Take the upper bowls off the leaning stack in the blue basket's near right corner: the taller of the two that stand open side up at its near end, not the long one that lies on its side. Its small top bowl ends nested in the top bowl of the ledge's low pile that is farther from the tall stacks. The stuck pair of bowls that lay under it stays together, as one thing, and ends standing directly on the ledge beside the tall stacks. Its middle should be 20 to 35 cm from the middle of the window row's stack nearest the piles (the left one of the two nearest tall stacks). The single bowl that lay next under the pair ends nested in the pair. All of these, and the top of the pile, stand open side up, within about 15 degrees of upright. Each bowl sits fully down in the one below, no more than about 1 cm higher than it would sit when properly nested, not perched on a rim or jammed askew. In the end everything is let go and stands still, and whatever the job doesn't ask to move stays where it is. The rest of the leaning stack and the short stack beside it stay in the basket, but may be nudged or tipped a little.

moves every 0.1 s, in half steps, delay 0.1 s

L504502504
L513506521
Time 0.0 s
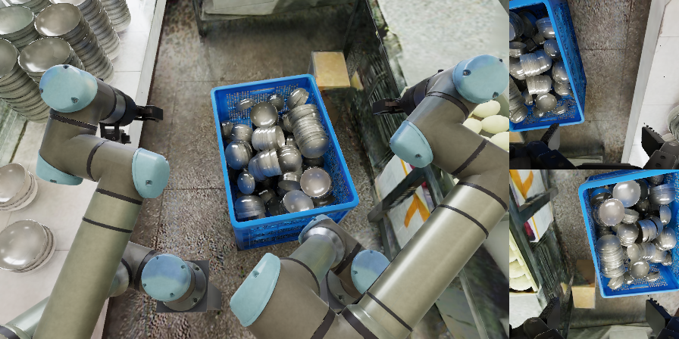C562 R589660378501587549400502498088 L422661374499588548400499500088

L529514544500498496500
L548524567500498494500
L566534587501498490500
L585546602499498490500
L601560613499498488500
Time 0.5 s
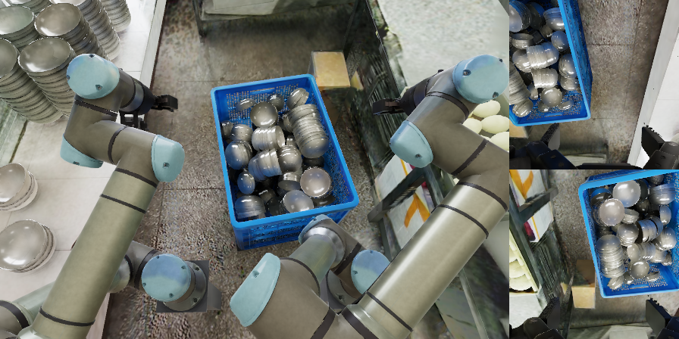C562 R589660378501587549400502498088 L433667389503587548400504499088

L618574620499496486500
L632590623499496484500
L646610620497496484500
L659628613495496482500
L670648601495496482500
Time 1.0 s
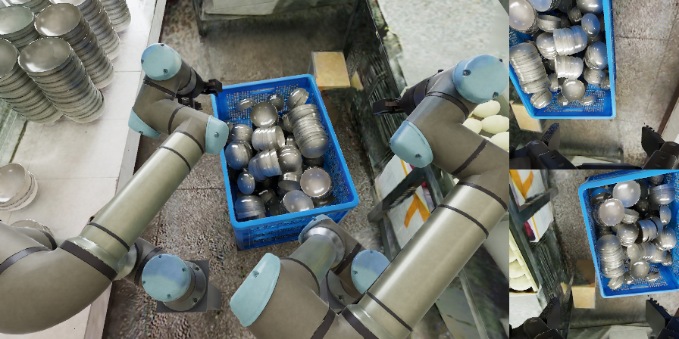C562 R589660378501587549400502498088 L464688417512587548401516496088

L675664586495496482500
L676678566495496482500
L675690546491496481500
L671700523491496481500
L662706503491496481500
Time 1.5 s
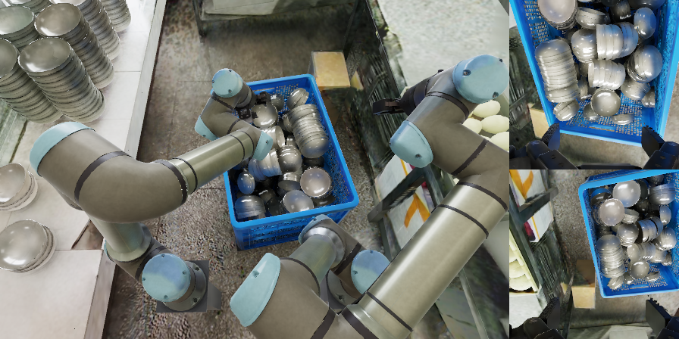C562 R589660378501587549400502498088 L504729431524587544405530491088

L650708480491496481500
L633710459489496483500
L618704442489496483500
L599698430489496485500
L581686421487496485500
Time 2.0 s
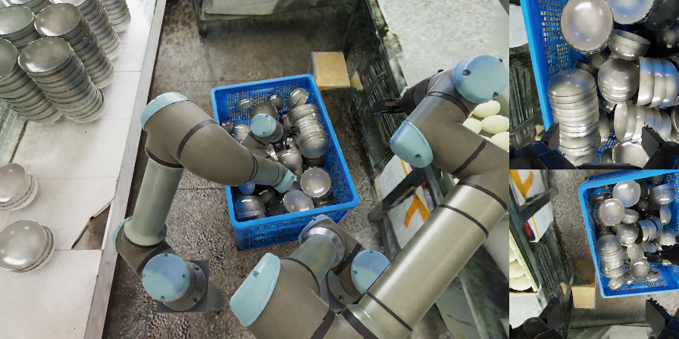C562 R589660378501587549400502498088 L534775423535585539411543486088

L564672416487498487500
L550654413489498487500
L536638416491498489500
L521620421491498491500
L513600431492498493500
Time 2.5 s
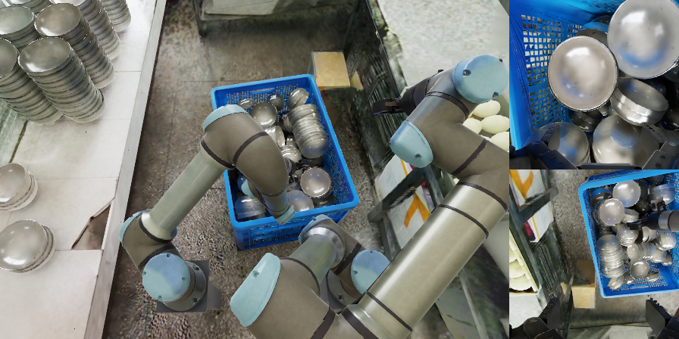C562 R589660378501587549400502498088 L545809404542585532415550480088

L506578440494498496500
L503556454496498498500
L500534474
L499516488
L498506498
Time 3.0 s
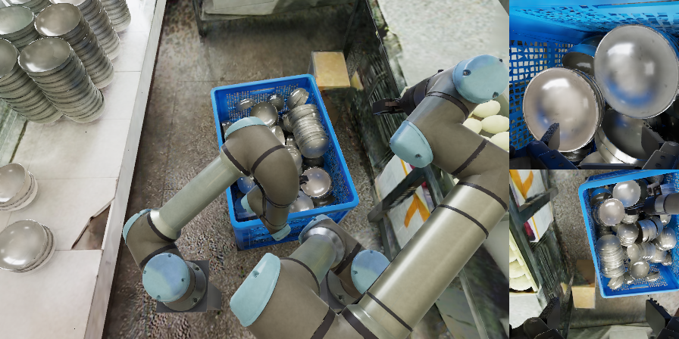C562 R589660378501587549400502498088 L545821395544585530417551478088

hold
hold
hold
L506512502498500498460
L514520505498500498460
L518526505498500498460
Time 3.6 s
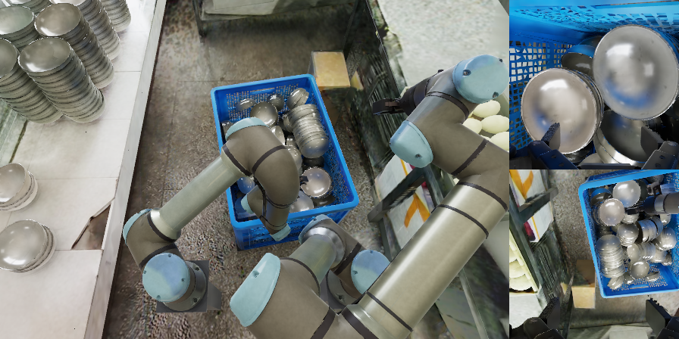C562 R589660378501587549400502498088 L546823395544585529417551477071

L518524505500500500461
L516522505500500500476
L514520505500500500487
L510518505
L510518503
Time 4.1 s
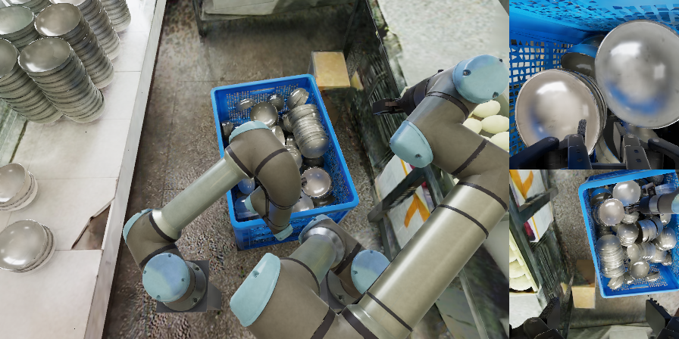C562 R589660378501587549400502498088 L550827397545585529417551477032

L510516503
L510514503
L508510503
L506510502
L506510502
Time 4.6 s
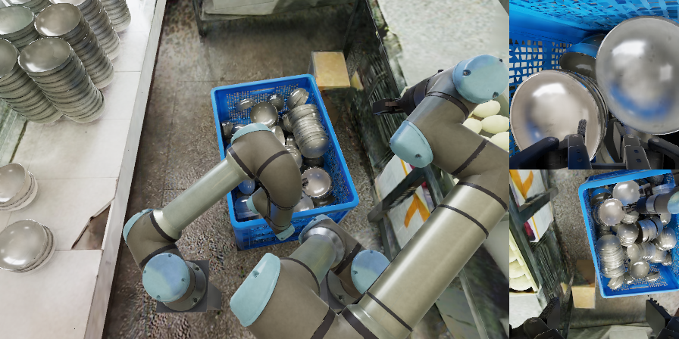C562 R589660378501587549400502498088 L551830397545585529417551477032

L506510502
L506508502
L504508502
L504508502
L504506502
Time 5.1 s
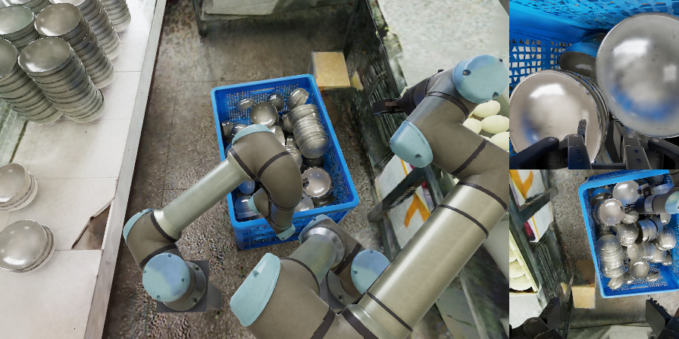C562 R589660378501587549400502498088 L552832398545585529417551477032

L504506502
L504506502
L502506500
L502504500
L502504500
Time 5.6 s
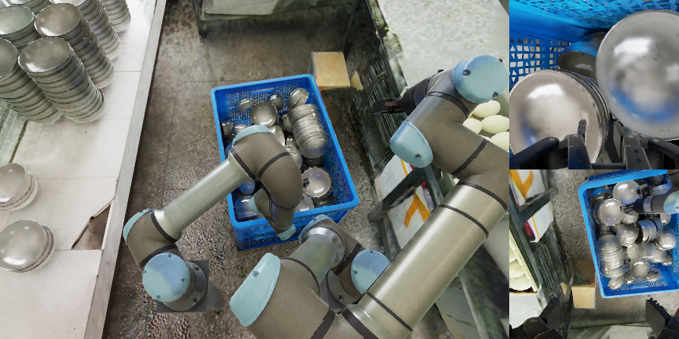C562 R589660378501587549400502498088 L553833398545585529417551477032

L504506502
L504506502
L504506502
L502504500
L502506500
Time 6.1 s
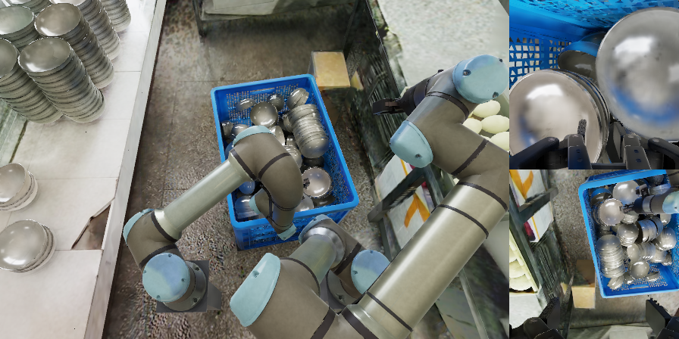C562 R589660378501587549400502498088 L554834399545585529417551477032

L502504500
L502504500500500500468
L502502500500500500468
L502500500500500500470
L502500500500500500484
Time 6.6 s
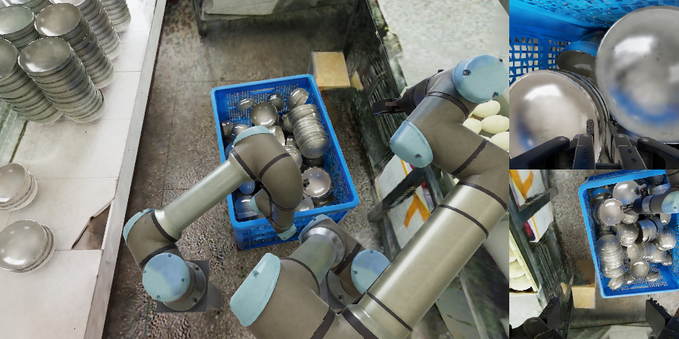C562 R589660378501587549400502498088 L554835399545585529417552477003

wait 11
L498488498
L496476496
L494466496
L496464496
L496464496
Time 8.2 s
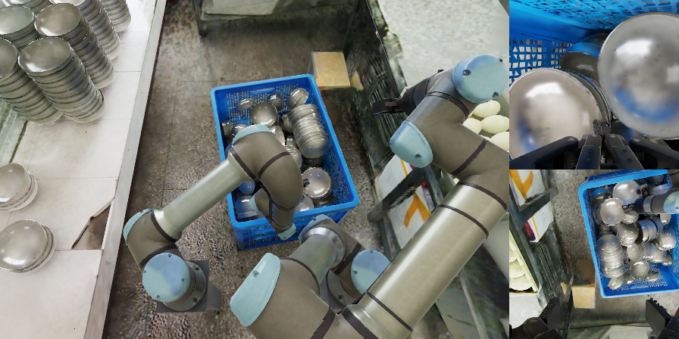C562 R589660378501587549400502498088 L553831398544585529417551477002

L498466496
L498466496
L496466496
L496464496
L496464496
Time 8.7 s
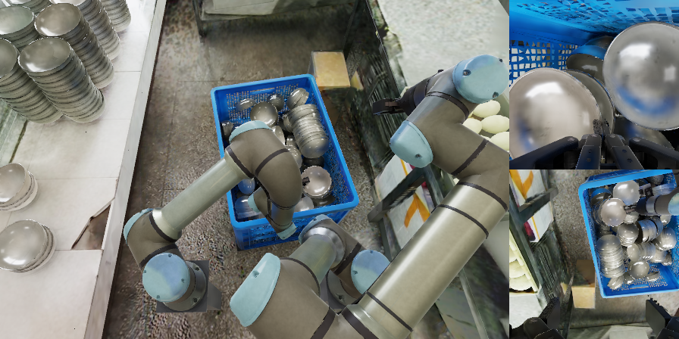C562 R589660378501587549400502498088 L552824397544585529417551477002

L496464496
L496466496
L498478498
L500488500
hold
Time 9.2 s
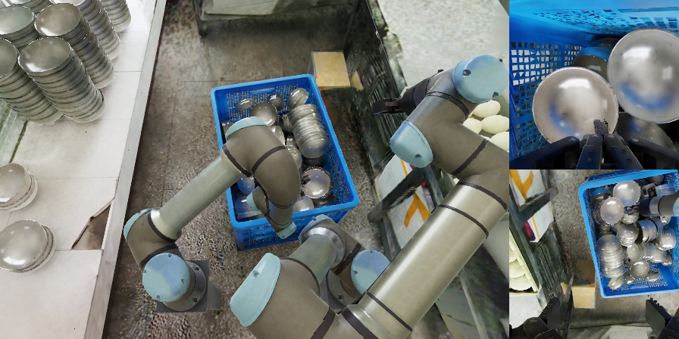C562 R589660378501587549400502498088 L552818396545585529417551477001

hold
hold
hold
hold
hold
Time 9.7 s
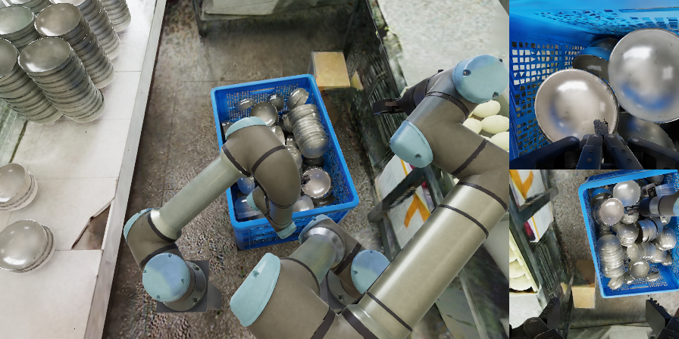C562 R589660378501587549400502498088 L552818396545585529417551477001

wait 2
L500500500500500500534
L500500500500500500534
L500500500500500500532
L500500500500500500520
L500500500500500500509
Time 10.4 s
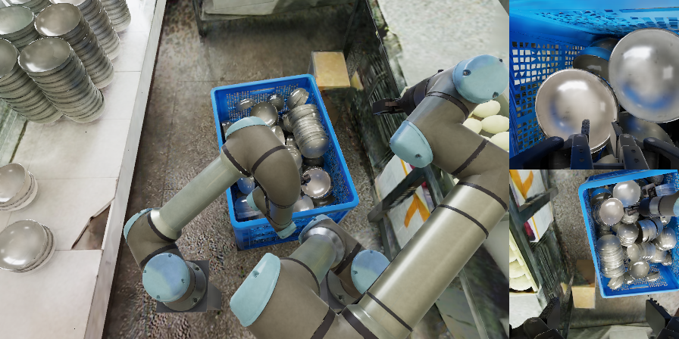C562 R589660378501587549400502498088 L552818396545585529417551477034

hold
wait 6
L498512500496498496500
L498524498493496489500
L498536496491494487500
L498528496493496489500
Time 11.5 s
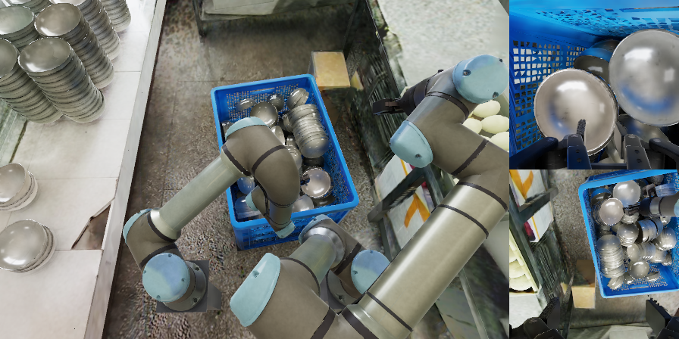C562 R589660378501587549400502498088 L552821396549583527421555473034

L500528498493496491500
L502528498493496489500
L502534498491496489500
L502528498491496489500
L502526500494498494500
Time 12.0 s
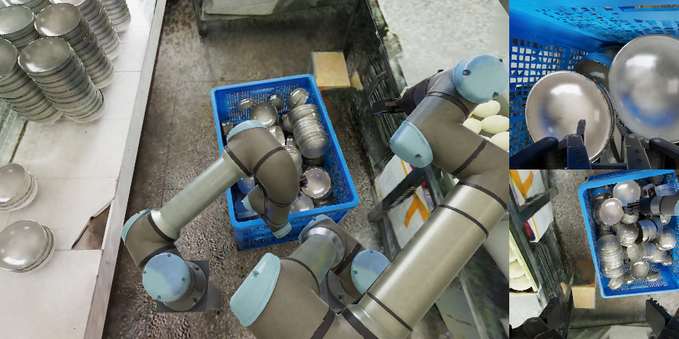C562 R589660378501587549400502498088 L552826396554581524426559468034

L504524498
L504524500
L504520500
L504518500
L504518498
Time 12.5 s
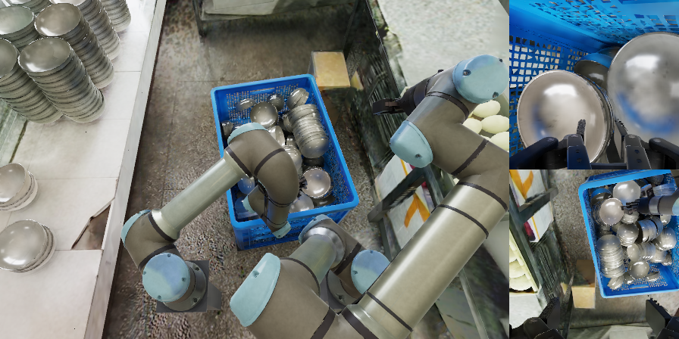C562 R589660378501587549400502498088 L553830396555580524427560468034

L504516498
L504514498
L504512500
L504514500
L504514498
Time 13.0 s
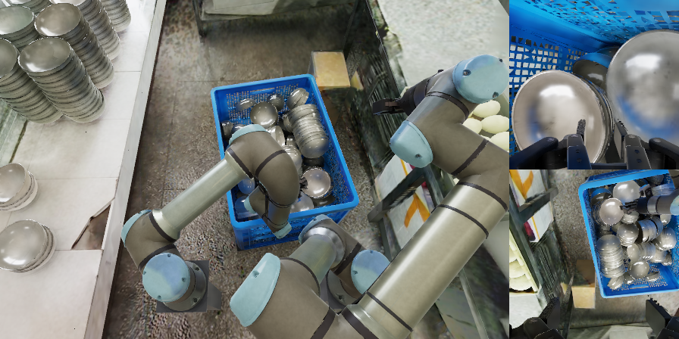C562 R589660378501587549400502498088 L554832396555580524427560468034

L502512498
L502510498
L502510500
L502510498
L502510498
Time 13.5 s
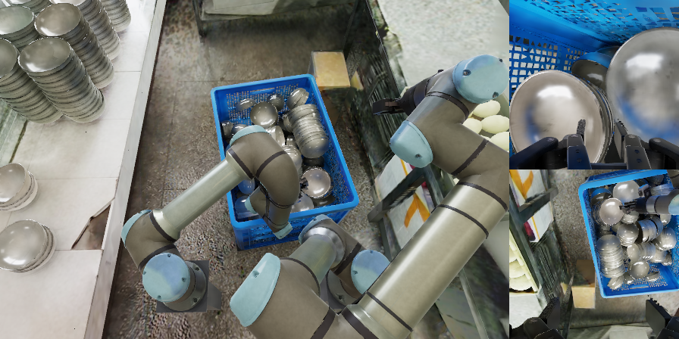C562 R589660378501587549400502498088 L555834397555580524427560468034

L502510498
L502510500
L502510498
L502510498
L502510498
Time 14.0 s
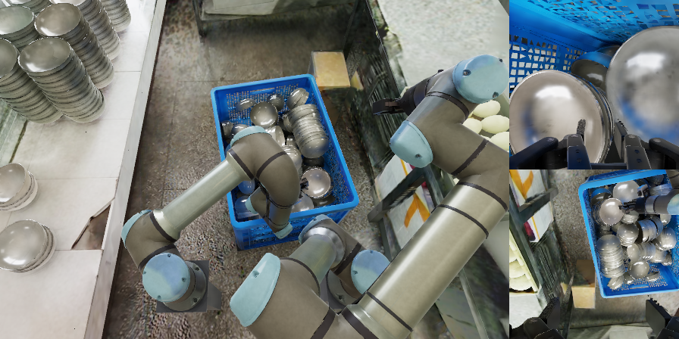C562 R589660378501587549400502498088 L555835397555580524427560468034

L502510498
L502510498
L502508498
L500508498498500500466
L498506498498500500466
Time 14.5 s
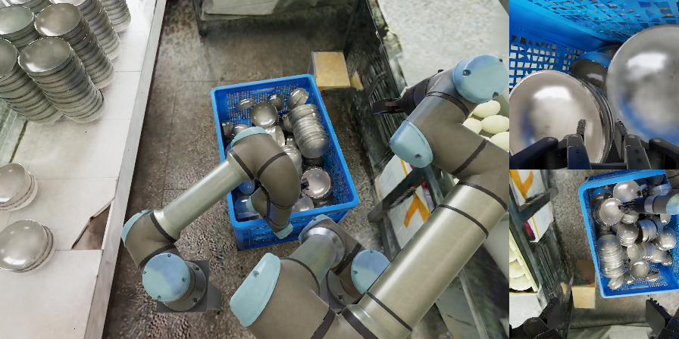C562 R589660378501587549400502498088 L556836397555580524427560468033

L498506498498500500468
L498504498500500500483
L498504498
L498504498
hold
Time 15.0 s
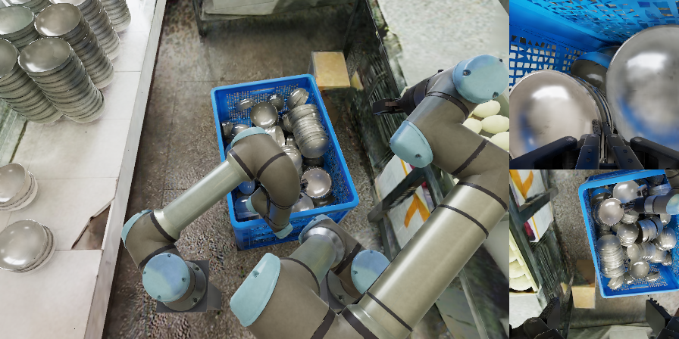C562 R589660378501587549400502498088 L556836397555580523427560467004

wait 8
L500492500
L498484498
L494474498
L496464500
L496460500
L496458500
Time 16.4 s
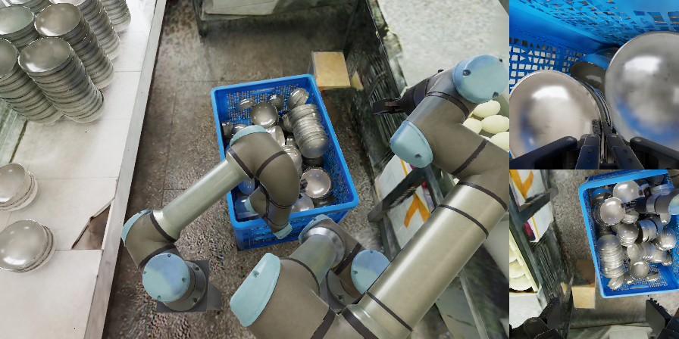C562 R589660378501587549400502498088 L554832395555581523426559467004

L496468502
L498468502
L496468502
L496460500
L496460500
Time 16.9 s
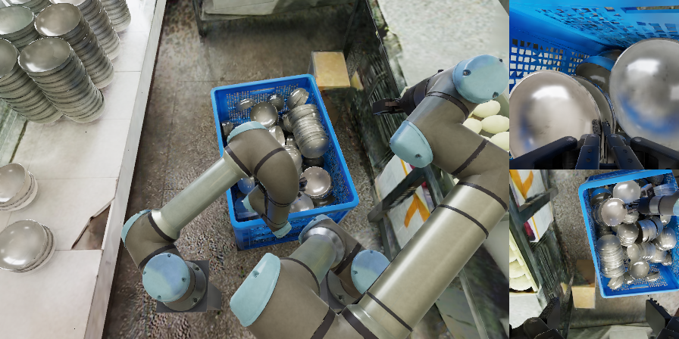C562 R589660378501587549400502498088 L553826395555581523426559467004

L494460500
L494460502
L496468502
L500478504
L502490502
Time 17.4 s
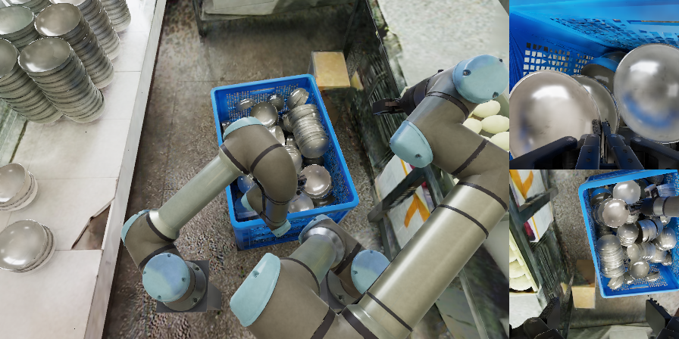C562 R589660378501587549400502498088 L551820394555581523426559467004

L502492504
L502492504
L502492504
L502492504
L502494502
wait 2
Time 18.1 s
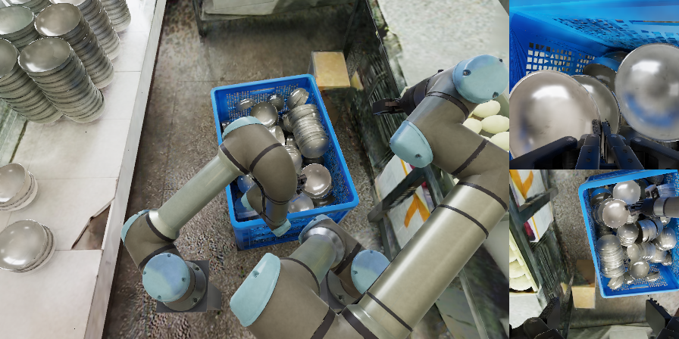C562 R589660378501587549400502498088 L552819395555580523427560467004

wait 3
L498496504
L493486516500498502496
L482468533500496502496
L471450552500494504496
L455432569500492506496
L443414580500490506496
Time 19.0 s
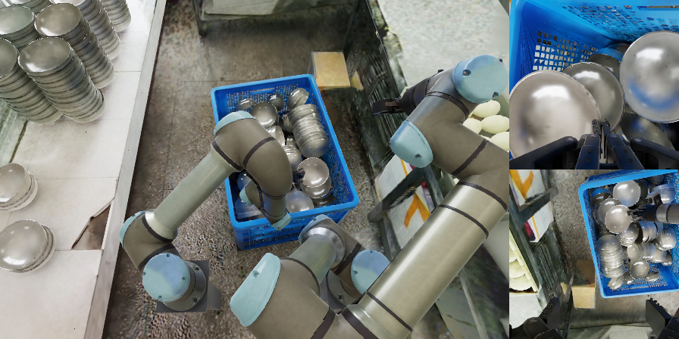C562 R589660378501587549400502498088 L547811403552581525427558465004

L424396589499490508496
L406382592499488508496
L386370591497488508496
L366360583497486508496
L347350574497486508496
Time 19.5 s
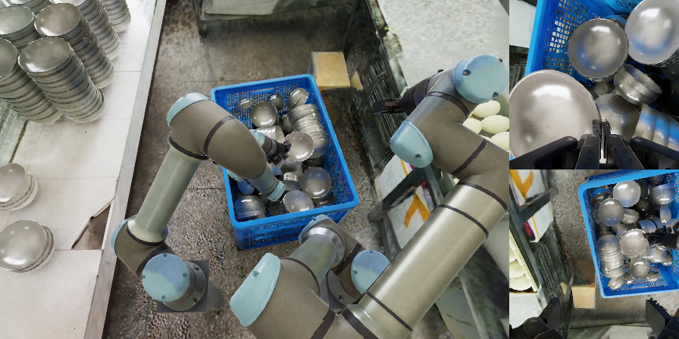C562 R589660378501587549400502498088 L525784423545585528427553457004

L330342557497484510496
L315338538495484510496
L303336515493484508496
L296340493493484508496
L294344464494484506496
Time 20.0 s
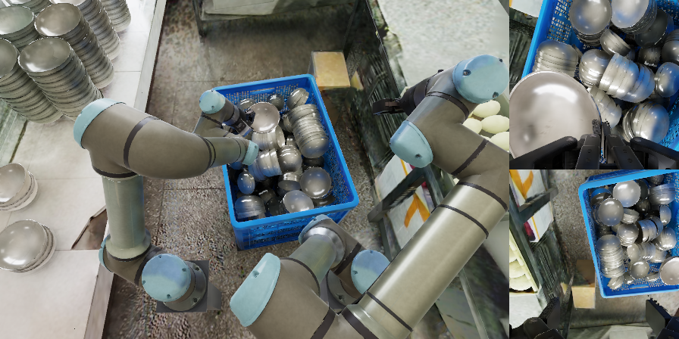C562 R589660378501587549400502498088 L482747431535589530430546446004

L298350439493484508496
L305358415494484506496
L317370394494484506496
L334384377494484504496
L351396364494486502496
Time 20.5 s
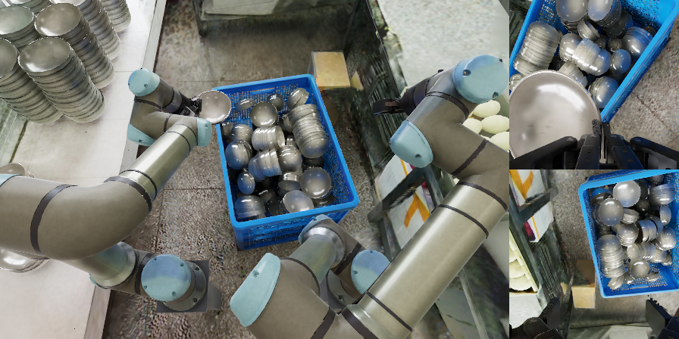C562 R589660378501587549400502498088 L439715411527592530435540435004

L371410357494486502496
L389424354494488502496
L411436358494488502496
L429448367494490500496
L446460378494490500496
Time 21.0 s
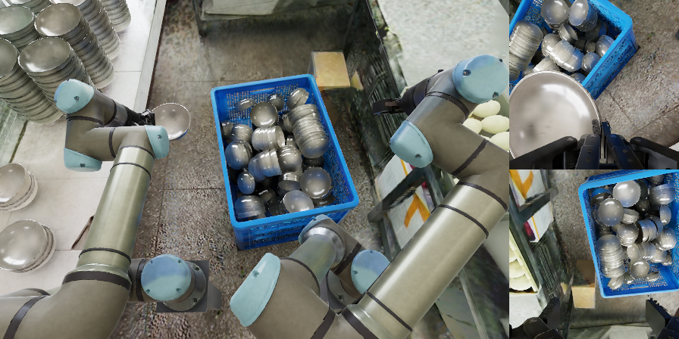C562 R589660378501587549400502498088 L413697376523593528442536427004

L459470395496492500496
L474478414496494500496
L482486437
L491494461498496500496
L495498484
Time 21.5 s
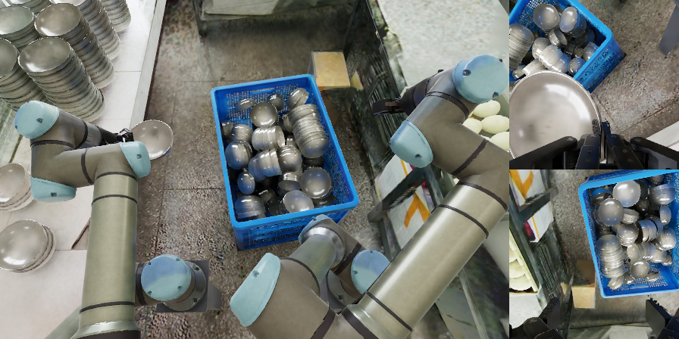C562 R589660378501587549400502498088 L408692360522594527445535424004

L498500496
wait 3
L494500500
L476498498500496500496
L448496495500490500496
L421494487500482500496
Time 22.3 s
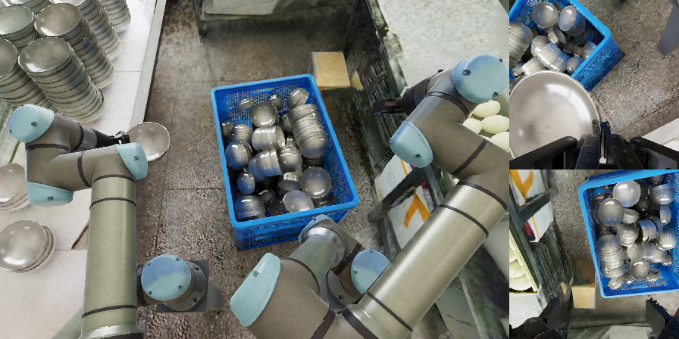C562 R589660378501587549400502498088 L404692359521594528448535422004

L397494479498476500496
L376492466498472500496
L361492453498470500496
L350492434500468500496
L345496418500464500496
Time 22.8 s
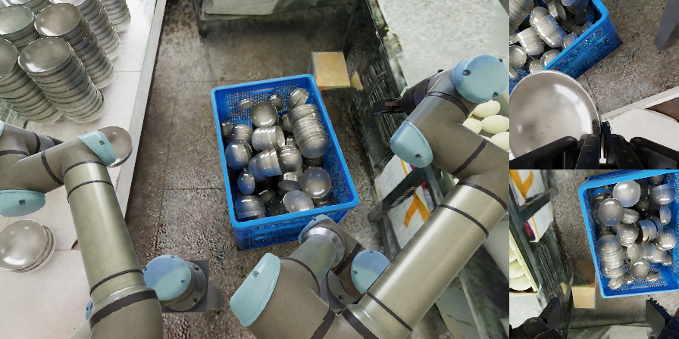C562 R589660378501587549400502498088 L376690351515594531466534412004

L344496400500464500496
L351498384500464500496
L362498373500466500496
L378502368500466500496
L395502367500470500496
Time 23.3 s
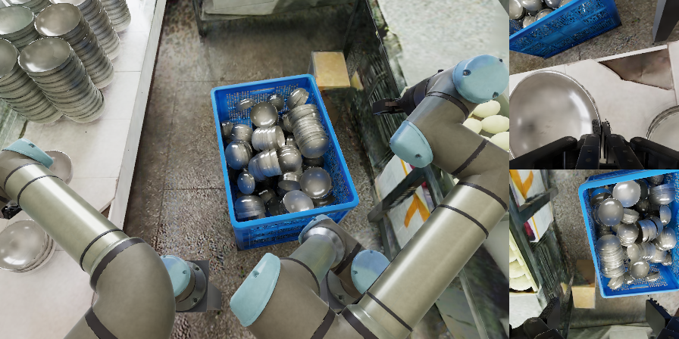C562 R589660378501587549400502498088 L343690324505594534492534406004

L414504374502474498496
L435504391502478498496
L453504417502484500496
L473502448500490500496
L487500477
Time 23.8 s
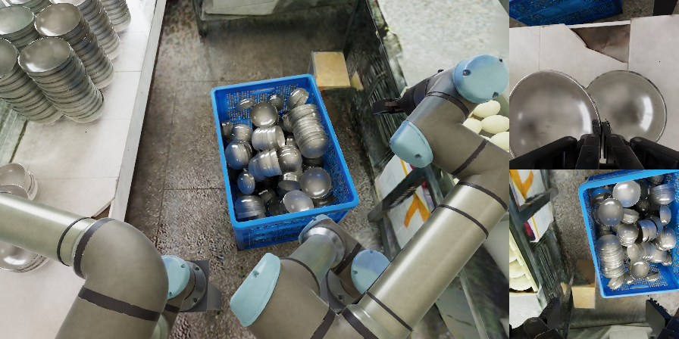C562 R589660378501587549400502498088 L328690301500594535507535407004

L498500496
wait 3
L503502490
L505502478
L508504466
L510504471
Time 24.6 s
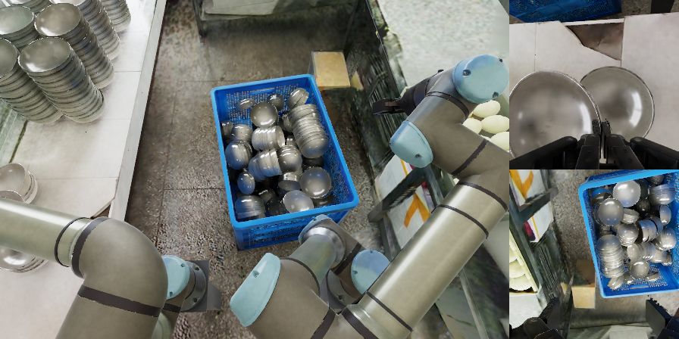C562 R589660378501587549400502498088 L329690298500594535507535407004

L510508473
L510512473500500498496
L508516470
L508514474502502498496
L505520478
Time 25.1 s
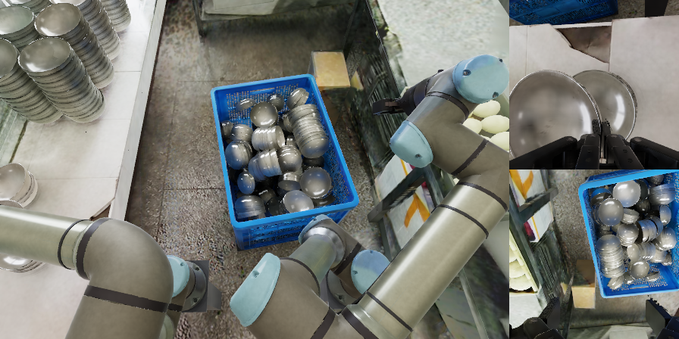C562 R589660378501587549400502498088 L330693292501594535507535407004

L505524480
L505528480
L505526482
L503524488
L503524492
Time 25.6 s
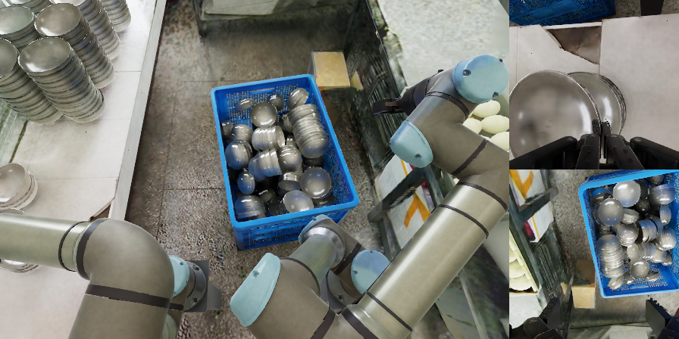C562 R589660378501587549400502498088 L331698288501593536507536407004

L502522494
L502522494
L500520494
L500518494
L502514496
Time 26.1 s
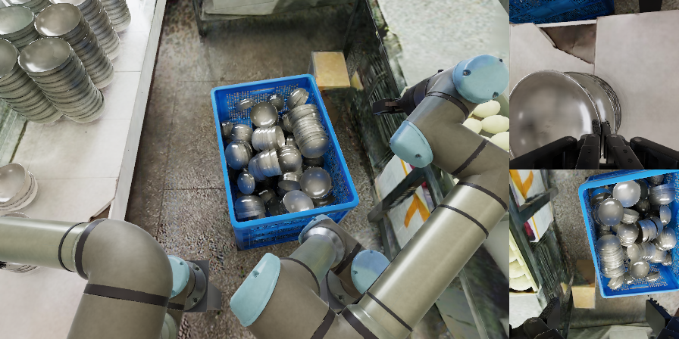C562 R589660378501587549400502498088 L332702287501593536507536407004

L502512498
L502512498
L500512498
L500512498
L500512498
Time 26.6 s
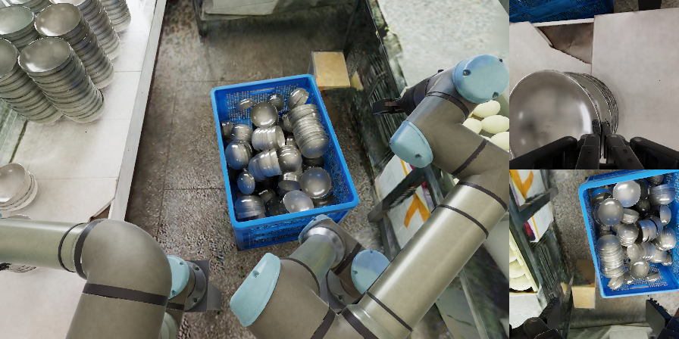C562 R589660378501587549400502498088 L332704286501593536507536407004

L500510498
L500510498
L500508500
L502508500
L502508500
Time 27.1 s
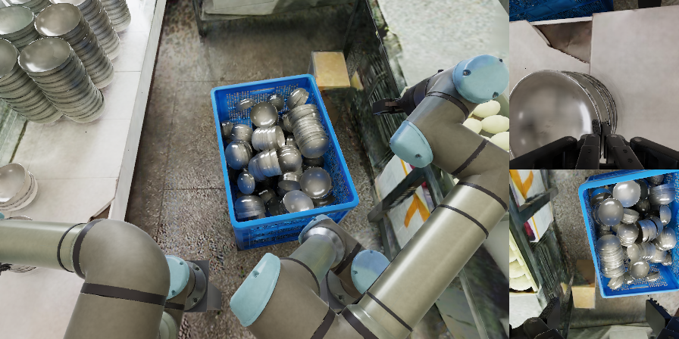C562 R589660378501587549400502498088 L332706286501593536507536407004

L500508500
L500508500
L500508500
L502508498
L500508498
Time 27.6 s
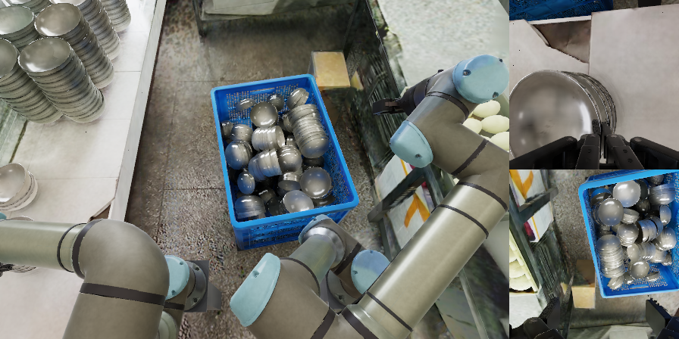C562 R589660378501587549400502498088 L332707286501593536507536407004

L500508498
L500508500
L502506500
L502504500
hold
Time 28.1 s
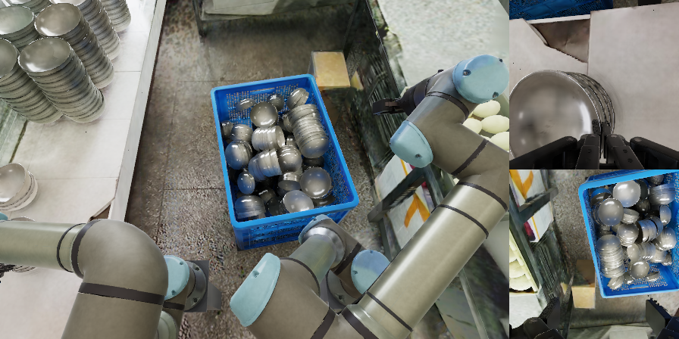C562 R589660378501587549400502498088 L332708286501593536507536407004

hold
hold
L500502500500500498524
L500502500500500498524
L500502500500500498524
L498498500500500500512
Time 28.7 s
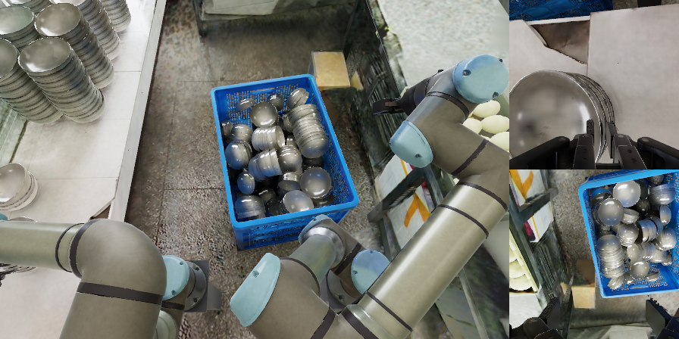C562 R589660378501587549400502498088 L332709286502593536507536407028

hold
hold
hold
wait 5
L500488498
L500476496
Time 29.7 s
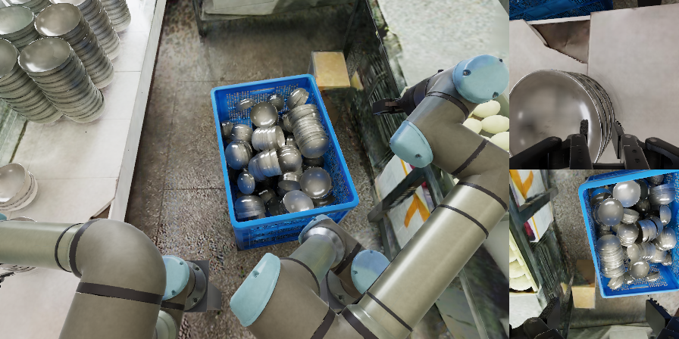C562 R589660378501587549400502498088 L332708286502593536507536407028

L500466494
L500466494
L500470494
L500472494
L500470494
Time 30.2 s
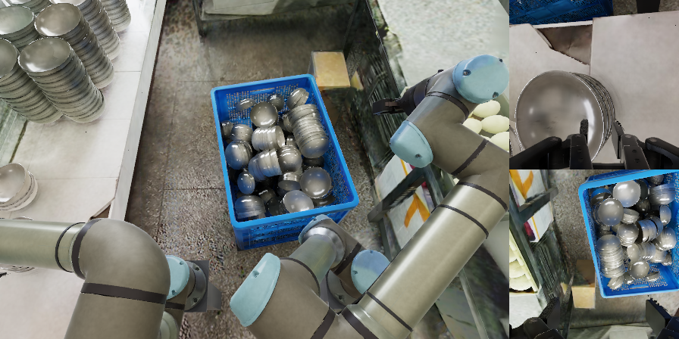C562 R589660378501587549400502498088 L332702285503593536507535407028

L498466494
L498464494
L500470496
L502482498
L502494500
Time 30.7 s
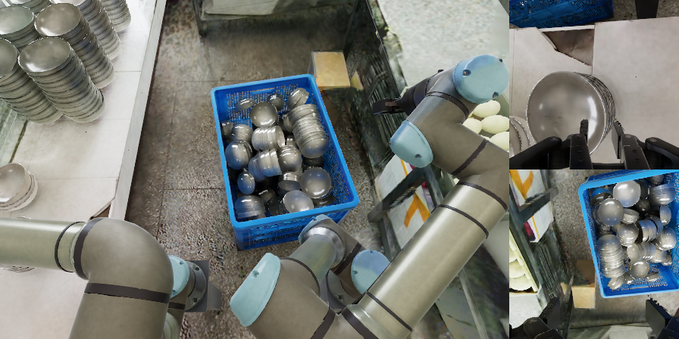C562 R589660378501587549400502498088 L332695283502593536507535407028

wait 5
L500500506500502502500
L503500522498508502500
L509500549498520504500
L515502577496532506500
L523504600495542508500
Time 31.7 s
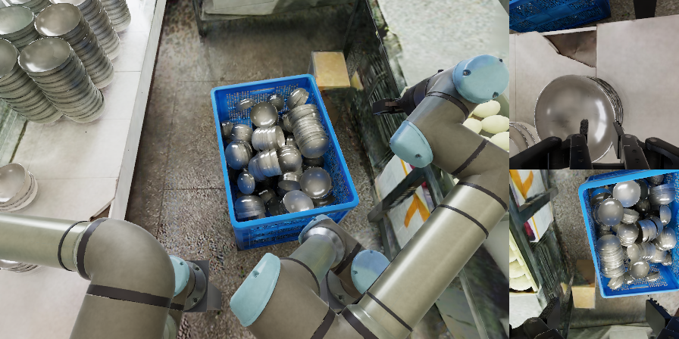C562 R589660378501587549400502498088 L334695293504594534493534406028

L532504618495550510500
L545504633495558512500
L561504644497566514500
L576504651497572516500
L590504652497576516500
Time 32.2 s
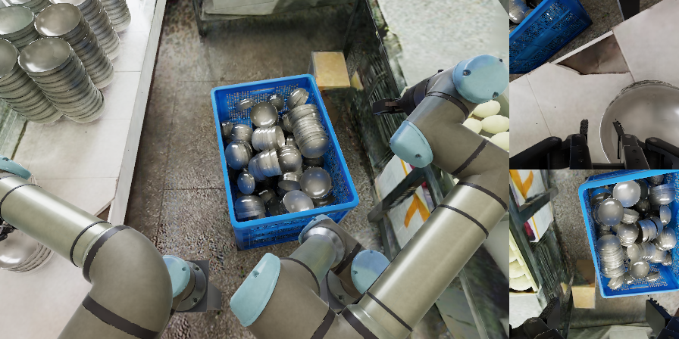C562 R589660378501587549400502498088 L347696325510596528446528421028

L606504649497578516500
L619506642499580516500
L632506631501580516500
L640506620503580518500
L647504606503580516500
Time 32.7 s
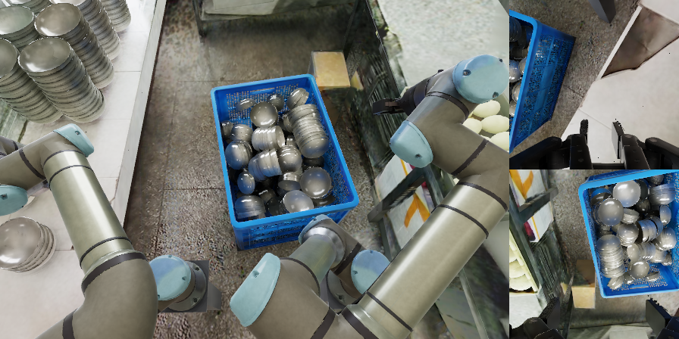C562 R589660378501587549400502498088 L372697353512597521409520463028

L648504590505578516500
L645504574505574514500
L640504559505568514500
L631504547505564512500
L618504534505556510500
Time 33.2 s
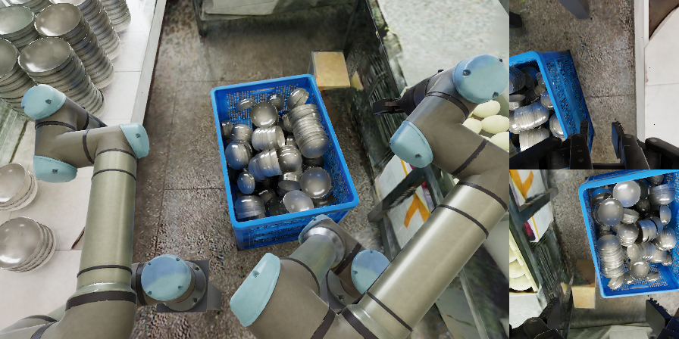C562 R589660378501587549400502498088 L405698370512598518402509519028

L601504523505548508500
L583502514504540506500
L562502508504530504500
L538502504502518504500
L514502501502506502500
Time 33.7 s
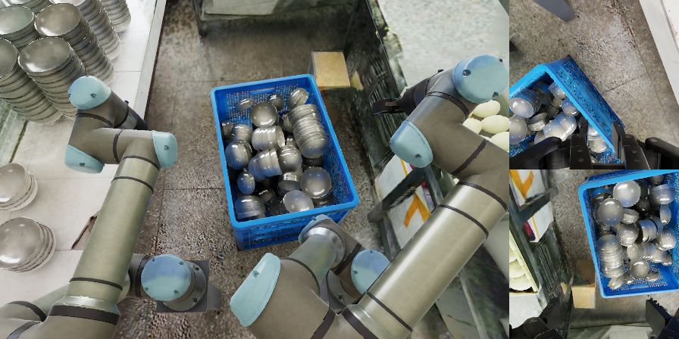C562 R589660378501587549400502498088 L422698373513598517412503547028

L502500500
hold
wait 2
L504502506500502500500
L514504525500506502500
L532508554500514502500
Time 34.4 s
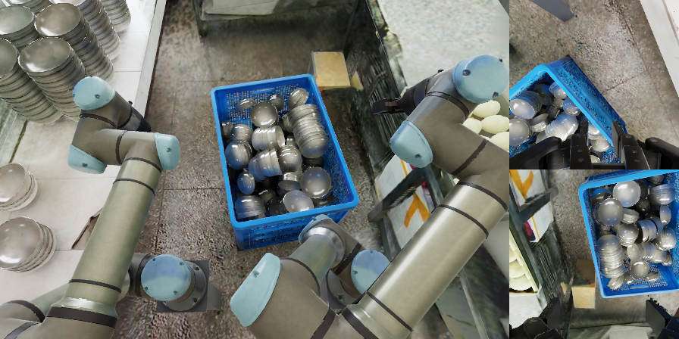C562 R589660378501587549400502498088 L423699374512598518413502548028

L551512584502522504500
L571522607504528504500
L594532626506534504500
L619548640506538506500
L642564650506544506500
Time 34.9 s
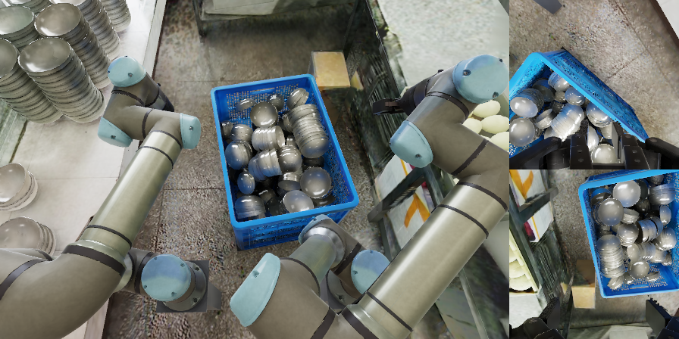C562 R589660378501587549400502498088 L441704398513598518425498567028

L669584649505548508500
L691606645508550507500
L712628628507552509500
L727648611510552507500
L739666586509554509500
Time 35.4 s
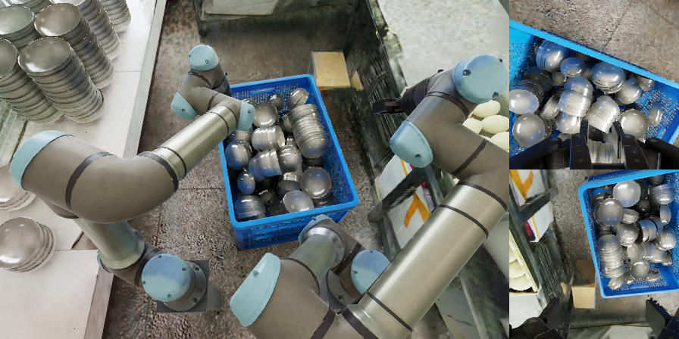C562 R589660378501587549400502498088 L490733432515597518461489591028

L743684560510554507500
L738696532508554507500
L728702505508550507500
L712704480508548507500
L693702459510546507500
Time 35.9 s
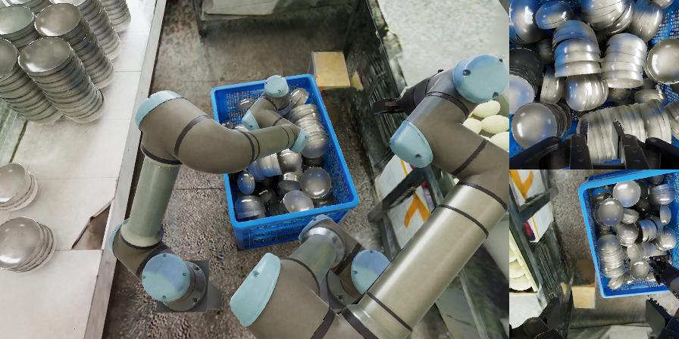C562 R589660378501587549400502498088 L538773436517597518497482598028

L666692445508542505500
L640674437508538505500
L612652437506532502500
L586626442506526502500
L559596454504518502500
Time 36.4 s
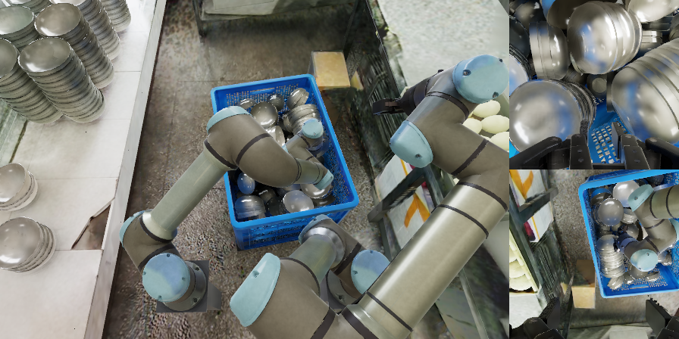C562 R589660378501587549400502498088 L569810423520596518525477594028

L536560470502512502500
L515528487
L504508496
hold
hold
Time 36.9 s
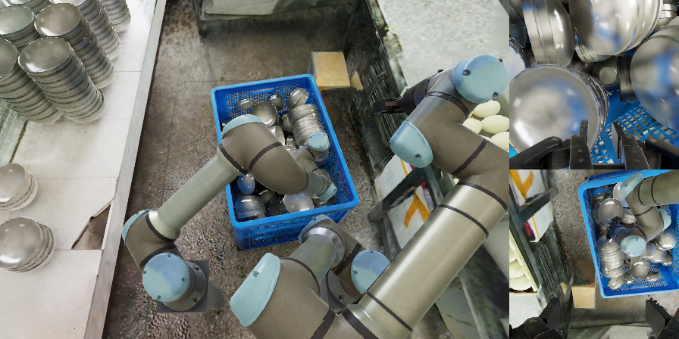C562 R589660378501587549400502498088 L573818420520596518530476592028

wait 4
L500510502
L502518504
L504522506
L504520506502500500500
L502518506
L499516508
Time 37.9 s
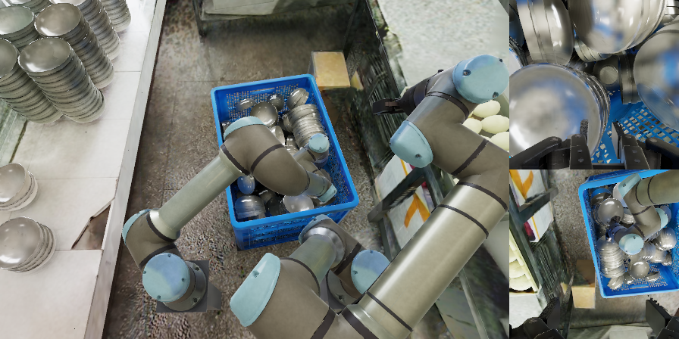C562 R589660378501587549400502498088 L574822420520596519530476592028

L502512506
L500510504
L500510504
L500510504
L502510506
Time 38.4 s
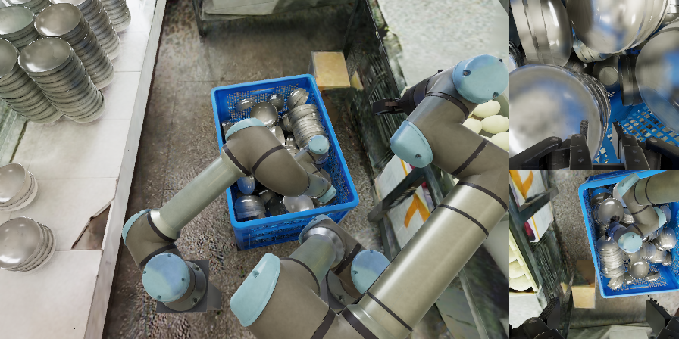C562 R589660378501587549400502498088 L574825421520596519531476592028

L500510504
L500508504
L498508504
L500506504
L500506504
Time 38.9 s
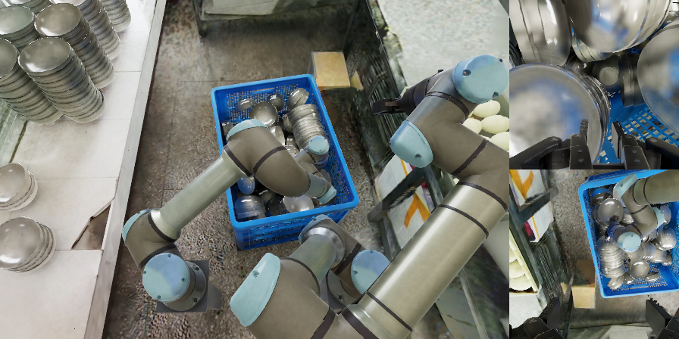C562 R589660378501587549400502498088 L575826422520596519531476592028

L500506502
L500506502
L500506504
L500504504
L500504504
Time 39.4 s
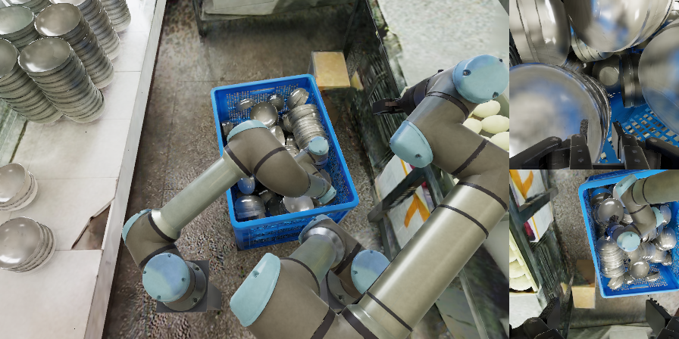C562 R589660378501587549400502498088 L575828422520596519530476592028

L498504502
L498506502
L498506502
L500506504
L500504504
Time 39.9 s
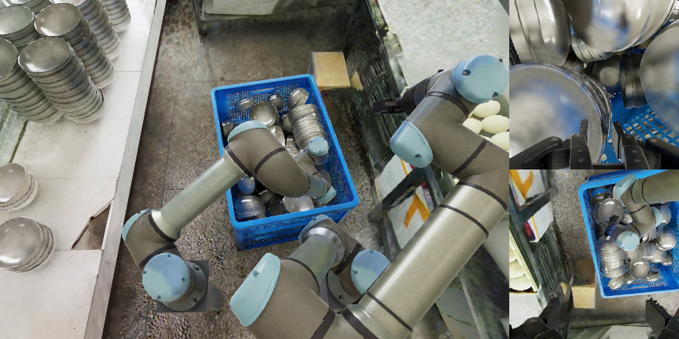C562 R589660378501587549400502498088 L575829422520596519530476592028

L498502502500498502472
L498500502500498502472
L498500502500498502473
L502498502502500500488
L498500500500500500494
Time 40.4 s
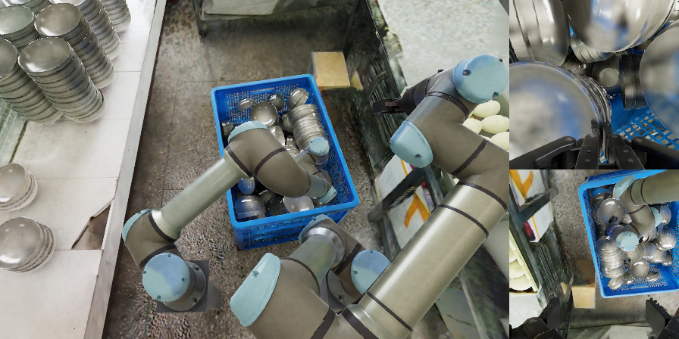C562 R589660378501587549400502498088 L575829422519596519530476592006

L498500500500500500494
L498500500500500500495
hold
hold
hold
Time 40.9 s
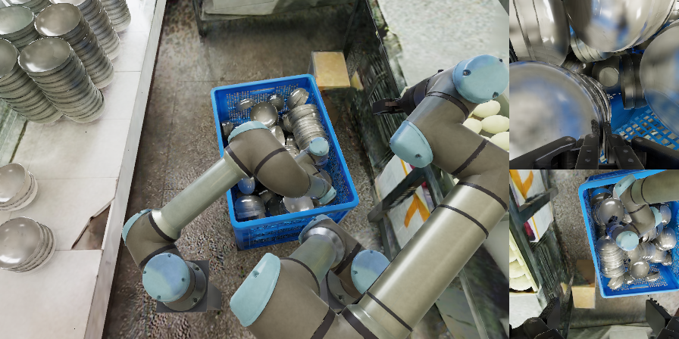C562 R589660378501587549400502498088 L575829422520596519530475592006

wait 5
L496488498
L494476494
L494478494
L496478496
L498474496
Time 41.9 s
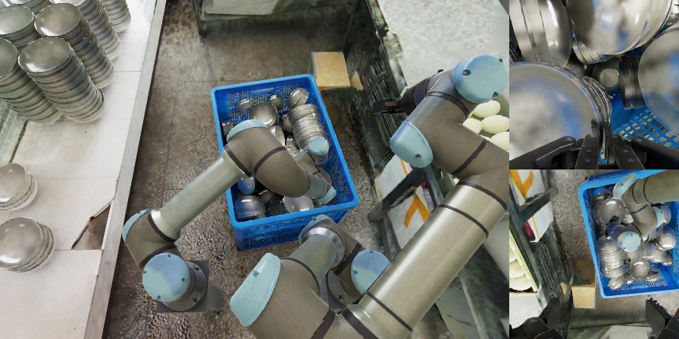C562 R589660378501587549400502498088 L574826421519596519530476592006

L497464492
L499462492
L499464492
L500472494
L498472494
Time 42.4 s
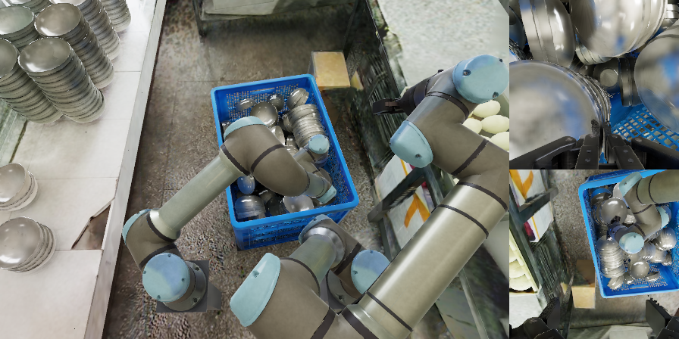C562 R589660378501587549400502498088 L572820420519596519530476592006

L498468494
L497462492
L499462492
L499464492
L499464492
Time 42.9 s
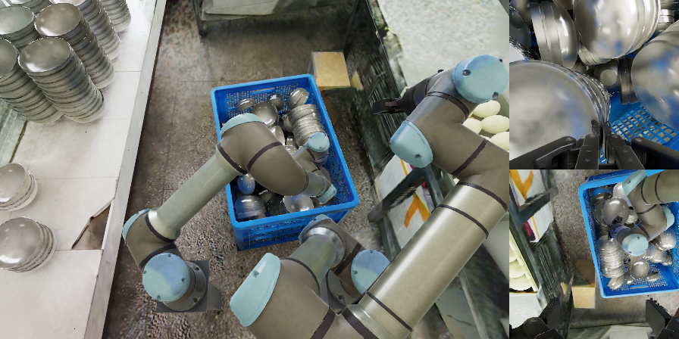C562 R589660378501587549400502498088 L571813418519596519530476592006

L499466492
L500476494
L502486498
L504494500
L504494500
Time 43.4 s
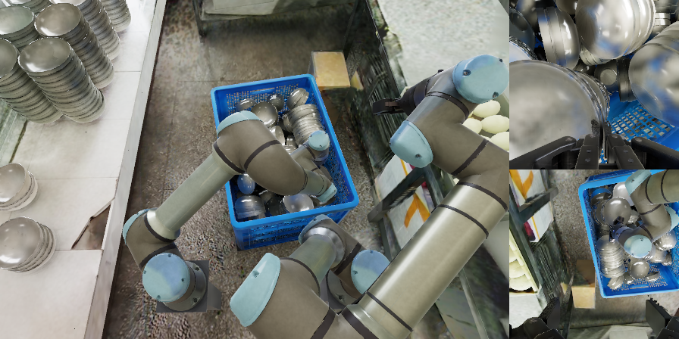C562 R589660378501587549400502498088 L571810417519596519530476592006

L504494500
L504496500
L502498500
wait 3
L491490507498498500495
L466464526496490500495
L426424553494478500495
L381382576492466501495
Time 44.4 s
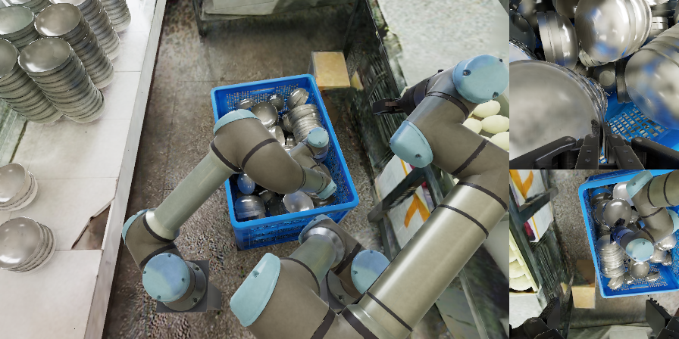C562 R589660378501587549400502498088 L566803421518597519525477594006

L336348585488456501495
L294322583484448501495
L255304568482440499495
L333370537488460499495
L315366516488456497495
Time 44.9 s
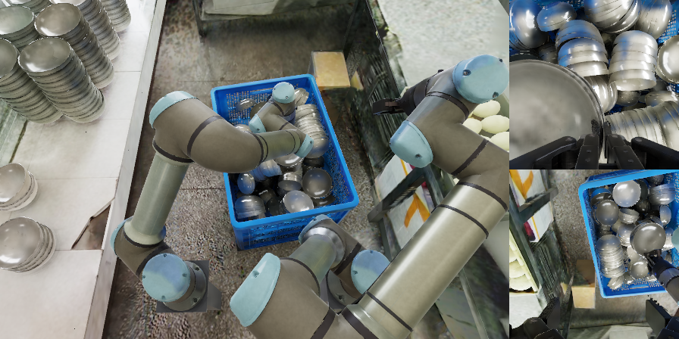C562 R589660378501587549400502498088 L521765437512598514486488598006

L278348491486448499495
L300362493488454499495
L304368465488454497495
L282364431484446497495
L304378437488452497495
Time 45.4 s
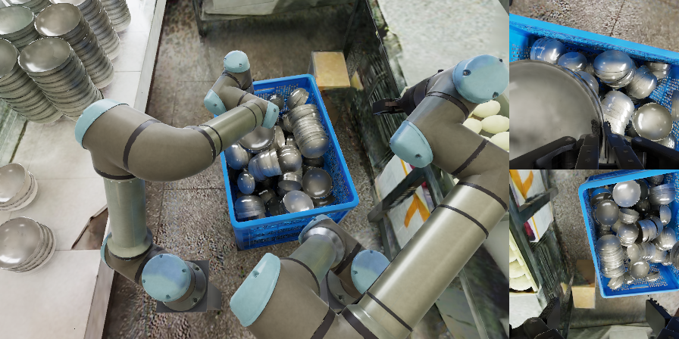C562 R589660378501587549400502498088 L471731430509599507447499585006

L323392414488454497495
L317394384486450495495
L338404397488456497495
L369420391490460497495
L376428374488458497495
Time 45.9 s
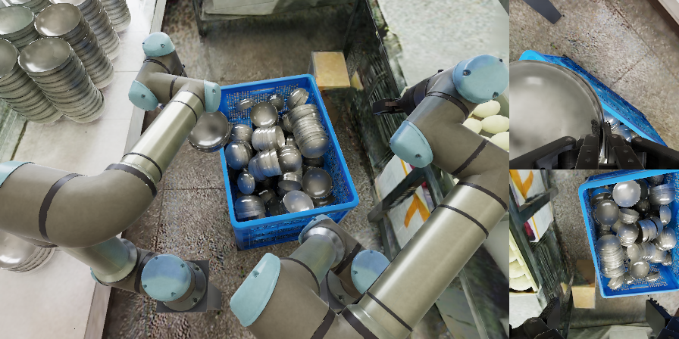C562 R589660378501587549400502498088 L442713412510600502426506567006

L347410332486446495495
L389434354488456495495
L423456387492468495495
L457476429494480498495
L482492469498492498495
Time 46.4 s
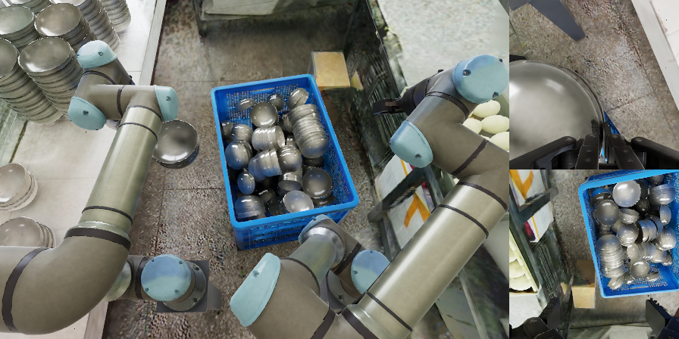C562 R589660378501587549400502498088 L416697381513599498409513539006

L497500492
hold
hold
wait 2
L488502505498498500495
L457500521498494500495
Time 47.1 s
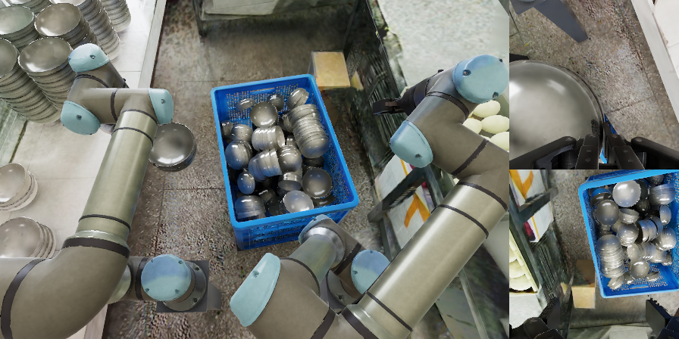C562 R589660378501587549400502498088 L415697381513599498408513537006

L407500540500490502495
L354504553500484502495
L306512551500480502495
L269520541500478500495
L244530517500478500495
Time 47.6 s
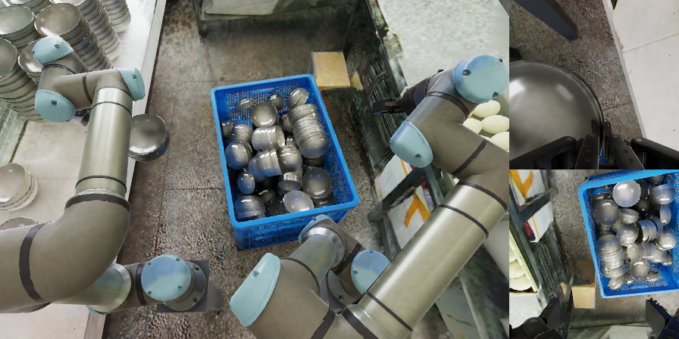C562 R589660378501587549400502498088 L376700391513599500404513524006

L236540493500478500495
L246548465500478500495
L275548449500482500495
L321542444500486500495
L386530460500492500495
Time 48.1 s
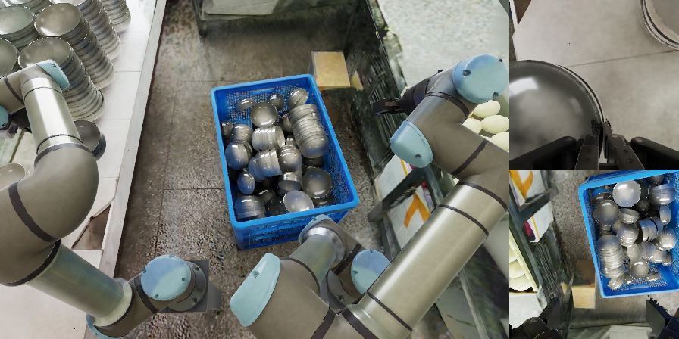C562 R589660378501587549400502498088 L328708383513599502401513511006

L449516481
L486504497
hold
hold
hold
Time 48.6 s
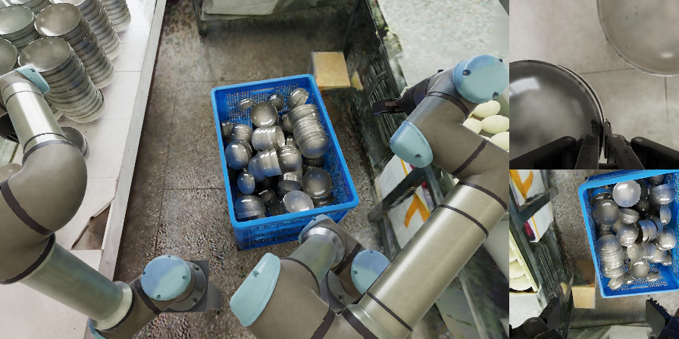C562 R589660378501587549400502498088 L322710381513599502401513510006

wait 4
L500508500
L500512498
L500516498
L500516498
L500516500
L500514498498500502495
L500510498
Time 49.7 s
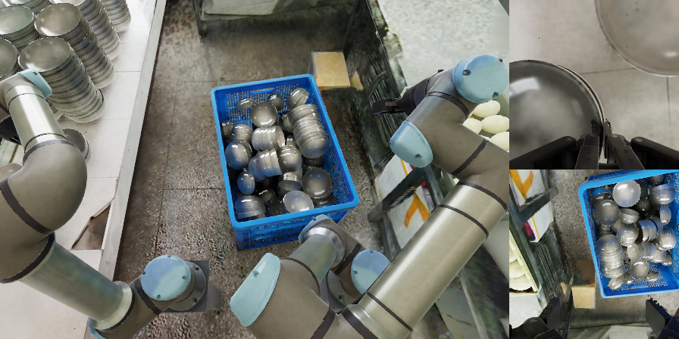C562 R589660378501587549400502498088 L321713381513599502401512510006

L502510500
L502508502
L502510500
L502508500
L502508500
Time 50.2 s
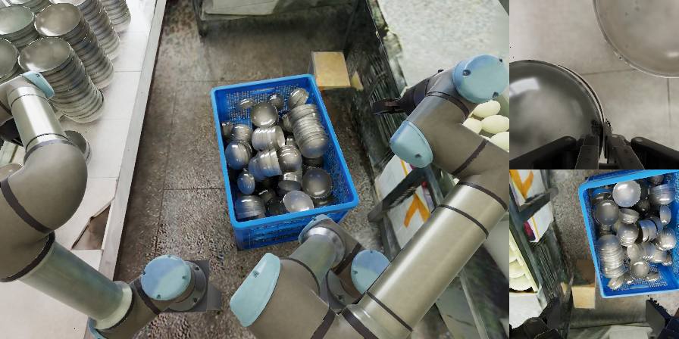C562 R589660378501587549400502498088 L321715381512599501401512509006

L502508500
L502508500
L502508500
L502508500
L502508500
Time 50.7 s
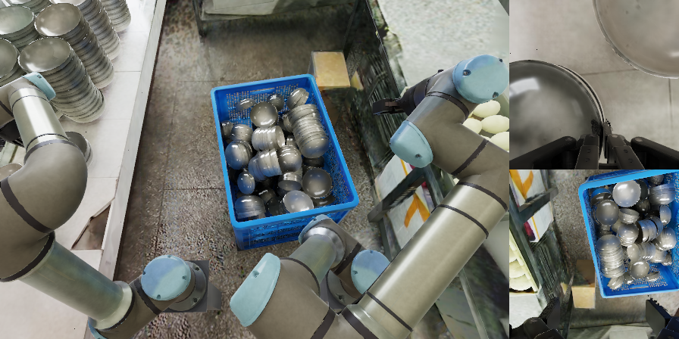C562 R589660378501587549400502498088 L321716381512599501401512509006

L502508500
L502508500
L502508500
L502508500
L502506500
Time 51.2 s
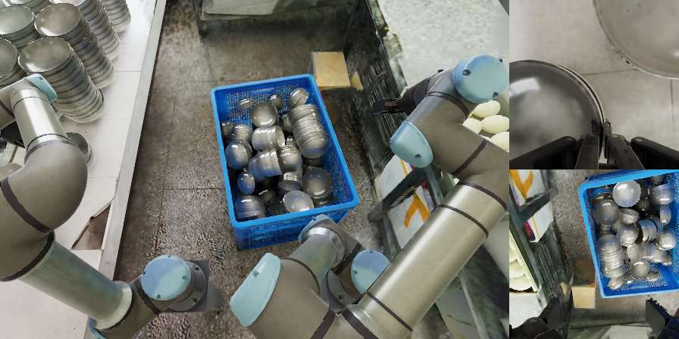C562 R589660378501587549400502498088 L321718381512599501401512509006

L502504500
hold
hold
hold
L502502502500500500520
L500500502500500500520
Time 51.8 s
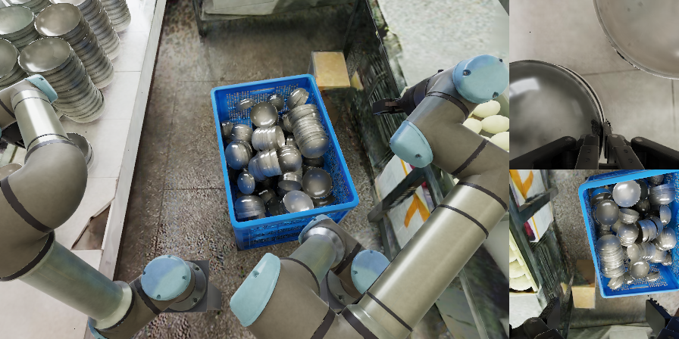C562 R589660378501587549400502498088 L322718381512599501401512509006

L500500500500500500520
L500500500500500500508
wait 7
L498488500
L498476500
L498464500
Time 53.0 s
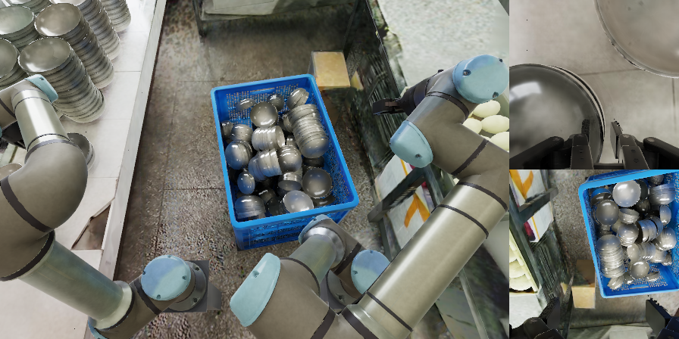C562 R589660378501587549400502498088 L322717381512599501401512509025

L498462498
L496468500
L496468500
L496468500
L498464498
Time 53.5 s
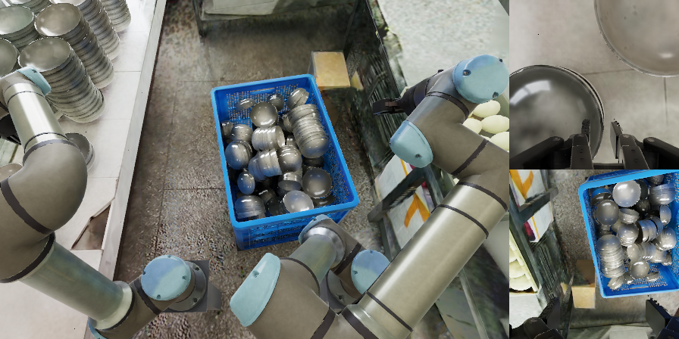C562 R589660378501587549400502498088 L321710381512599501401512509025

L496464500
L496468500
L496480500
L498492498
hold
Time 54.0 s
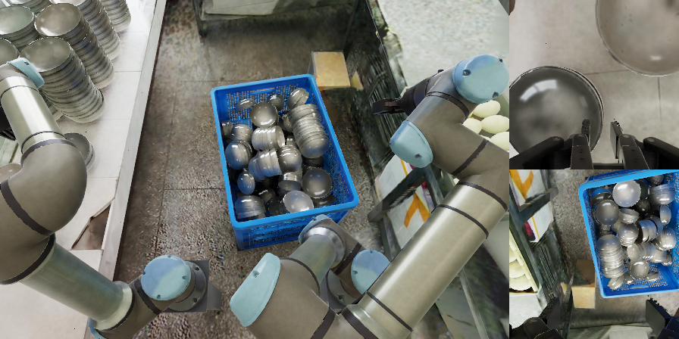C562 R589660378501587549400502498088 L321705381512599501401512509025

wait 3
L516494507500502500500
L563486524500508502500
L629478545500518504500
L693472553502526506500
L738470544504532506500
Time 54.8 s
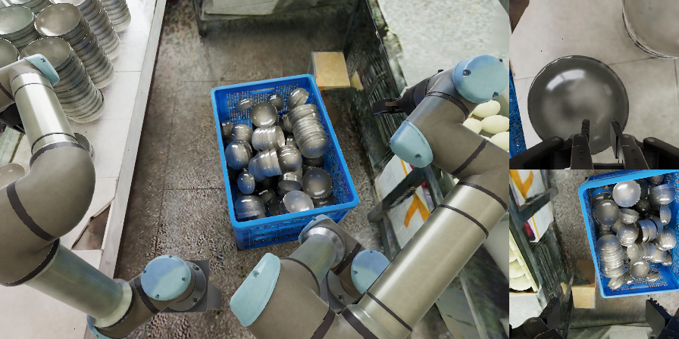C562 R589660378501587549400502498088 L340701387510599500402510519025

L765476522504536506500
L771486494506538506500
L759500465506540506500
L732512443508538507500
L697522431506536504500
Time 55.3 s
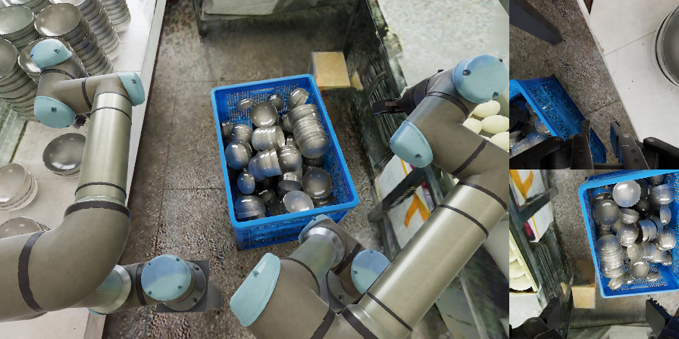C562 R589660378501587549400502498088 L399699384505600502412504547025

L655528430506530504500
L610528439504524502500
L565520460504514502500
L527510482502506500500
L506504496
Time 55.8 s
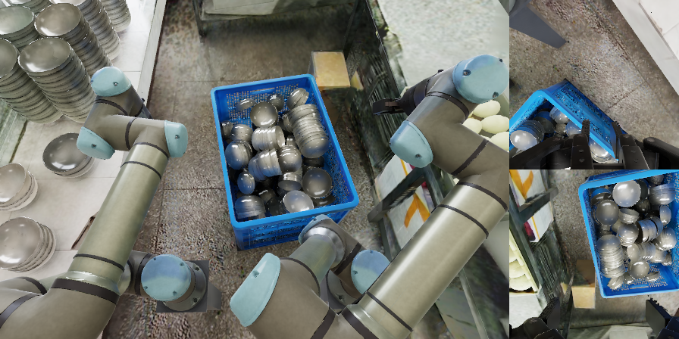C562 R589660378501587549400502498088 L422703373504600505421500561025

L500502500
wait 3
L506504506
L516506525500506500500
L534508556502514500500
L556512590504522502500
L578524617506526502500
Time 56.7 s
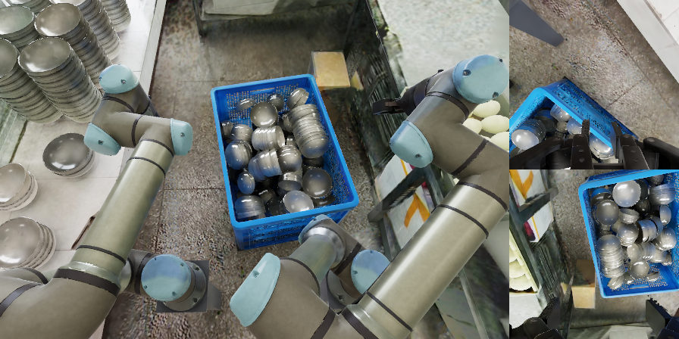C562 R589660378501587549400502498088 L429705384504600506427499568025

L601536637508530503500
L626552651508536501500
L654568658510540503500
L680590658510544503500
L702612652510546503500
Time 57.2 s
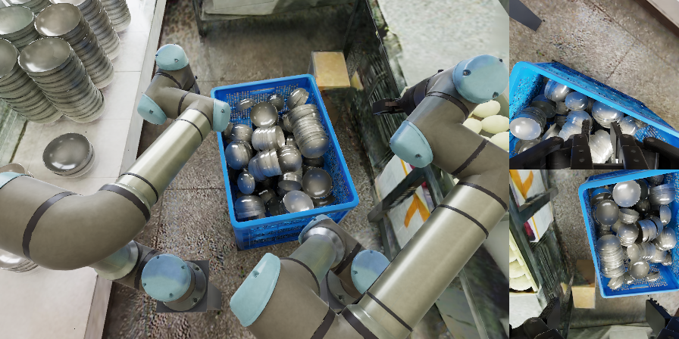C562 R589660378501587549400502498088 L458718415505599512447493584025

L721634637510548503500
L737656616512550503500
L747674590512550503500
L659616549508532501500
L658626530508532501500
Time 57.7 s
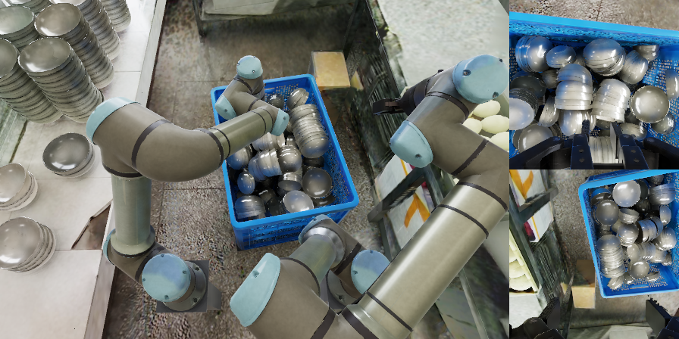C562 R589660378501587549400502498088 L508751439509598517481485597025

L675648516510536501500
L656632512508532501500
L643634493506530500500
L650652478508532501500
L695706457510542501500
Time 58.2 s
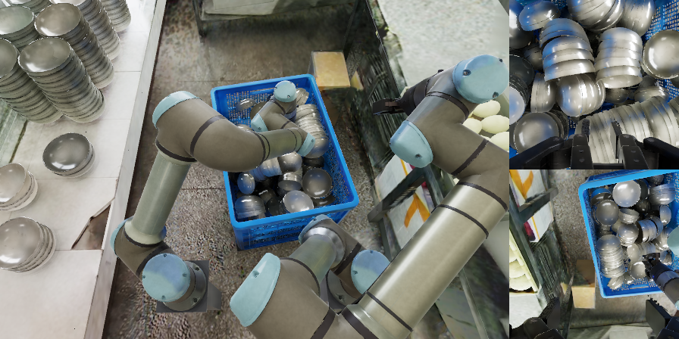C562 R589660378501587549400502498088 L542782440514597520505479598025

L666694443510538501500
L638674437508534501500
L611654435508530501500
L584626441506524500500
L559594452504518500500
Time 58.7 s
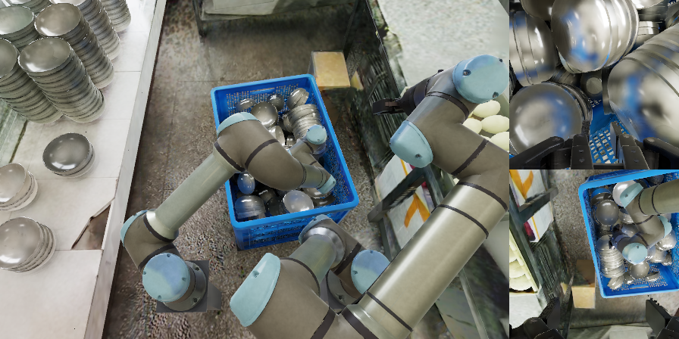C562 R589660378501587549400502498088 L573820426519596522530472591025

L536556470502510500500
L515526487
L504508498
hold
hold
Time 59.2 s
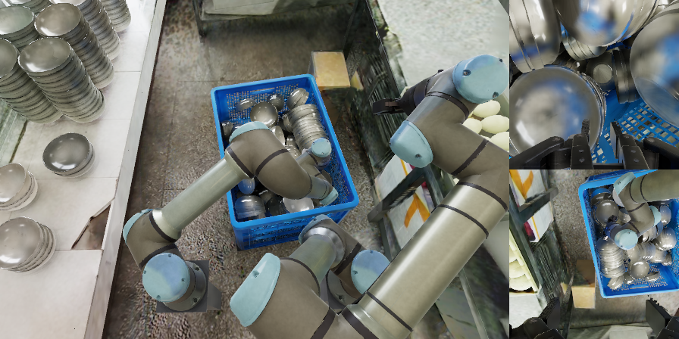C562 R589660378501587549400502498088 L578828423520595522534472590025

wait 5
L502508502
L502518506
L501522508
L501520508
L501518508
L501516508
L500512506
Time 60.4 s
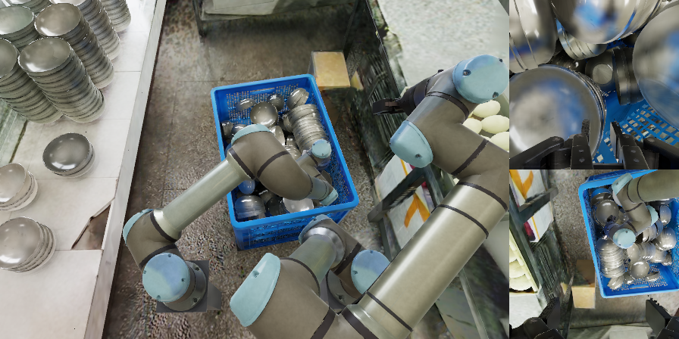C562 R589660378501587549400502498088 L578832424520595523534472589025

L500510504
L500512504
L502512504
L502510504
L502508504
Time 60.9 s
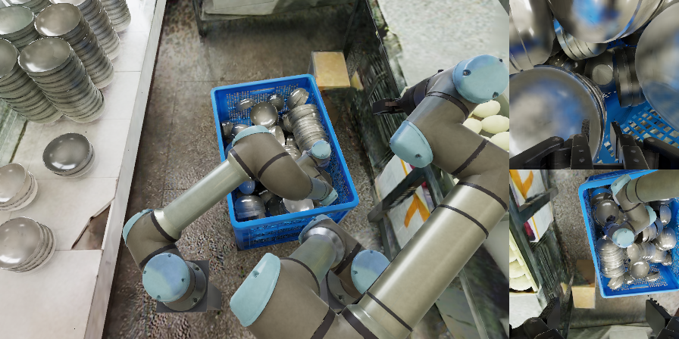C562 R589660378501587549400502498088 L579835425520595523534472589025

L500508502
L500508502
L500508502
L500506504
L500506504
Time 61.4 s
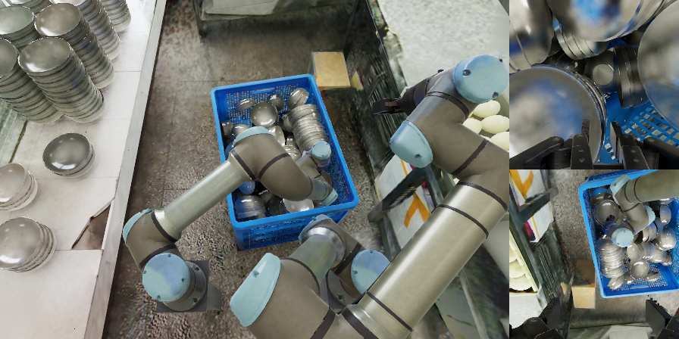C562 R589660378501587549400502498088 L579836425520595523534472590025

L500504504
L500506502
L500504502
L500506502
L500504504
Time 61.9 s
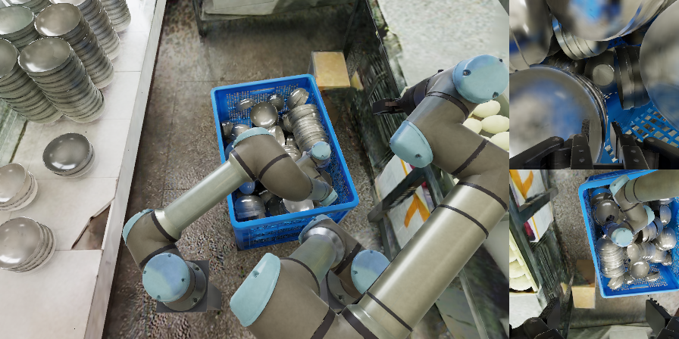C562 R589660378501587549400502498088 L579837426520595523534472589025

L498506502
L500506502
L500506502
L502504502
L500502502500500500475
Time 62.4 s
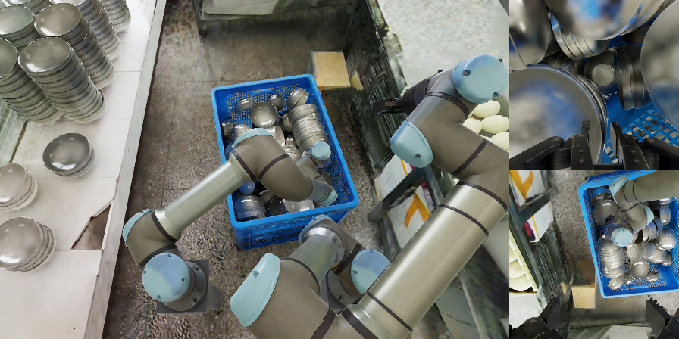C562 R589660378501587549400502498088 L579839426520595523534472590025

L500500502500500500475
L498500500500500500477
L498500500500500500492
L498500500500500500495
L498500500500500500495
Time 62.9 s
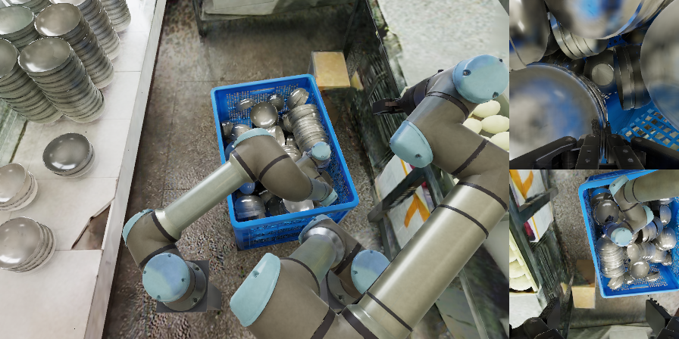C562 R589660378501587549400502498088 L579839426520595523534471589005

L498500500500500500495
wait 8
L498488496
L499478492
L499468490
L501464492
L503462492
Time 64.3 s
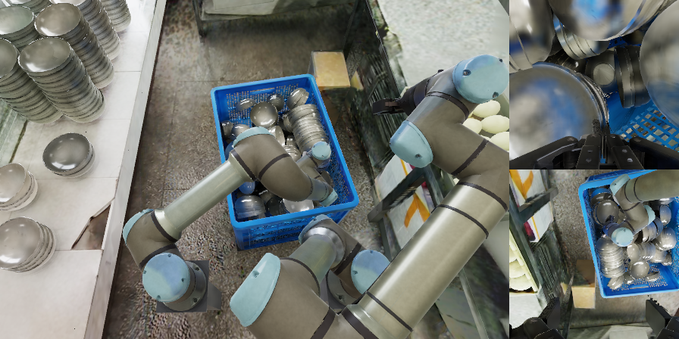C562 R589660378501587549400502498088 L579835424520595522535472589003

L503462492
L501464490
L499462492
L499462490
L501462492
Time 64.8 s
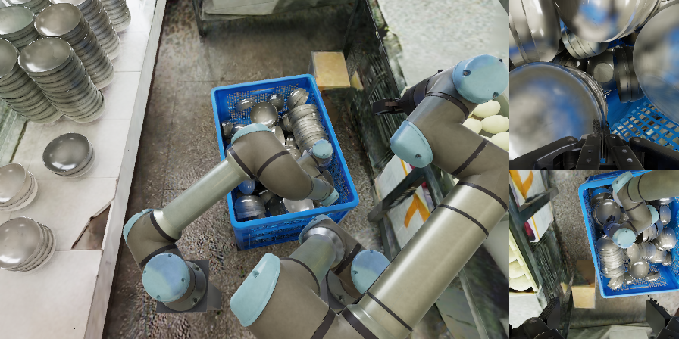C562 R589660378501587549400502498088 L578828422520595522535472589003

L499464492
L496462494
L492462493
L492462493
L492464493
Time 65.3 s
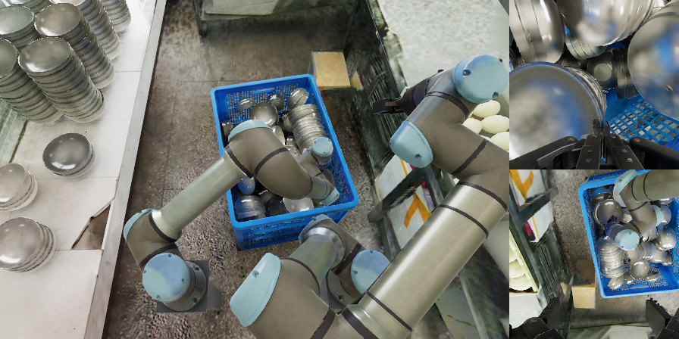C562 R589660378501587549400502498088 L577821420520595522535472589003

L498476496
L500486498
L502494500
L502494502
L502494502
L502494502
L502494502
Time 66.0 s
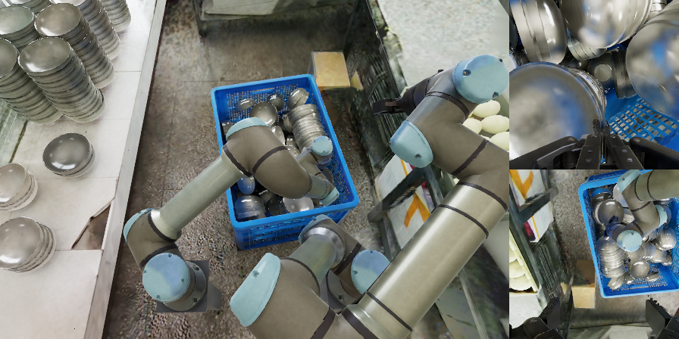C562 R589660378501587549400502498088 L576818420520595522535472589003

L502496500
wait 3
L494492506500498500497
L472470524496492502497
L437438548492482501497
L399404572488472503497
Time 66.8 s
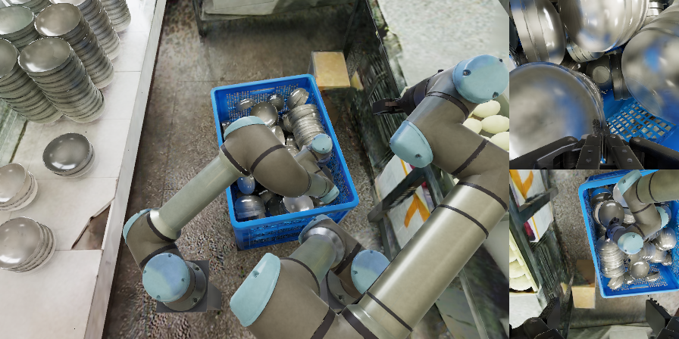C562 R589660378501587549400502498088 L572813423518596521531474591003

L362374581486462503497
L324348587482454503497
L288326578480448501497
L257310562478444501497
L338376531486462501497
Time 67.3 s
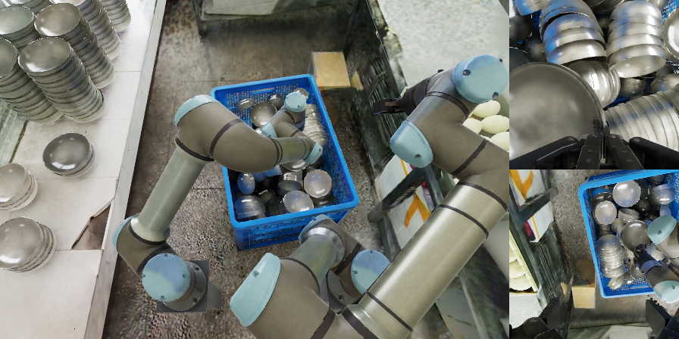C562 R589660378501587549400502498088 L531778441510599513496487599003

L323372512484460501497
L290356488480452499497
L310370489484458499497
L314374464484456499497
L292364434480450499497
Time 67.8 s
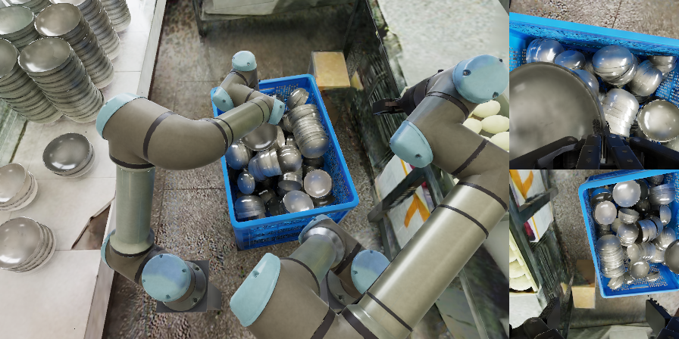C562 R589660378501587549400502498088 L492751440508600504466499594003

L316378440482456499497
L335386421484458497497
L327386388482452497497
L344398404484458497497
L369410393486460497497
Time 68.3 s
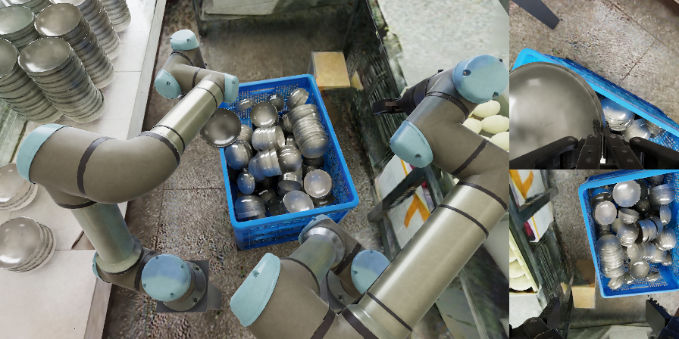C562 R589660378501587549400502498088 L447720419511599493432513572003

L374414375484458497497
L345388327480446495497
L384412342482454495497
L413432364486462495497
L443452398490472497497
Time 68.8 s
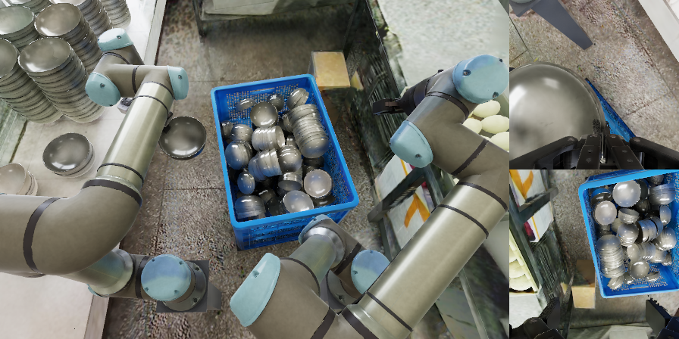C562 R589660378501587549400502498088 L421701388517597485413522544003

L466472436492484497497
L488490471496492500497
L497498492
hold
hold
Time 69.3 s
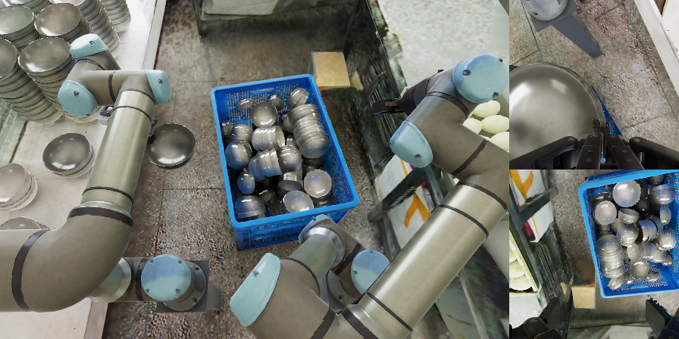C562 R589660378501587549400502498088 L417697380519597483410524537003

hold
L483498509
L434488532500492500497
L362478553500482500497
L289474562500474500497
L238480547500472500497
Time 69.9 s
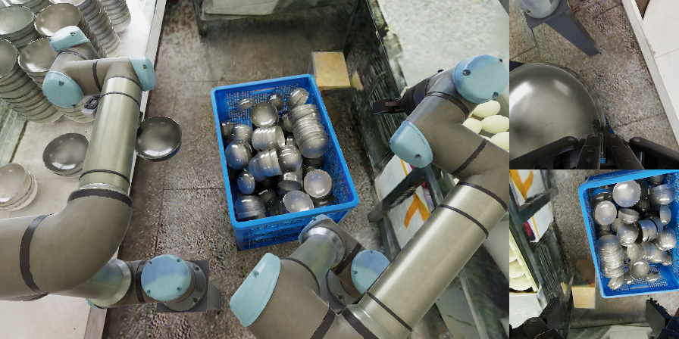C562 R589660378501587549400502498088 L396694387520597486407524529003

L214492519500470500497
L222502486498472500497
L266508465498476500497
L342510466498486498497
L429508479500494498497
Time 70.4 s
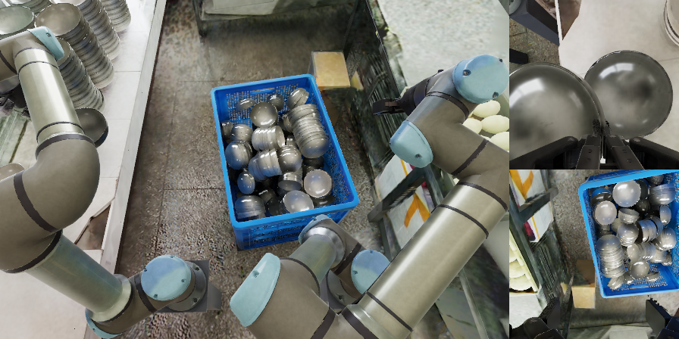C562 R589660378501587549400502498088 L339693385523597489403524509003

L482504495
hold
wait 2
L488502497
L476504494
L466506492
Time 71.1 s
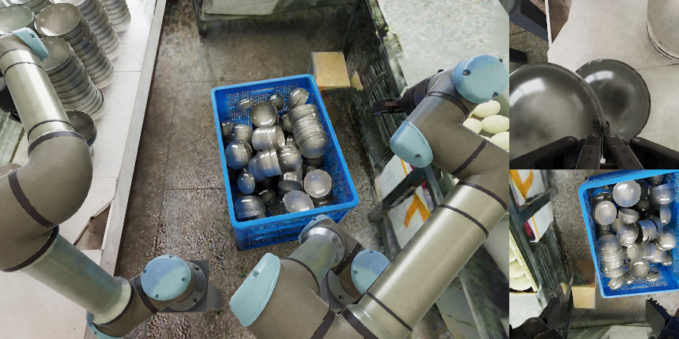C562 R589660378501587549400502498088 L336693385524597490404524509003

L470506492498500500497
L472510492
L472516494496500500497
L470520492
L472518494
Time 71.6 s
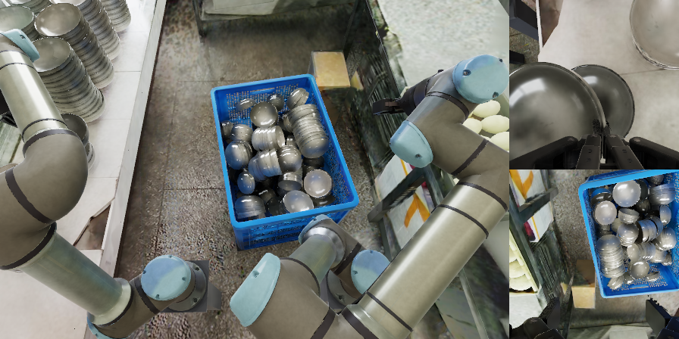C562 R589660378501587549400502498088 L330695383524596488404525509003

L476520492
L478524497
L478528495
L480530495498500500497
L484528495
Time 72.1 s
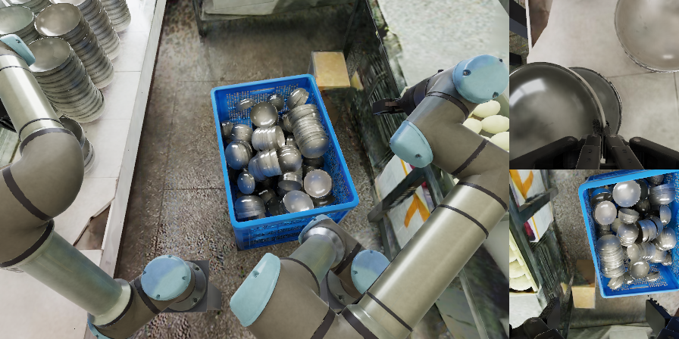C562 R589660378501587549400502498088 L325700382523596488403525509003

L490528497
L492526497
L494524498
L494522496
L494522496
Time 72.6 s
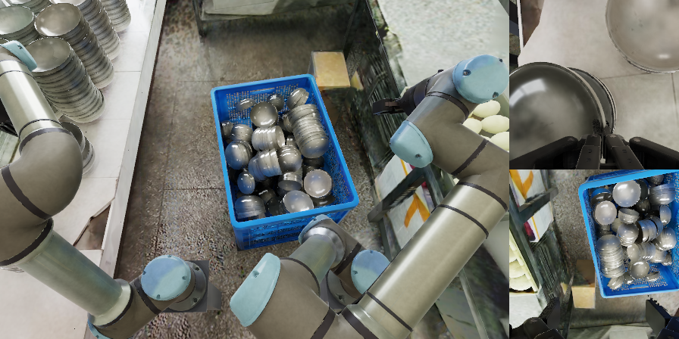C562 R589660378501587549400502498088 L324705382523596488403525509003

L494518498
L496516500
L498516498
L498516498
L498516498
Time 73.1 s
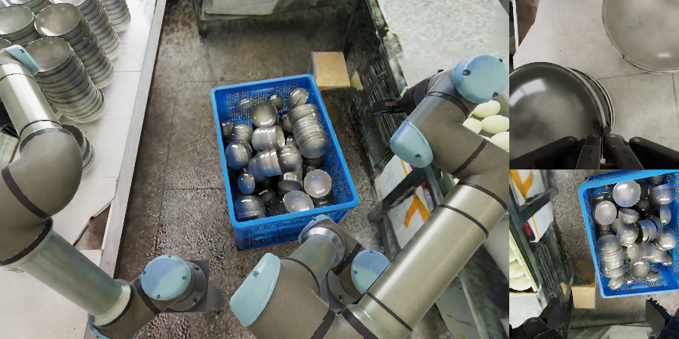C562 R589660378501587549400502498088 L323707382523596488403525509003

L498514498
L498514498
L498512498
L498512498
L498512498
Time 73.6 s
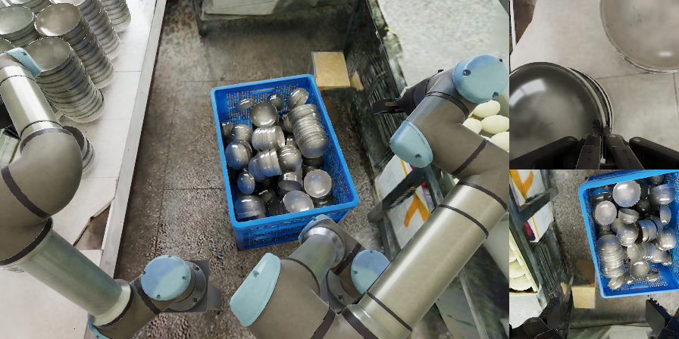C562 R589660378501587549400502498088 L323709382523596488403525509003

L498510498
L498510500
L498510498
L498510498
L498510498
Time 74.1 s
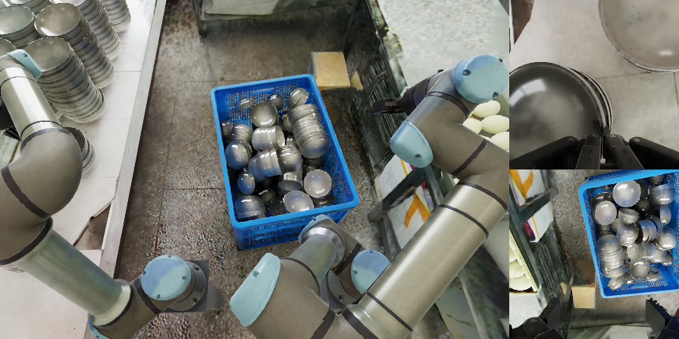C562 R589660378501587549400502498088 L323710381523596488403525509003

L498510498
L498512498
L500512498
L500510500
L498508500
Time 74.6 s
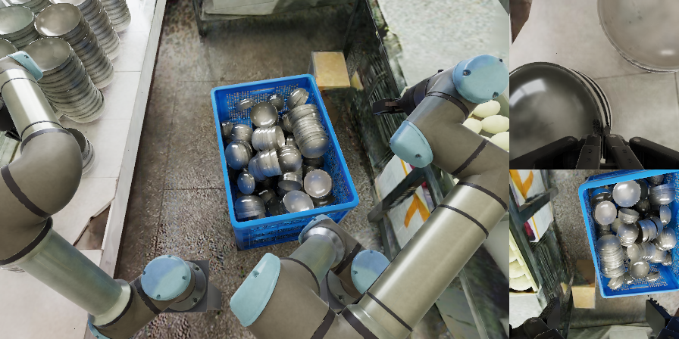C562 R589660378501587549400502498088 L323711381523596488403525509003

L498506500
L498504498
L500504498
L500504500
L500502500498500500522
L500500500498500500522
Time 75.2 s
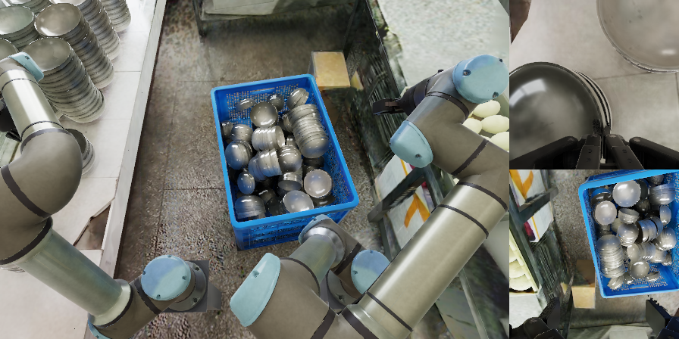C562 R589660378501587549400502498088 L323712381524596487404525509003

L500500500500500500522
L500502500500500500510
hold
hold
hold
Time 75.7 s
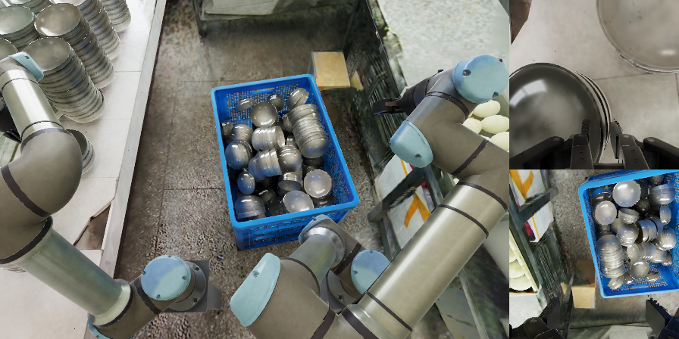C562 R589660378501587549400502498088 L323712381524596487404525509025

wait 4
L498488502
L498476502
L496468504
L496470502
L496472502
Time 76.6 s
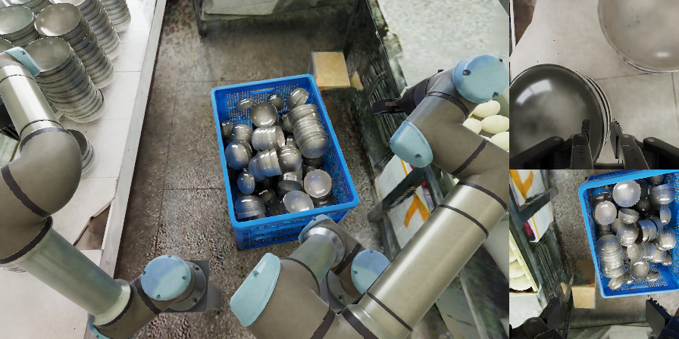C562 R589660378501587549400502498088 L322707382523596487403525509025

L496474500500500498540
L496472500500500498540
L496470502500500500540
L496470502500500500540
L496474502500500500537
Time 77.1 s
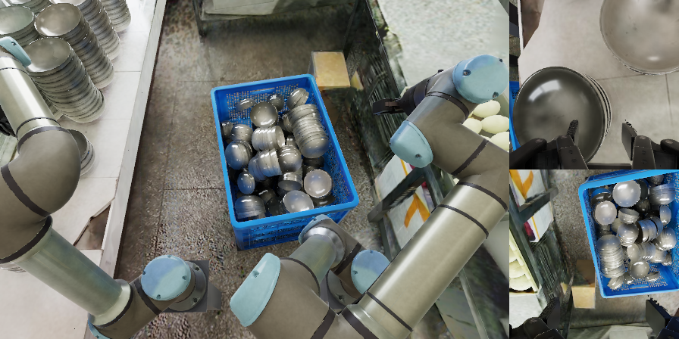C562 R589660378501587549400502498088 L321701382524596487404525509062

L498484502500502500526
L500496500500500500515
hold
hold
hold
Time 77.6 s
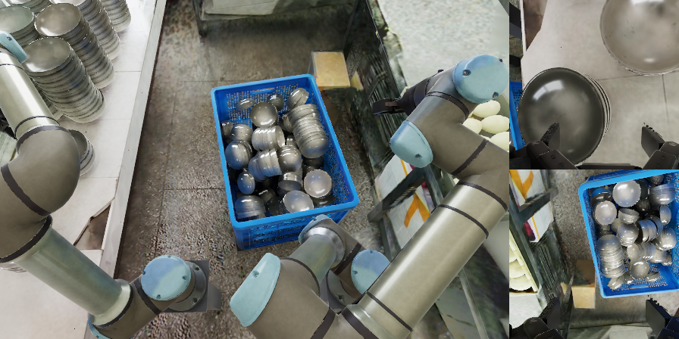C562 R589660378501587549400502498088 L321698382524596487404525509088

hold
hold
hold
hold
hold
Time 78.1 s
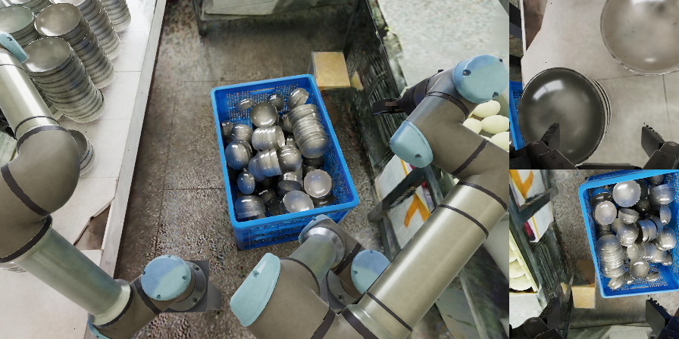C562 R589660378501587549400502498088 L321699382524596487404525509088

hold
hold
hold
hold
hold
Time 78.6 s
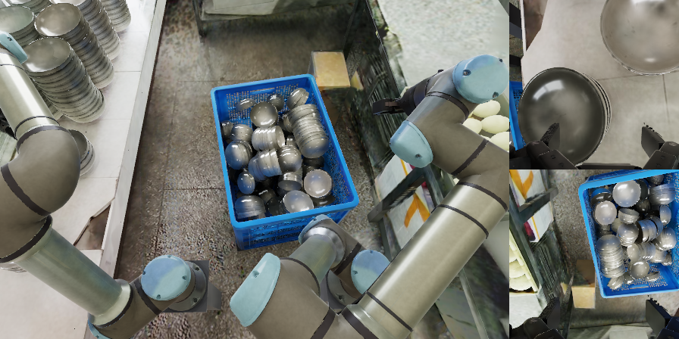C562 R589660378501587549400502498088 L321699382524596487404525509088

hold
hold
hold
hold
hold
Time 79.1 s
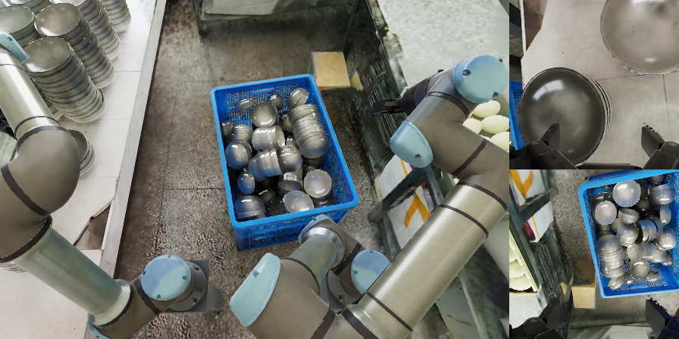C562 R589660378501587549400502498088 L321699382524596487404525509088

done
